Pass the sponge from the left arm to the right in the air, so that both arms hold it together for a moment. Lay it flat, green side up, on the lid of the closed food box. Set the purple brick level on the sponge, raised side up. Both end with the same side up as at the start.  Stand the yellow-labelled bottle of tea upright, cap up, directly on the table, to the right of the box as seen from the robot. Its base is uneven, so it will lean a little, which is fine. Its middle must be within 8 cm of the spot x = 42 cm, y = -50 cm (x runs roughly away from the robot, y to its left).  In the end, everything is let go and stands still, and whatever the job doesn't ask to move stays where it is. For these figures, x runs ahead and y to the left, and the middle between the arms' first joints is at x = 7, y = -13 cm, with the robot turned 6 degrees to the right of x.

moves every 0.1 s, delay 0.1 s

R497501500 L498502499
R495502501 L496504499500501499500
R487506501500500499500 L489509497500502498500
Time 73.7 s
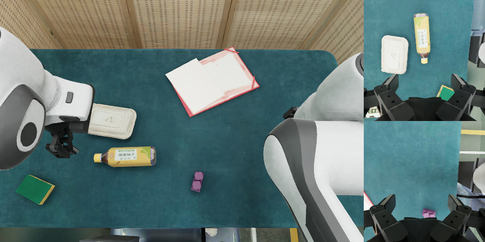C568 R562646290502600497498497400085e557560174 L436642299499600500497500400085e432560181

R479509502500500498500 L482514495499503497500
R467515503500500497500 L473522492499505496500
R458520504500500497500 L467528490498506495500
R453524505500500497500 L462532489498506495500
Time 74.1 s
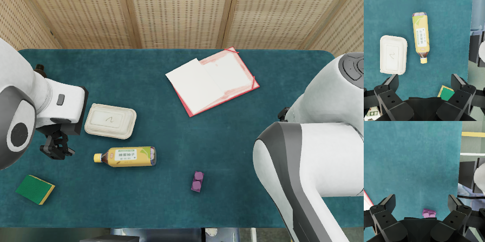C568 R558647290505600497499498400085e556559174 L433645299503600500495500400085e431560181

R451526505500501497500 L460534488498506495500
R452527505499501498500 L460535488498507495500
R452527505499501498500 L460535489498507496500
R453526505499501498500 L461535490498507496500
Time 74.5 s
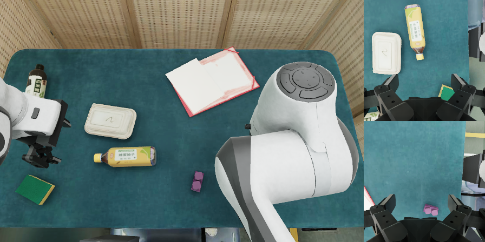C568 R545652291510599499500499400085e555558177 L422653295510599499490500401085e429560181

R452526506499501498500 L461535490497507496500
R451525506498501498500 L460536490497507496500
R450524506498501498500 L460536489497507496500
R450523507498501498500 L459537489497507496500
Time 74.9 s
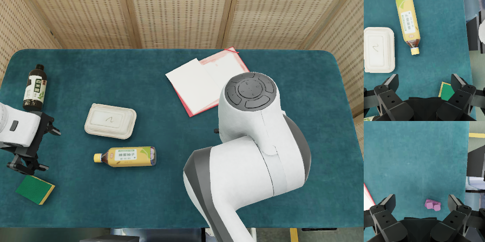C568 R534659292515599500501500400085e554556183 L412661293516599498484500401085e428558184

R449524507498501498500 L460537489496508496500
R450524507498501498500 L460537488496508496500
R451524507498501498500 L459536489496508496500
R452524507498501497500 L457534490496507496500
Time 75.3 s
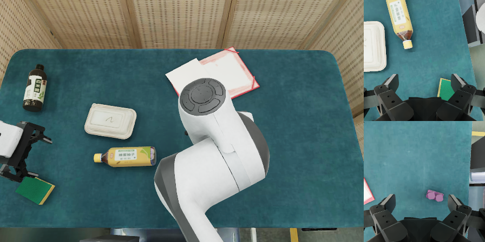C568 R520664293518598500501500400085e551554192 L402670289523597496478501402085e425556191

R453524508499501496500 L456533490496507496500
R454524509499500495500 L456533491495507496500
R454525509499500495500 L458534492495507496500
R453525509499500496500 L461534493496507495500
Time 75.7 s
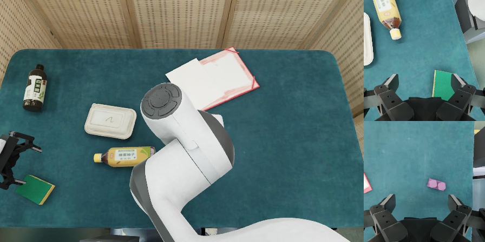C568 R508669294521598500501499400085e548552203 L391678285527596493472500404085e422554201

R453525509499500496500 L462535495496507494500
R453525509499500496500 L463535495496507494500
R453526508499500496500 L461535495496507494500
R453526507499500496500 L460535494495507495500
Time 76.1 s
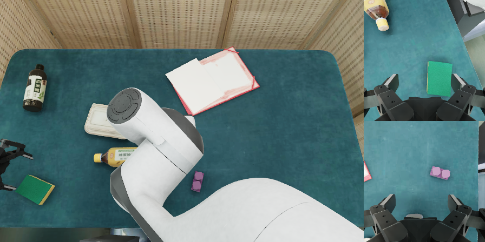C568 R495674296525597501502500400085e545553217 L380686282532594490466502406085e419553216

R453526506498500495500 L460535494495507495500
R454525506498501495500 L464532494495507496500
R454524506498501494500 L468529493495506495500
R454524506498501494500 L476522493495505496500
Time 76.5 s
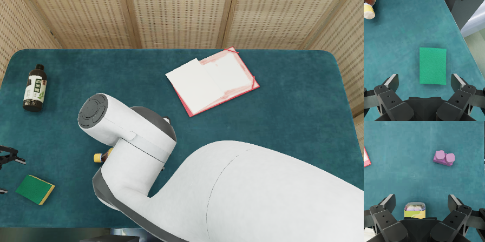C568 R482680297529596501503501400085e542556231 L370695281535593487461502408085e418555235

R454525506498501494500 L483516495496503496500
R454525507499501494500 L491510498498502496500
R455526508499501494500 L497506500499501496500
R456526509500501494500 L499503501500500497500
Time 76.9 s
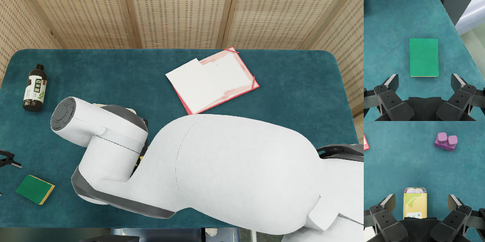C568 R469685298532595501503500400085e537563245 L365699279536592482458499409085e417558246

R457526509500500493500 L500502501500500497500
R469520508500501494500 L501503501500500497500
R471519508500501495500 L501503500500500497500
R475516509501501495500 L500503500
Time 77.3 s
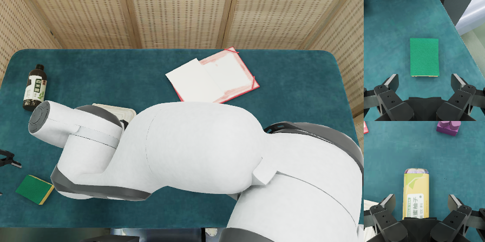C568 R458691298536593500504498400085e529571254 L365699279537591482458500409085e417559246

R477514509502501495500 L499503499
R481512507502500495500 L499503500
R483512506502500496500
R486511506501500496500
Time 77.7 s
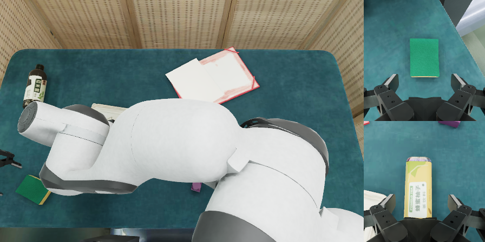C568 R452694300538593500504498400085e524576257 L365700279538591482457500409085e417560248

R488510506502501496500
R489510506502501496500
R489510505502501496500
R492508504502501497500
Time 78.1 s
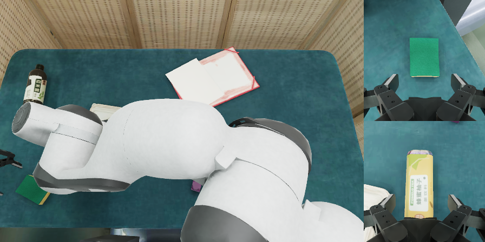C568 R448695300539592500504498400085e521580259 L365700279538591481457500410085e416560249

R492508504502501497500
R492508505502500496500
R494507505502500496500
R495507504502500497500
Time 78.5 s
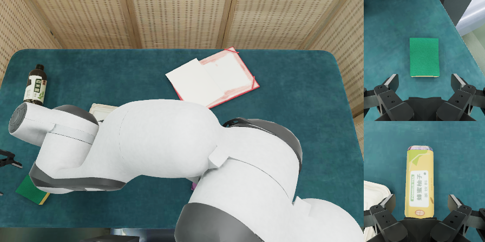C568 R446696300539592499504498400085e519581259 L365700279538591481457500410085e416560249

R497507504502500497500
R499506504502501497500
R500505504502501497500
R500505504502501497500
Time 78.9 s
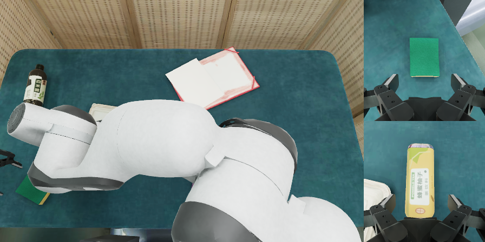C568 R446697301540592500504498400085e518583260 L365700279538591481457500410085e416560249

R499504502
R498504501
R498502500
hold
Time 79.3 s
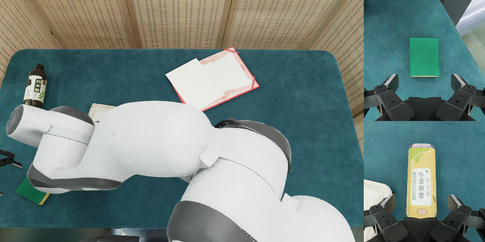C568 R445698301542591501503499400085e517584260 L365700279538591482457500410085e416560249

hold
R501498501
R502498501
R502499500
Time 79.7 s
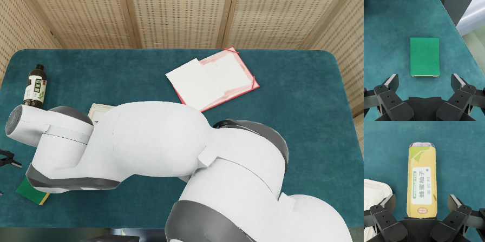C568 R445698301542591501503500400085e516585260 L364700279538591482457500410085e416560248

R502499499
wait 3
R504504499 L503506498
R506510499 L505511497
R511521500 L510522496
R515532500 L513533495
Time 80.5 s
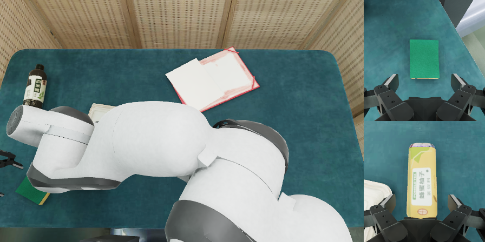C568 R446699301543590501503499400085e516585260 L366700278539590482458500409085e417560249

R515538501 L514539494500502501500
R514540500 L512543492499502502500
R509532500 L505537493498502502500
R505524500 L500530494498502502500
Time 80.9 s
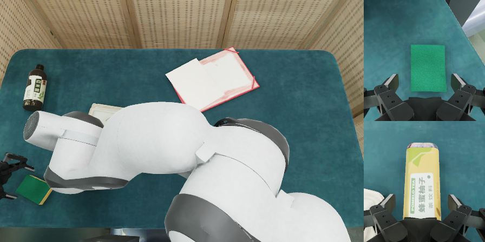C568 R451707302544590501503499400085e517586262 L372708277540590484458502409085e417561251

R501514500 L496521497498502502500
R498507500 L494514499
R497504500 L493510500
R497504500 L493509501
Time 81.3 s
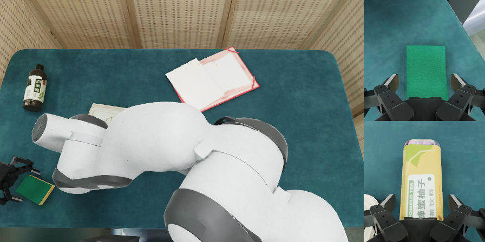C568 R453711302544590500503499400085e516587263 L373712276540590482457501410085e416563255

R497504500501500503460 L493509501500501502460
R497504500501500503460 L493509501500501502460
R499503499501500502460 L494508501499501501460
R500502499500500501460 L496507500499501501460
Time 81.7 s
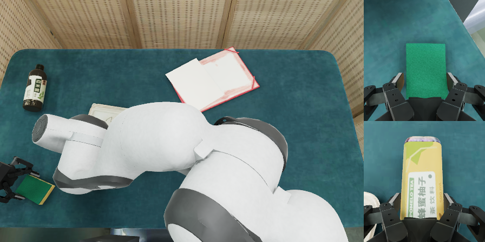C568 R452712302542591501503499400061e517587263 L373713276539590483457501410061e416563255

R501501499500500501460 L496505501499500501460
R501501499500500500460 L497503501499500501460
R501501499500500500460 L497503501499500501460
L497503501
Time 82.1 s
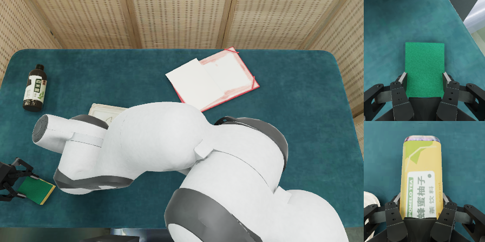C568 R452712302542591501503500400056e517587263 L372714276539590482457501410053e416564256

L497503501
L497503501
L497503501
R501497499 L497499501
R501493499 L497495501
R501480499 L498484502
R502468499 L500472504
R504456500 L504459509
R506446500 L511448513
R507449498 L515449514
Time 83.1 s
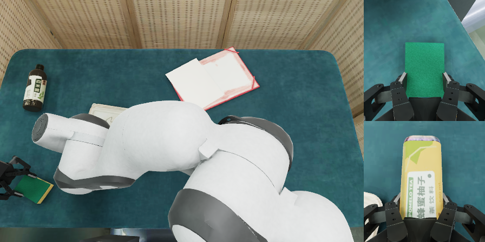C568 R452709302541591502503501400056e518585262 L371710277538591481456500410053e417562253

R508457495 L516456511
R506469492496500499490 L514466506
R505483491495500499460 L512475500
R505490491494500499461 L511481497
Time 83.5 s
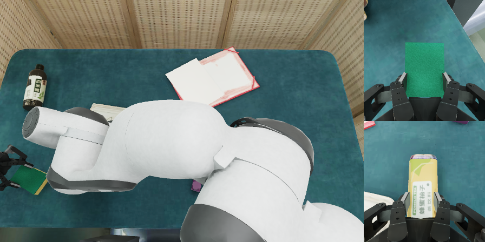C568 R453698304541591505503505400032e521579259 L374700283538591484457502410053e418557244

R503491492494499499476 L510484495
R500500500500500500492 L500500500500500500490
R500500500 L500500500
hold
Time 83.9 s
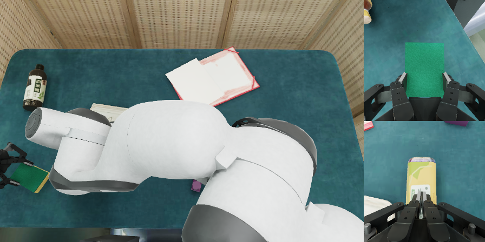C568 R455699303541591505502504400001e522579258 L375698284538591484457502410053e419557242

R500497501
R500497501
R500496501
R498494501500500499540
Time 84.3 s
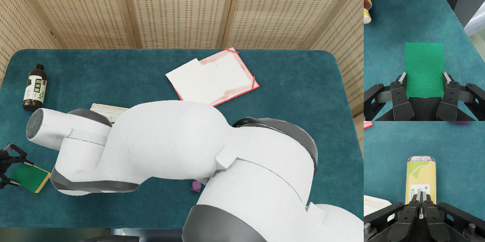C568 R455700303541591505503504400001e522579258 L375698284538591484457502410053e419557242

R497493501499500499540
R493490502498501499540
R488488501496501499540
R485487501496501499540
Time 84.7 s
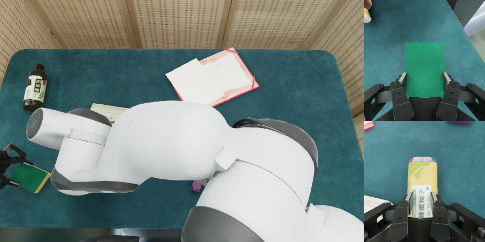C568 R455699304541591506502505400035e522578258 L374698284538591484457502410053e419557242

R483488499495501498540
R483491498494501498532
R485496497493501498519
R486500497492500498507
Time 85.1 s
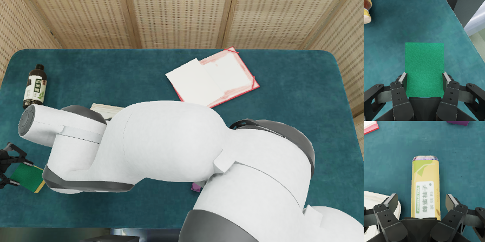C568 R452696305541591506502506400081e521579257 L375698284538591484457502410053e419557242

R489502497492500499500
R491502497493500499500
R492501496493500499500
R492500496494500499500
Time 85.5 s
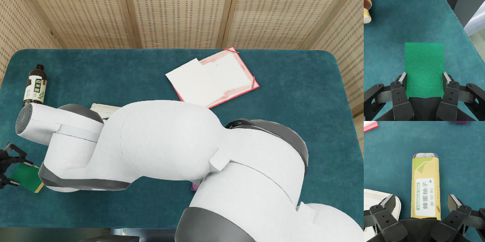C568 R451696305542591505501505400085e520580258 L374698284538591484457502410053e419557242

R492499496494500499500
R492498498495500499500
R493498501497500500500
R495499502
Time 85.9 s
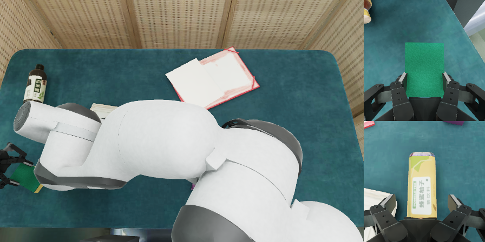C568 R450696304543590501501500400085e519581259 L374698284538591484457502410053e419557242

R498499502
hold
R502499500
R502499499
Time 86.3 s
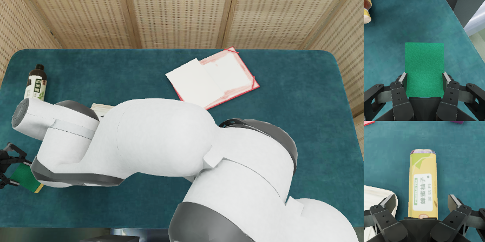C568 R449697304542591500501499400085e518583259 L375698284538591484457502410053e419557242

R502499499
R502499499
R502499499
R502499499
R502499499
R502499499
R504504499
R507510499
R512521500
R515531501
R516537502
R516539503
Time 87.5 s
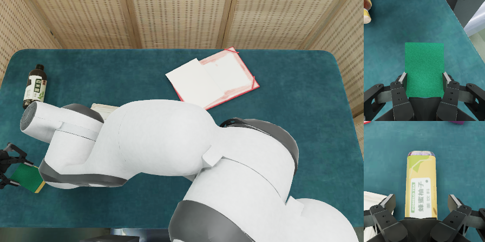C568 R452701303544590499501498400085e518583260 L375698284538591484457502410053e419557242

R511532503
R506524504
R501515505503500501500
R498509506503499501500
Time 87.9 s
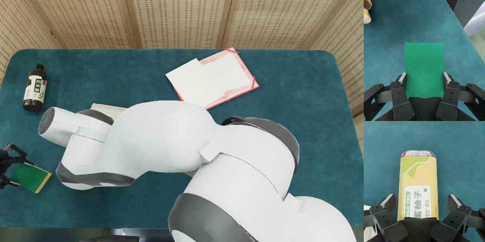C568 R457709303544590497501496400085e518584261 L375698284538591484457502410053e419557242

R496506507504499501500
R496506507504499501500
R496506507504499501460
R496506507504499502460
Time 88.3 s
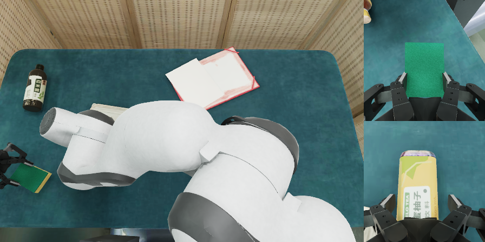C568 R457710303544590497501497400083e518584261 L375698284538591484457502410053e419557242

R497506505503500501460
R498505502502500501460
R499504501501501501460
R499504501500501501460
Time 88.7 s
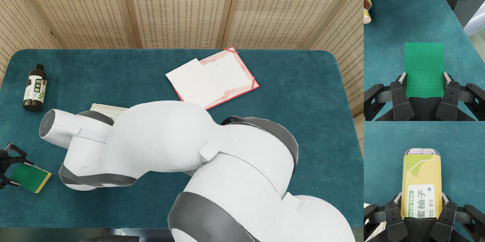C568 R457710304543590500502499400056e518584262 L375698284538591484457502410053e419557242

R499504501500501501460
R499504501
R499504501
R499504500
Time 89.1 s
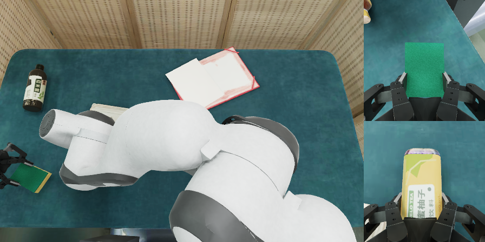C568 R457710304543590500501500400056e519585262 L375698284538591484457502410053e419557242

R499504500
R499504500
R499504500
R499500500
R499496500
R499483500
R500470500
R502459500
R506447500
R509447499
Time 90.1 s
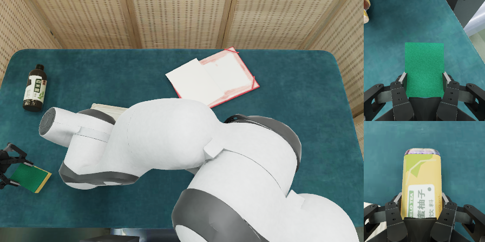C568 R456708305542591500501500400056e520584262 L375698284538591484457502410053e419557242

R513450496
R513460491497499498490
R512469488496498497490
R510474487496498497490
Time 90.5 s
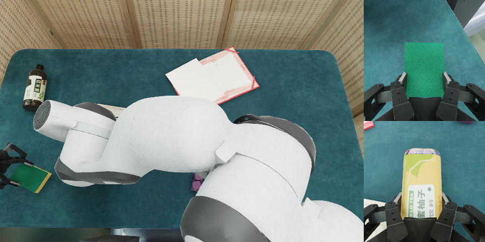C568 R457701307541591503500503400056e522580260 L375698284538591484457502410053e419557242

R509477488496498498490
R508476489496499498490
R507476490496499498490
R506476492497499499490
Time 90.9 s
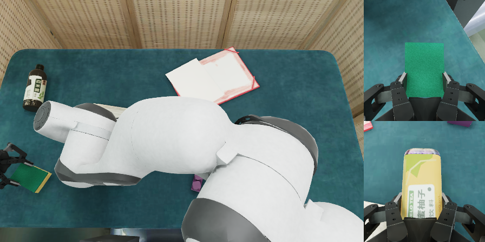C568 R458700306542591502500502400056e522579259 L375698284538591484457502410053e419557242

R504480495
R502487497
R501495498
R500502499
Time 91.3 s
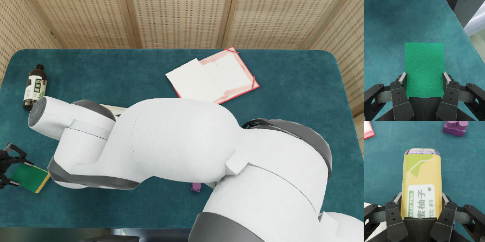C568 R459694304542591501501500400056e524576256 L375698284538591484457502410053e419557242

R499506500
R498506502
R497505503
R496505503
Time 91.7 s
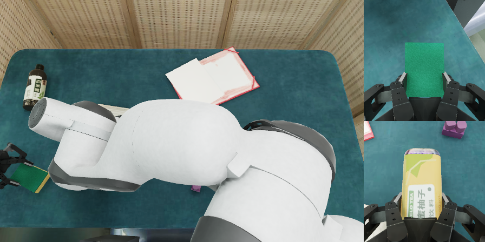C568 R460694304543590500501500400056e524575256 L375698284538591484457502410053e419557242

R495504503
R495504502
R494503502
R495502503
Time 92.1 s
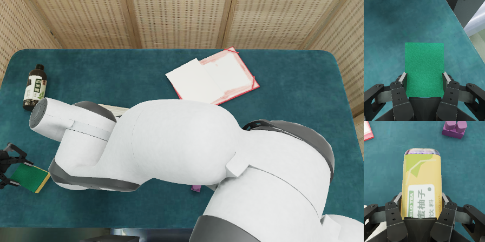C568 R460694304543590500501500400056e524575256 L375698284538591484457502410053e419557242

R496501503
R498501502
hold
hold
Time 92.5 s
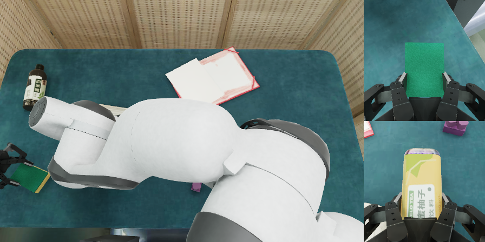C568 R459695304542591500501500400056e523576256 L375698284538591484457502410053e419557242

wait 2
R504499500 L502499502
R507498500500499501490 L504498504
R516498500500499505490 L509497510500498500490
R524496499500499507490 L514495515
R539493498500499511490 L522493523500496500490
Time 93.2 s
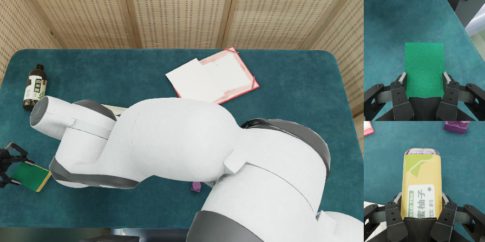C568 R458696305540592500501500400056e525575256 L376697285538591484457502410053e419557241

R551488497501498513490 L527491529500495500490
R558485495502498514490 L531490533500495500490
R562483491502498515490 L533490534500495501490
R562483488502498515490 L532490534499495501490
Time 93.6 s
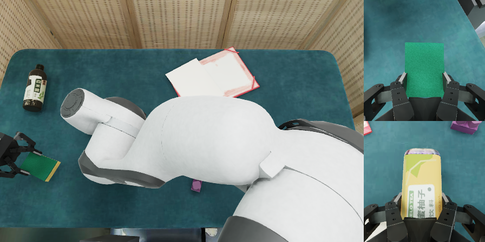C568 R468696308526597500502499400056e533569252 L383695293539591486462502408053e421556240

R561484486502498514490 L532491533499494500490
R560486486503498514490 L531491533500494500490
R558487486503498514490 L530492532500494500490
R557488487503498514490 L530492532500495500490
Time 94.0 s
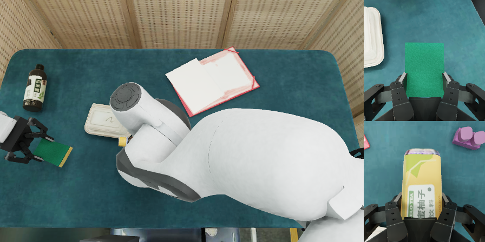C568 R482693308509600499503499400056e543560242 L392691303539591488467501406053e423555239

R557489488504498514490 L531492532500495501490
R556489489504498513490 L531492532499495501490
R556490490505498513490 L531492533499494501490
R557490491505498512490 L531492533500494500490
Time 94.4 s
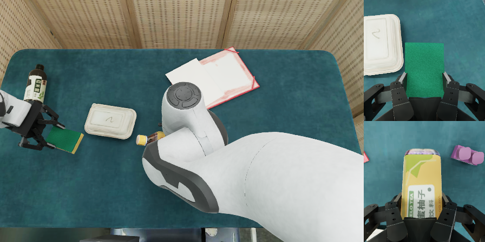C568 R496691307490600499504500400056e548555231 L401688313539591489472501404053e425555240

R557490492505498512490 L530493533500494500490
R556491492504499512490 L530494532499495501490
R555491492504499513490 L529494533499495501490
R553492491503499513490 L530496533499495501490
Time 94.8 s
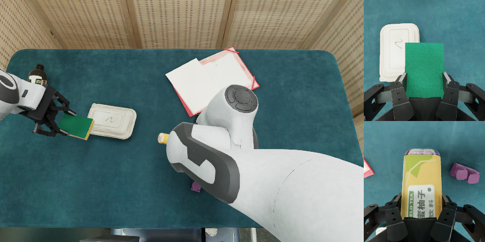C568 R511689308475597502505503400056e550553223 L411684323540591492478501402053e427555241

R551492489501498513490 L529497534499495501490
R548493489501498514490 L525500530498495501490
R547493489501498515490 L521503528498496501490
R546494489501499516490 L514506521498497501490
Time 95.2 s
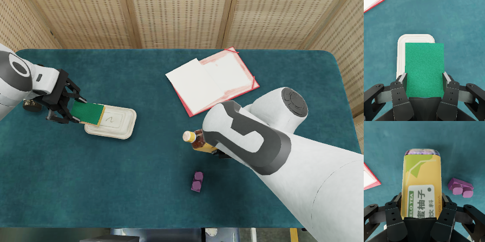C568 R526688308461592503506506400056e554552220 L420680331540591495483502401053e429555242

R546494489500499516490 L509509516498498501490
R545494490500499516490 L504510510
R543494493501499517490 L502511507
R541495496501499517490 L501510505
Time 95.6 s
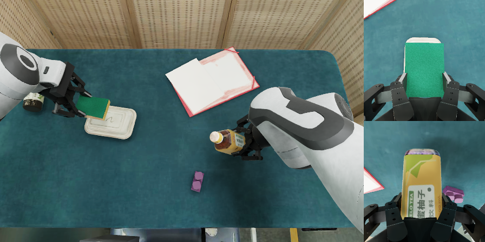C568 R541687307447585503506508400056e559552221 L423679335540592495485501401053e430556243

R541498498500499518490 L501510505
R541501499499499518490 L501510504
R541504499499498518490 L501510504
R542505499499497517490 L500509504
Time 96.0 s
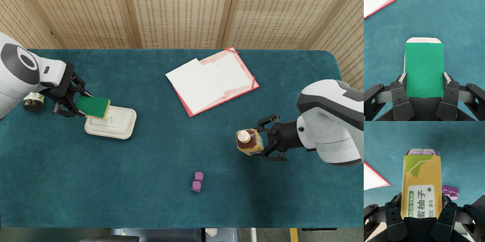C568 R554684306434575505505511401056e564553225 L423680335540591495485501401053e430556244

R543506498498497517490 L499507503
R543507497498496517490 L498504503
R542507495497496517490 L498501501
R530508493497496513490 L499498500
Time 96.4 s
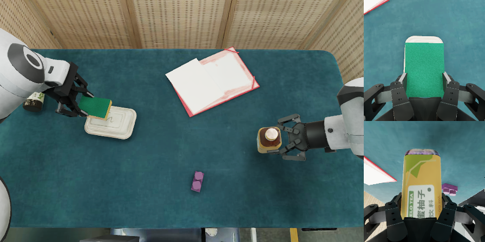C568 R568684308422563507503514401056e571556235 L423682337539592494485499401053e431557247

R526510492497495512490 L500497499
R521510491497495511490 L500497498
R518509490497494511490 L501497498
R514507490497495509490 L501497498
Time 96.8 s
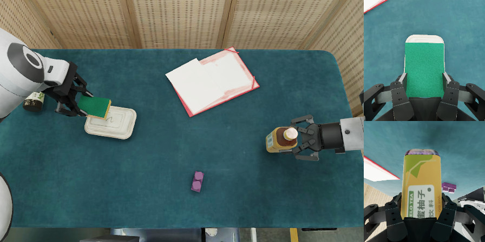C568 R577686309416554507502515401056e578561244 L423682337539592494486499401053e431557247

R513507489497495508490 L502497498
R510506489497496508490 L502497498
R508505488497496507490 L501497498
R508504488497496507490 L501498498
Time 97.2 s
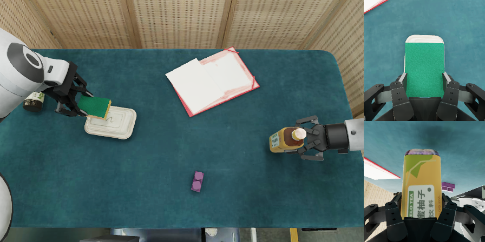C568 R581688309413549506502515401056e582566249 L423682337539592494486499401053e431557247

R507504487497496507490 L501499498
R505502487497496506490 L500500498
R505503487497496506490 L500501497
R505503487497496506490 L500502497
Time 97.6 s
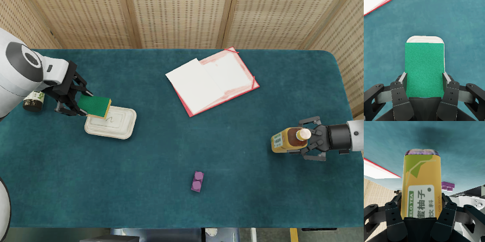C568 R584690310411546505502515401056e585568252 L423681337540592494486500401053e431557247

R503502487498496505490 L500501497
R501501486498496505490
R499499486498496504490
R497498486497496504490
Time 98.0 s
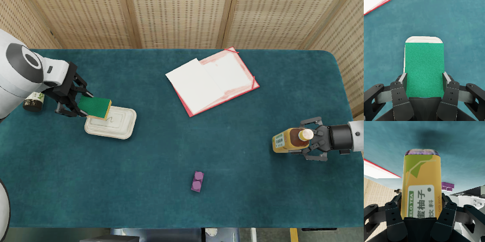C568 R585691310411545505502515401056e587570253 L423682336540592494486499401053e431557247

R497497486497496504490
R497497486497497504490
R498498489498498503490 L499501501
R499500493 L499501501
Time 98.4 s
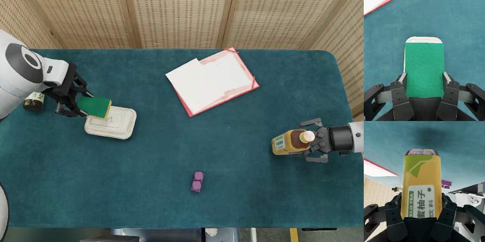C568 R585690308410543502504514401056e587570254 L423681336540591494486500401053e431557246

R499500497 L499501501
R498500499 L499501501
R497500501 L499501501
R498500501 L499501501
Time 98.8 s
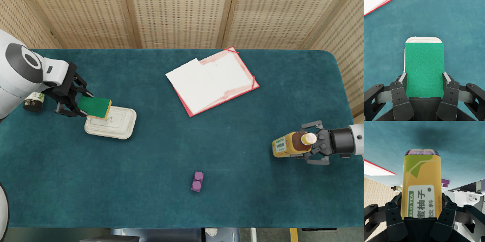C568 R585690306409542502504513401056e588571253 L423681336540591494485500401053e431557246

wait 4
R502505501
R502510501
R502517502
R503524503499500500490
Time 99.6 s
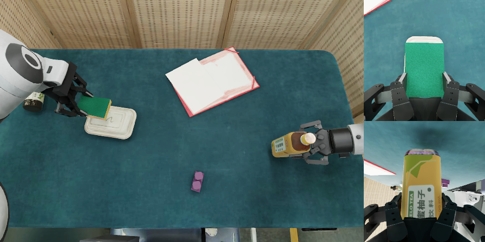C568 R585691306409541501504513401056e588571254 L423681336540592494486500401053e431557246

R503525504
R502523505
R502518505
R501513505
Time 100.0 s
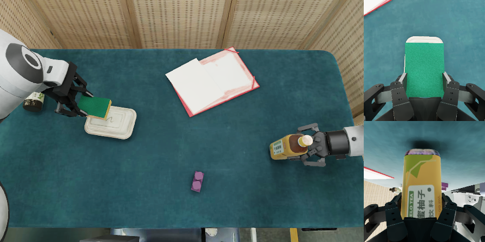C568 R585696306409541500505511401056e590574257 L423681336540592494485500401053e431557246

R501508506
R501505506
R501503505
R501503505
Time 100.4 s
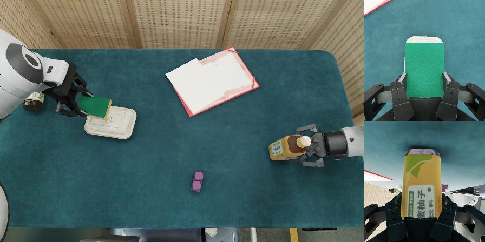C568 R585698306409541499506510401056e591576258 L423681336540592494485500401053e431557246

R501503505502501499529
R500502504502501500529
R499502504502501500529
R499502503501501500521
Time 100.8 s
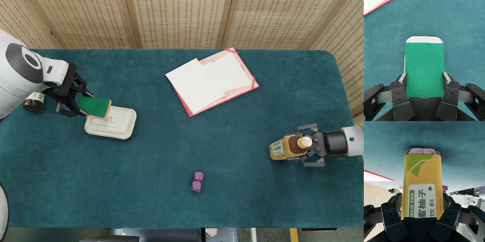C568 R586699306409541499506512401070e591576258 L423681336540592494485500401053e431557246

R499502502501502500508
R500502501
R500503500
R500503499
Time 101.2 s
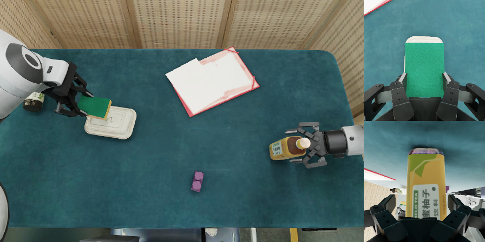C568 R586698307409541501505513401084e591576258 L423681336540592494485500401053e431557246

R499503499
R499503498
R499502498
R499501499
R503499500
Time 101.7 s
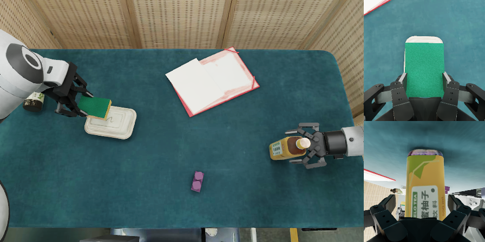C568 R586699307409541501504513401084e591576258 L423682336540592494485500401053e431557246

R506496500
R515490500
R524484500
R533475499
R538468498
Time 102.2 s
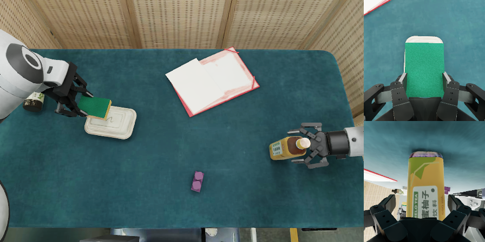C568 R588698308409541503503514401084e592576258 L423682336540592494485500401053e431557246

R534457496498497500500
R528449494496496499500
R515438493495497497500
R503429494494498495500
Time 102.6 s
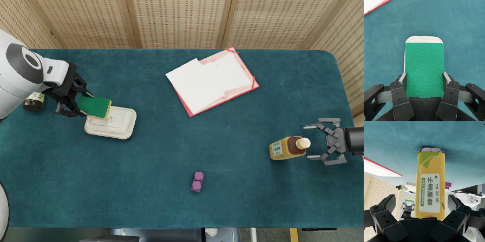C568 R598689309409540506501517401084e593574254 L423682336540592494485500401053e431557246

R493423493494498493500
R487421491493499492500
R478428489493499491500
R473436488493500491500
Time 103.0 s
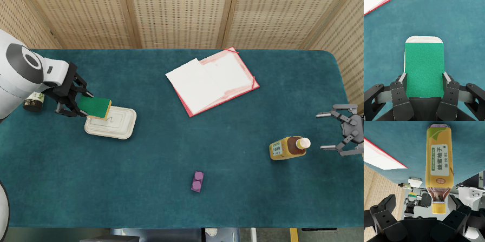C568 R598670312411545506501515401084e587566246 L423682336540592494485500401053e431557246

R465452488493500492500
R460467490493500492500
R455483492494500491500
R452493494494500491500
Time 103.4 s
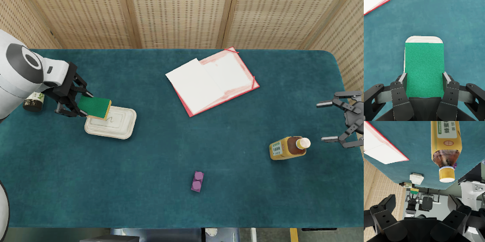C568 R589655312413549506500513401084e578558235 L423682336540592494485500401053e431557246

R450499495494501491500
R450500497494502492500
R451499498495503493500
R451498500496504493500
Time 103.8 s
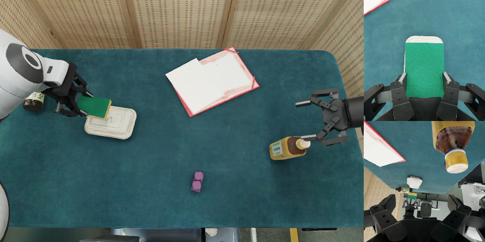C568 R575656313417556504502510400084e571554228 L423682336540592494485500401053e431557246

R451497501497504493500
R451497501497504493500
R451496501497504494500
R451496502497504494500
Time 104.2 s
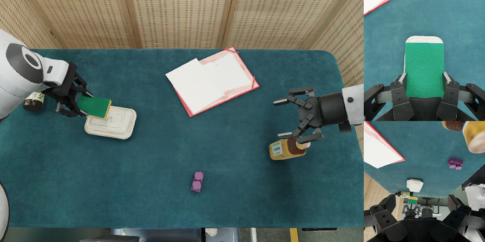C568 R561658315420560504501508400084e566553223 L423682336540592494485500401053e431557246

R452496502497504494500
R452497502497504494500
R453497502498504493500
R453497502498504493500
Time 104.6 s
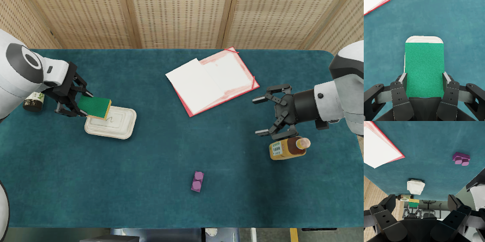C568 R547659318423564505499506400084e562552220 L423682336540592494485500401053e431557246

R453497502498504493500
R452496502498504494500
R453496503498504494500
R453497503498504494500
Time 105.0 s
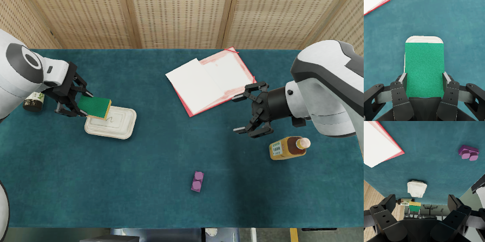C568 R533660320428569505498505400084e559552218 L423682336540592494485500401053e431557246

R454497503498504494500
R453497503498504494500
R453497503498504494500
R453497504498504494500
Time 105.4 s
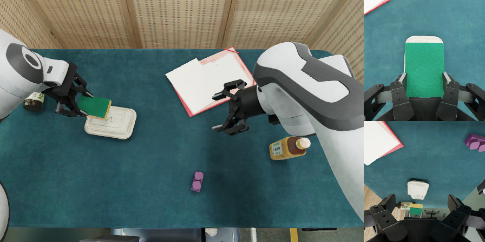C568 R519662322432573506496504400084e556552217 L423682336540592494485500401053e431557246

R453497506498504495500
R453498508498504495500
R452498510498504495500
R451500512497503496500
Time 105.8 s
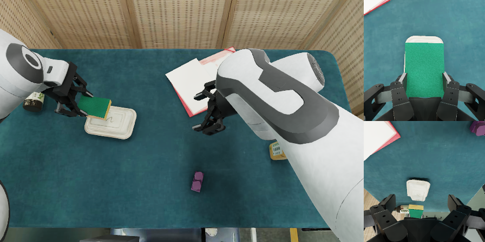C568 R506662322436577507494504400084e554552217 L423682336539592494485500401053e431557246

R450502514497503496500
R450503515497503496500
R450504516497503495500
R450504516497502494500
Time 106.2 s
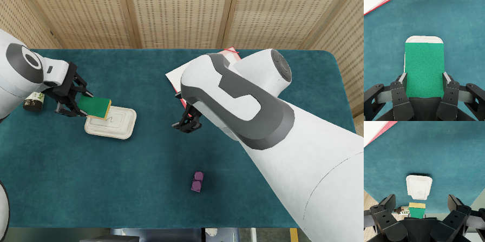C568 R492663324439579508491503400084e551552221 L423682336539592494485500401053e431557246

R451504515497502493500
R451504515498502493500
R450504516498502494500
R450504516498502494500
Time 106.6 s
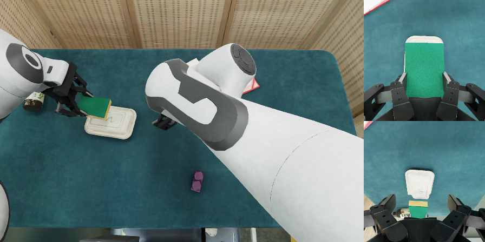C568 R479664326444583507489501401084e549554227 L423682336539592494485500401053e431557246

R450504516498502494500
R450504516498502494500
R449504516499502494500
R448504516499502494500
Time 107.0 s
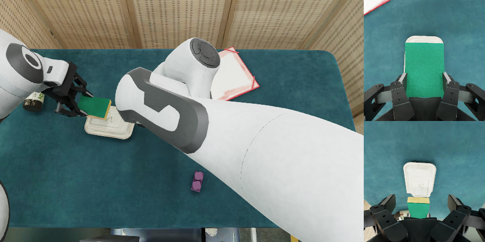C568 R465666328449586506488500401084e546556235 L423682336539592494485500401053e431557246

R450503516499502495500
R455503516499502495500
R463502516499502496500
R471501516500502496500
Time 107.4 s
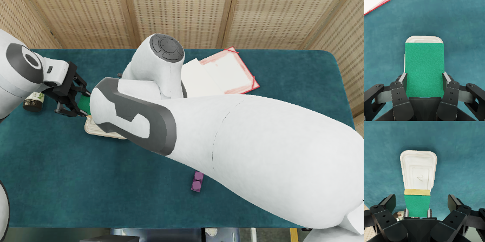C568 R451667330453588505487499401084e542560242 L423682336539592494485500401053e431557246

R477501514500502496500
R481500513500502496500
R484499511500502496500
R486498509500502497500
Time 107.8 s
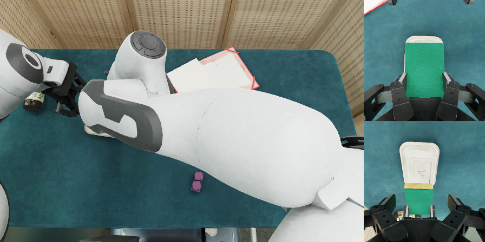C568 R445668332454589505486499401084e539563246 L423682336539592494485500401053e431557246

R488498508500501497500
R489498508500501497500
R489498508500501496500
R490498508500501496500
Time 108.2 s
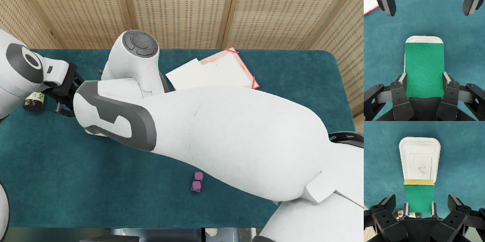C568 R442668333455589506485499401084e537564248 L423682336539592494485500401053e431557246

R492498507500501496500
R495498506500501497500
R498498505500501497500
R499497505500501497500
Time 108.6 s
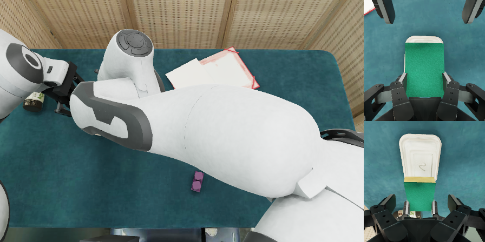C568 R440669333455589506485499401084e536565249 L423682336539592494485500401053e431557246

R499497505500501497500
R498497504
R498498503
R498500501
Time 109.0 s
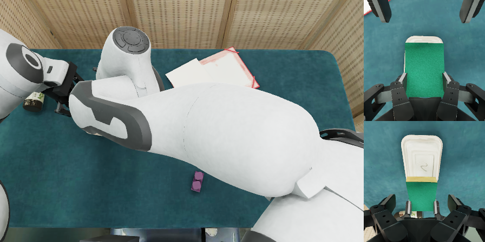C568 R440668334457590506484499401084e536565249 L423682336540592494485500401053e431557246

hold
hold
hold
hold
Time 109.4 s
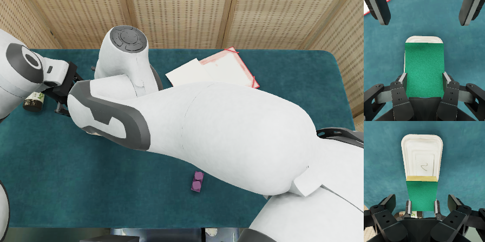C568 R439668334458590506484499401084e535565249 L423682336540592494485500401053e431557246

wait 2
R498504500
R495510501
R488521502
R482531503
R479536506
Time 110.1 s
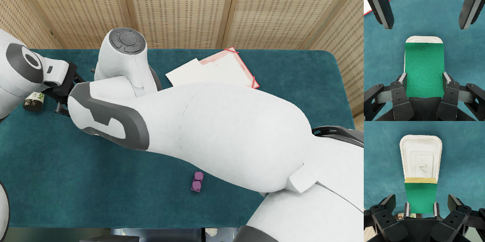C568 R438671334458591505484499401084e534567251 L423682336540592494485500401053e431557246

R478537507
R482529508
R487520508
R492509507
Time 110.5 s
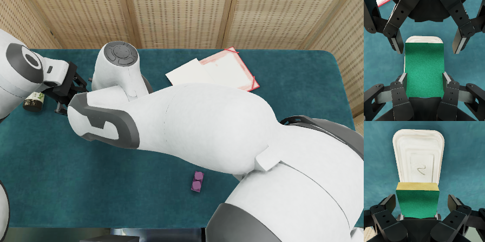C568 R433681334459591504485498401084e530572256 L423682336540592494485500401053e431557246

R495501506
R497497505
R498496504
R499498503502501501460
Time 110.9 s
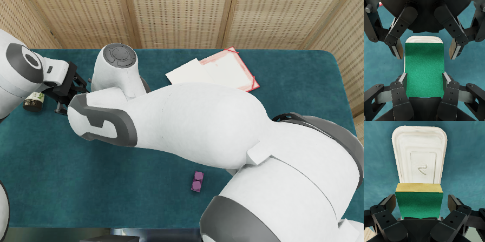C568 R432683335458591504485498401084e529574257 L423682336540592494485500401053e431557246

R499498502502501501460
R499499502501501500460
R500500501501501500460
R501501500501500500460
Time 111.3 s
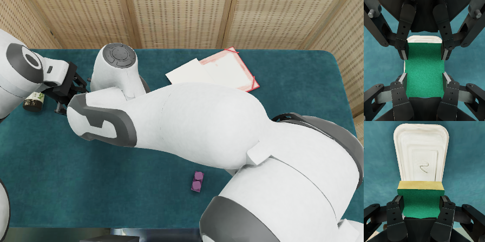C568 R432683336458591506484499401052e529574257 L423682336539592494485500401053e431557247

R501500500501500500460
R501500500500500500460
hold
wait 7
L501500499500500500533
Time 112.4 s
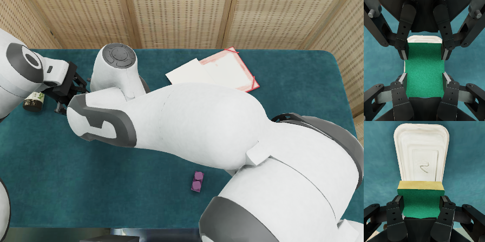C568 R432683336458591506484499401053e529574257 L423682337539592494485500401053e431557247

L501500499500500500533
L501500499500500500533
L500500500500500500525
L500500500501500500512
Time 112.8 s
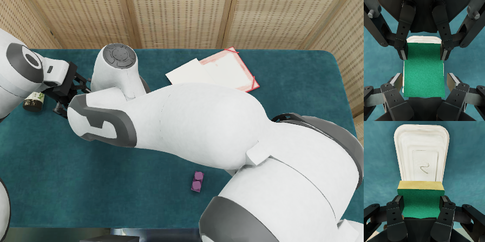C568 R432683336458591506484499401053e529574257 L423682336540592493485499401079e431557247

R499499499
R499498499
R499498499
R499498499
R499498499
R499498499
R499498499
R501503499 L498497501
R503508499 L497495501
R507517499500500499490 L493489501
R511527499 L489484501
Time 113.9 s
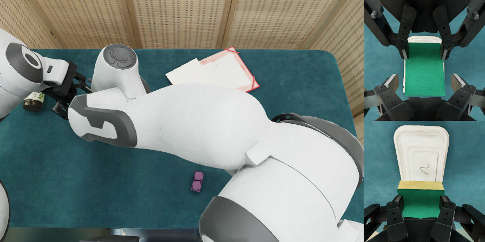C568 R432684335458591506484499401052e529574257 L423681337540592494485500401085e431557246

R514534500 L482477501
R515538501500500498490 L476472501
R512535502 L470472502
R508530503 L465474503
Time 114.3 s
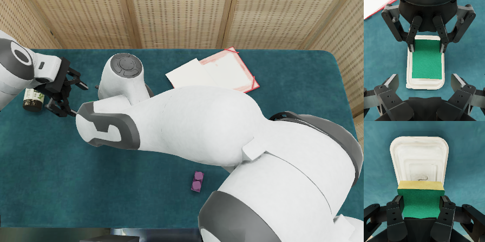C568 R436691334460591506482499402052e529575259 L420676337540592496486502401085e430556244

R504522504 L460482504
R502517505 L456489504497501501500
R502511505501497500490 L454495505497502501500
R502508505501497500490 L452499507497502501500
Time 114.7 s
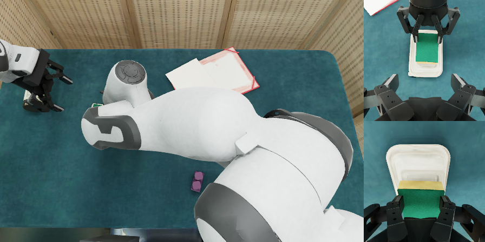C568 R437697334460592506481498402052e528577261 L410669338541591498488503401085e428556243

R502506505501497500490 L455503508496503501500
R501506505 L459505508496503502500
R501506505501498500533 L468507508496503502500
R500506504501498500533 L476506507496503501500
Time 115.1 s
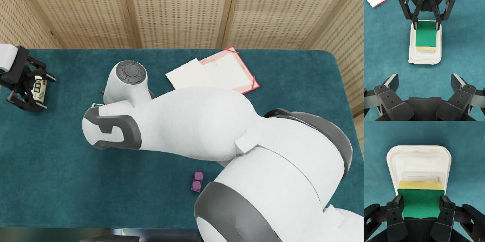C568 R437697334460592506482499402052e528577261 L398668339540592498488503401085e426557246

R499505504501499500533 L485506505496503501500
R499503503500499500523 L490505503497503500500
R498501503500500500511 L492504502497503500500
R498499502 L493503502497502500500
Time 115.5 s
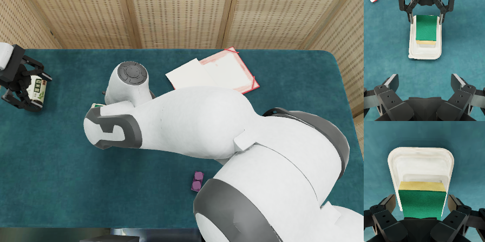C568 R438699335460592506484499401085e528578262 L395668340540592497488502401085e426558249

L493503502498502500500
L492503502498502500500
R501497498 L493504502
R502495498 L494504501
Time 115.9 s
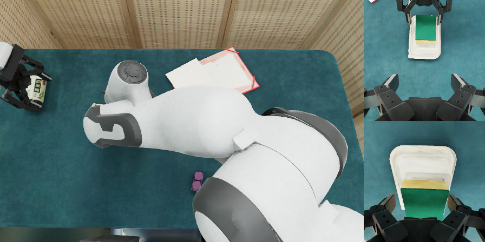C568 R437698336460591506483500401085e528579262 L394668340540592496487501401085e426559250

R505488497 L497503501
R508481496
R514475492500498499500
R521470488500495498500 L502497500
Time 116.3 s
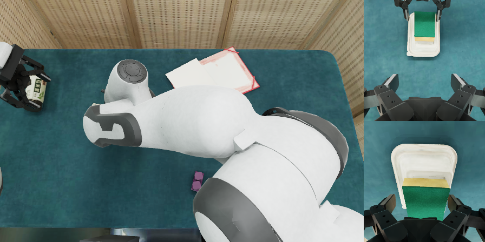C568 R437697336460591507484500401085e528578262 L393670341539592494486500401085e425560252

R529473480500491497476 L502497499
R536478472500488496476 L502497499
R541486464501484495479 L502498499
R545493459501481494495 L502498499
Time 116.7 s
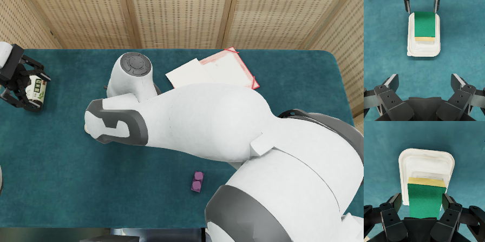C568 R442691335461592505493503400064e532574259 L393670341539592494485500401085e425560253

R546497457502480493500 L502498499
R547498457502479493500 L502498499
R547498457502479493500 L502498499
R547498457502479493500 L502498499
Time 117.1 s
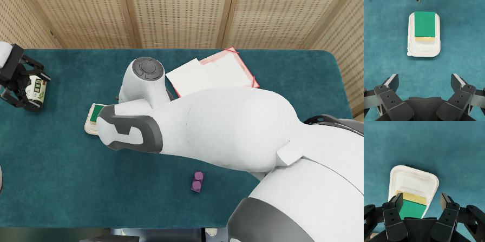C568 R453692327465594500513505401061e537569255 L393670341539592494485500401085e425560252

R547498458503479493500 L502499498
R547498458503479492500 L502500498
R548498458503479492500 L501501498
R548498458503478492500 L501501498
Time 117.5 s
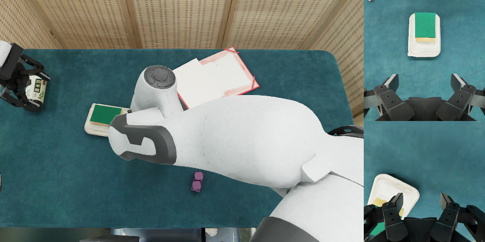C568 R463694319470595496535507407061e541564250 L393669341539592494485500401085e425560252

R549498459504478492500 L501501498
R550498459504478492500
R550498459504478491500
R550499459504479491500
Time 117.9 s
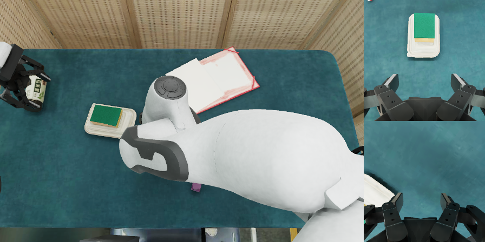C568 R474695310476597494555508417061e543560243 L393669340540592494485500401085e425560252

R550499460504479491500
R551499460504479491500
R551499460505478491500
R551499461505478491500
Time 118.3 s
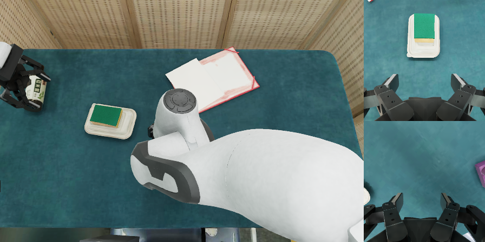C568 R485696301483598493572508432061e545557236 L393669340540591494486500401085e425560251

R551499461505478491500
R551499463505479492500
R541498471505485493500
R538498474505487494500
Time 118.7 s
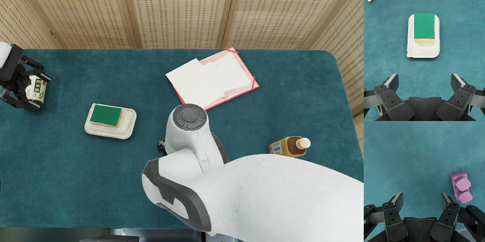C568 R495697293490599493586505450061e546554228 L393669340540591494486500401085e425560251

R535498478505488494500
R533499479505489495500
R529499482504491495500
R527499483504492495500
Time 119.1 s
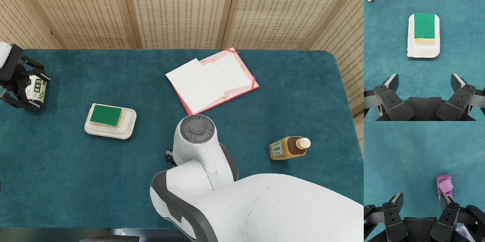C568 R502698288494600494592503461061e547553222 L393669340540592494486500401085e425560251

R524498485504493496500
R523498486504494496500
R522498486504495496500
R521498486504495496500
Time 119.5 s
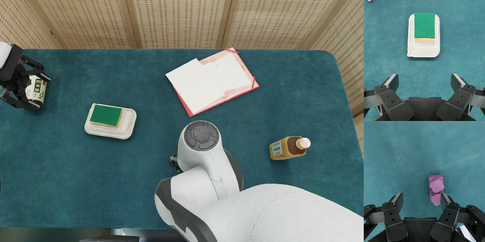C568 R506698285496600495594502467061e548552218 L393669340540592495486500401085e425560251

R518498488503496497500
R518498488503496497500
R518498488503496497500
R516498489503497497500
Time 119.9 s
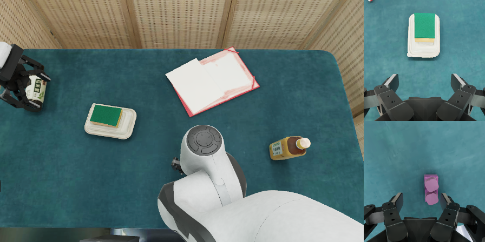C568 R508698284498600496596501471061e548552216 L393669341540592495486500401085e425560251

R515498490503498497500
R513497492503499498500
R512497493503499498500
R512497493503500498500
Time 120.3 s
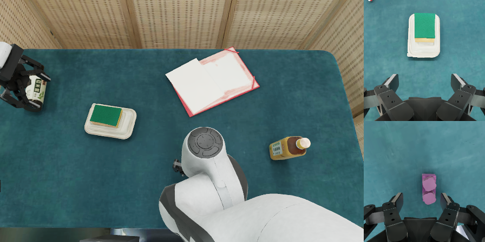C568 R509699283498600496596501473061e548552215 L393669341540592495486500401085e425560251

R512497493503500498500
R511497493503500498500
R508497495
R505498498
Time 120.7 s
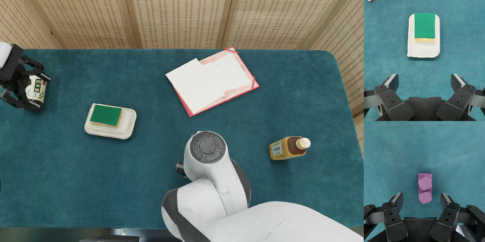C568 R511698282500600498596500473061e548552213 L393669341540592495486500401085e425560251

hold
hold
R498502501
R497502501
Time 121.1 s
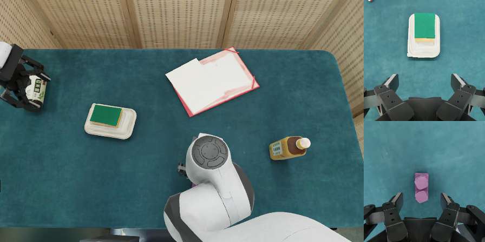C568 R512697281500600500596500474061e549552210 L393669341540592494486500401085e425560251

R497502501
R497502501
R497502501
R497502501
R497502501
R497502501
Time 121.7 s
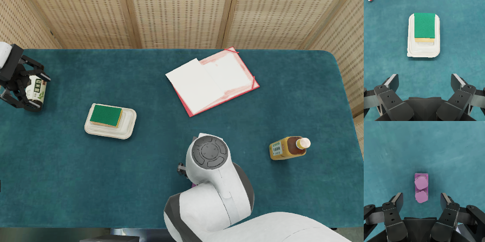C568 R512697281501600500596500473061e549552210 L393669340540592494486500401085e425560251

R498502500
R498503500
R499502500
hold
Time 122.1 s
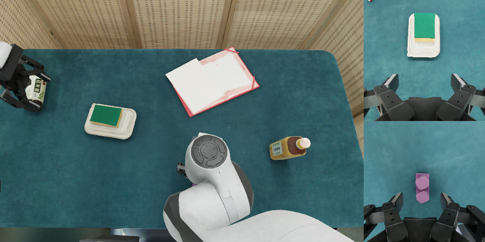C568 R512698281500600500596500473061e549552210 L393669340540592494486500401085e425560251

hold
hold
hold
hold
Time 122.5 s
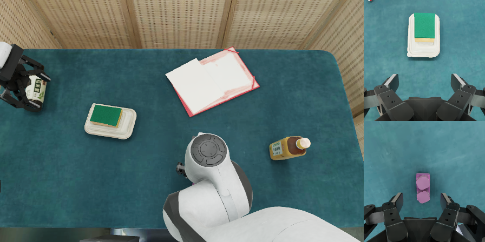C568 R512698281500600499596500473061e548552212 L393669340540592494486500401085e425560251

R501505500
R500512500
R500525499499499500500
R501537498
R501543498
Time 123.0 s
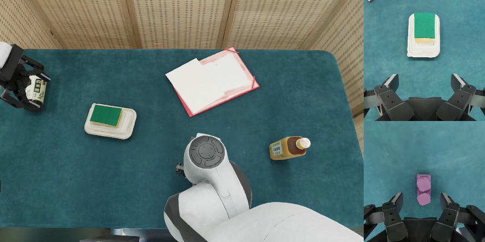C568 R511701282501600500597499474061e548552216 L393669340540592494486500401085e425560251

R501545497
R499536497497501502500
R498526499498501502500
R498513503
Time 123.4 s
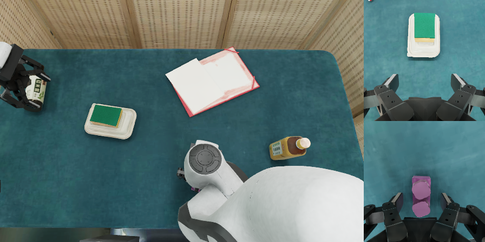C568 R512712280501600499597499475061e548555232 L393669340540592494486500401085e425560251

R498504504
R498499504
R498497503
R498497502501500500460
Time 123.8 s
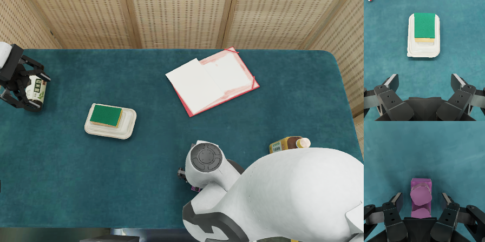C568 R512715281500600498597499474061e548557238 L393669340540592494486500401085e425560251

R499497501501500500460
R499497501501500500460
R500497501501500500460
R500498500500500500472
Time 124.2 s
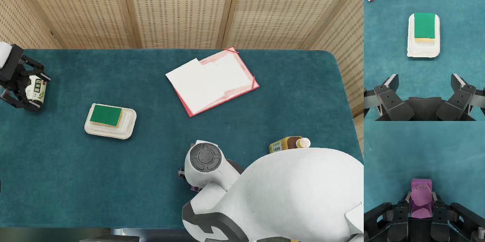C568 R511715281500600498597500474028e548557238 L393669340540592494486500401085e425560251

R501498500500500500472
R501498500500500500472
R501498500
R501498500
R501498500
R501498500
R501493500
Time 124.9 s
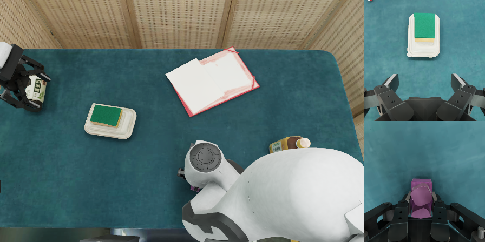C568 R511715281500600498597500474028e548557237 L393669340540592494486500401085e425560251

R501488500
R499475502
R499463504
R495454508501498498490
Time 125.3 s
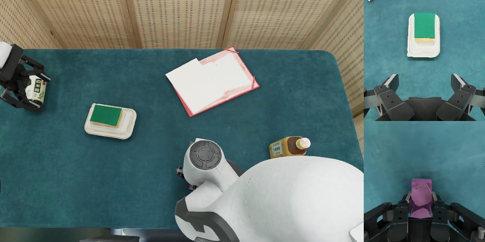C568 R509712282498600497596501473028e547556233 L393669340540592494486500401085e425560251

R490449512502498498490
R490458511501498498490
R491469507
R494484502
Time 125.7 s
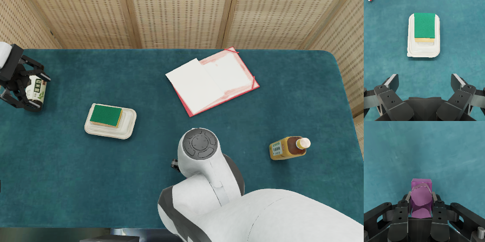C568 R507698285499600499596500473028e547552217 L393669340540592494486500401085e425560251

R497495499
R499501497
R500502497
R500502497
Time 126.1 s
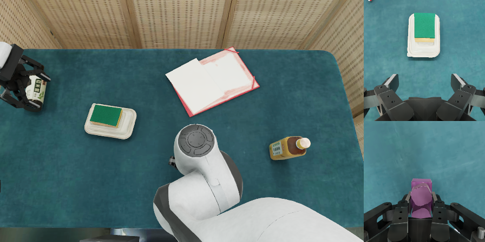C568 R506695286500600500596500473028e547552213 L393669340540592494486500401085e425560251

R499502498
R499502499
hold
hold
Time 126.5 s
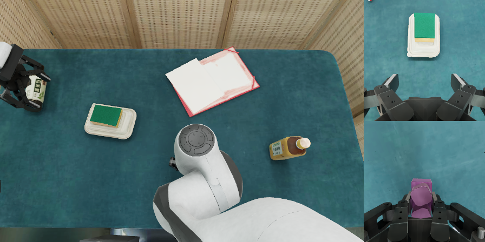C568 R506695285500600499597499475028e547552213 L393669340540592494486500401085e425560251

hold
hold
hold
hold
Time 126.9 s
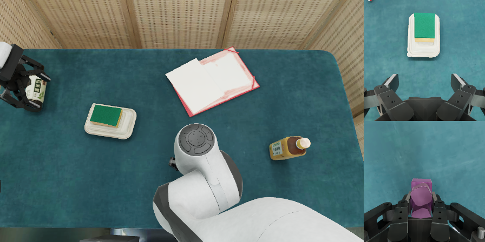C568 R506695285500600498597499475028e547552213 L393669340540592494486500401085e425560251

hold
hold
hold
hold
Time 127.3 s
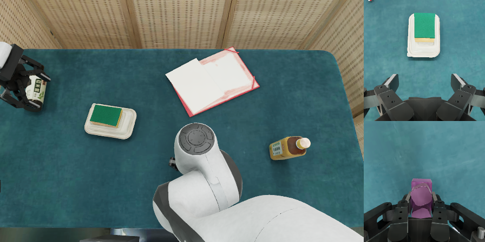C568 R506696285500600498597499474028e547552214 L393669340540592494486500401085e425560251

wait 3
R498499502
R496498504
R489497509
R482496513
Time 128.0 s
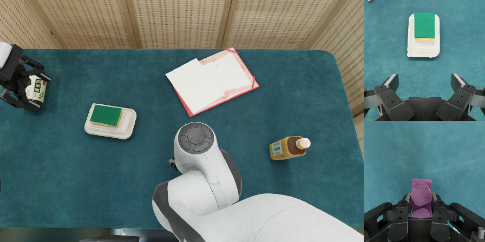C568 R505695286499600498597500474028e547552215 L393669340540592494486500401085e425560251

R474495518
R467495521
R463495524
R461496526
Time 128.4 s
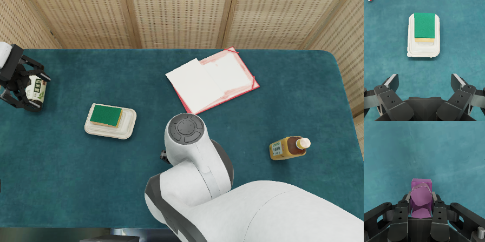C568 R498693291498600498597501476028e546553219 L393669340540592494486500401085e425560251

R461496527
R461496528
R461495528
R461495527500502498490
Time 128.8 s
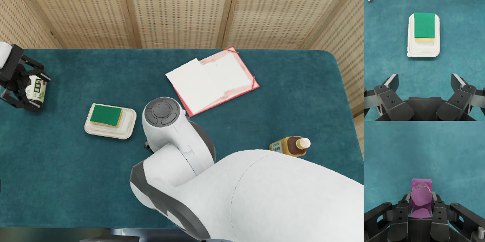C568 R486691298498600498597501476028e545555229 L393669340540592494486500401085e425560252

R460494527501502498490
R460494527501502497490
R461493528501502497490
R462493530501502497490
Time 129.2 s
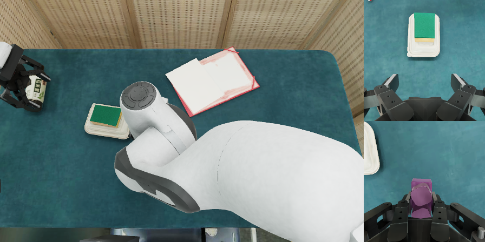C568 R475689305498600497597501476028e544558239 L393669340540592494486500401085e425560252

R462493532502502498490
R463493533502502498490
R463493533502502497490
R462492533502502497490
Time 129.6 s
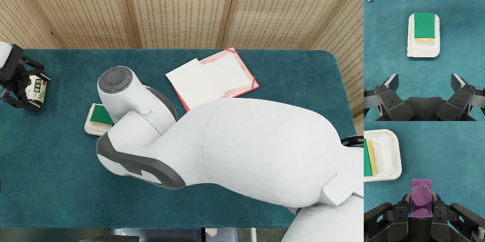C568 R463687313498600497597502476028e541563247 L393669340540592494486500401085e425560252

R461492533502502497490
R461491534503502497490
R461492535503502497490
R461493535503503497490
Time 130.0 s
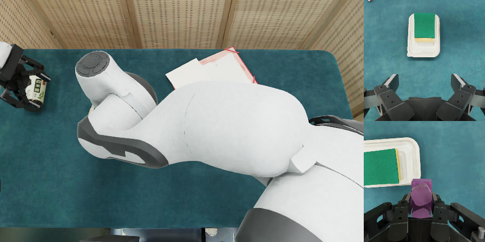C568 R452685320498600496597501477028e536569255 L393669340540592494486500401085e425560252

R461496536503503498490
R461499536503503498490
R465504535504503498490
R468508533504503497490
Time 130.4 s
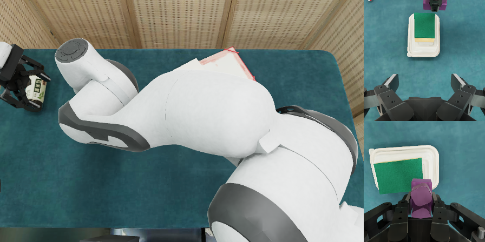C568 R441685327498600495597501477028e530577262 L393669340540592494486500401085e425560252

R476512527504503497490
R481514523504503498490
R489512518504503498490
R495509515504504498490
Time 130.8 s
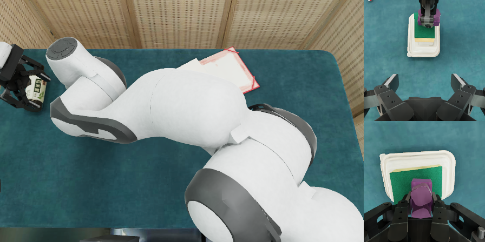C568 R433691331499600495597500477028e524586266 L393669340540592494486500401085e425560252

R498503514505504498490
R499498513505503498490
R500498512505503498490
R500497511505503498490
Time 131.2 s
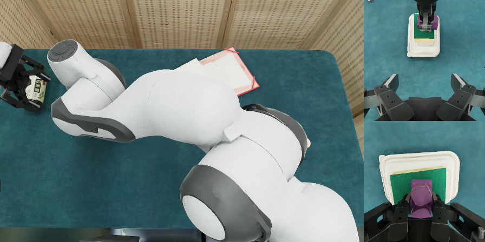C568 R433694332499600494597500477028e523588268 L393669340540592494486500401085e425560252

R500497511505503498490
R500497511505503498490
R500497511505503498533
R500497510504503499533
R500497507503502500533
R499497504501501500523
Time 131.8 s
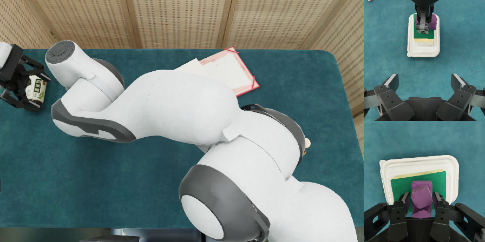C568 R433694334501600498597499475044e522589268 L393669341540592494486500401085e425560252

R499497501501500500511
R499497500
R499497499
R499498498
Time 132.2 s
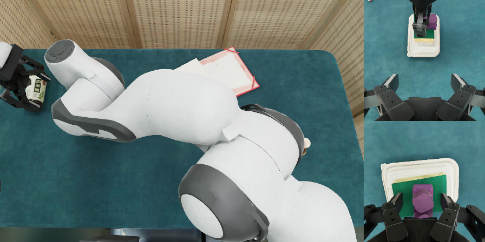C568 R433694335501600499597499474061e522589268 L393669341540592494486500401085e425560252

R500498498
R500499498
R501499498
R501499499
R501493499
R501488499
R501475499
R502463498
R503453497
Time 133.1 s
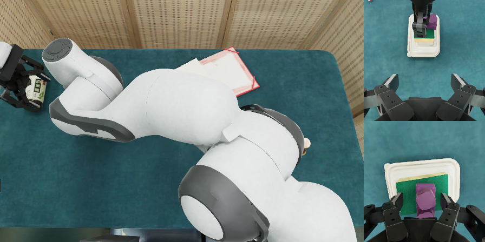C568 R432691336500600500597500474061e522588268 L393669341540592494486500401085e425560252

R504449496
R505456495
R505467494497500501500
R504482492496500501500
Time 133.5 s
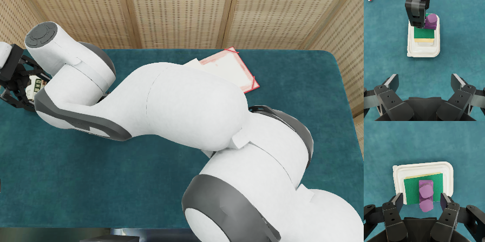C568 R432678337502600503597499474061e523584265 L393669341540592494486500401085e425560252

R504492492495500502500
R503498492494500502500
R503499492494500502500
R503499492495500502500
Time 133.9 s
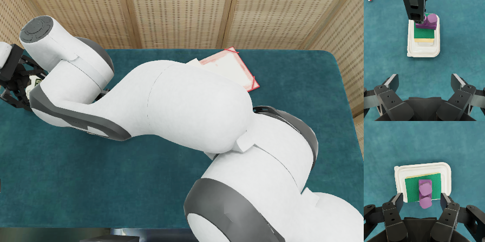C568 R432675337502600503597499474061e524583264 L393669341540592494486500401085e425560252

R502499492495500502500
R502499493496499501500
R502499495497498501500
R502499497
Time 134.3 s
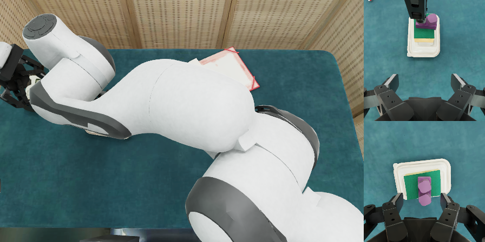C568 R432675336500600499596499473061e524583264 L393669341540592494486500401085e425560252

R502499498
R502499499
R501499499
hold
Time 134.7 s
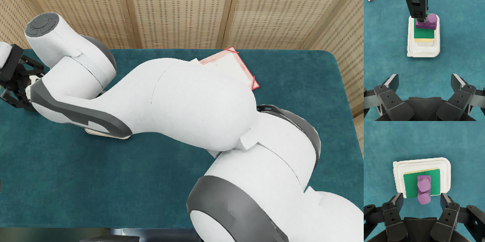C568 R432675335500600498597500474061e525583264 L393669341540592494486500401085e425560252

hold
hold
hold
hold
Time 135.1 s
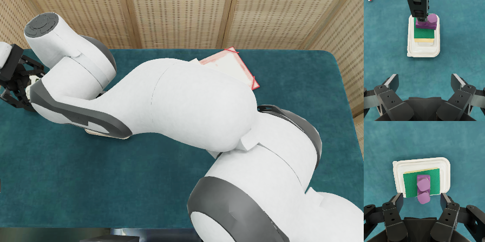C568 R432675335500600498597500475061e525582264 L393669341540592494486500401085e425560252

hold
hold
hold
hold
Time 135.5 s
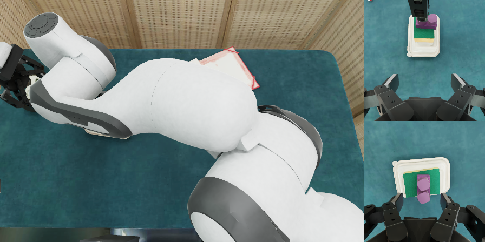C568 R433674335500600498597500475061e525582264 L393669341540592494486500401085e425560252

hold
hold
hold
hold
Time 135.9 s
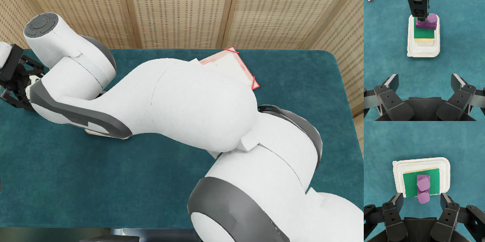C568 R433674335500600498597500475061e525582264 L393669341540592494486500401085e425560252

hold
hold
hold
hold
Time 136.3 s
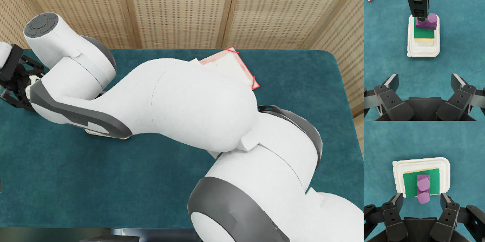C568 R433674335500600498597500475061e525582264 L393669341540592494486500401085e425560252

done
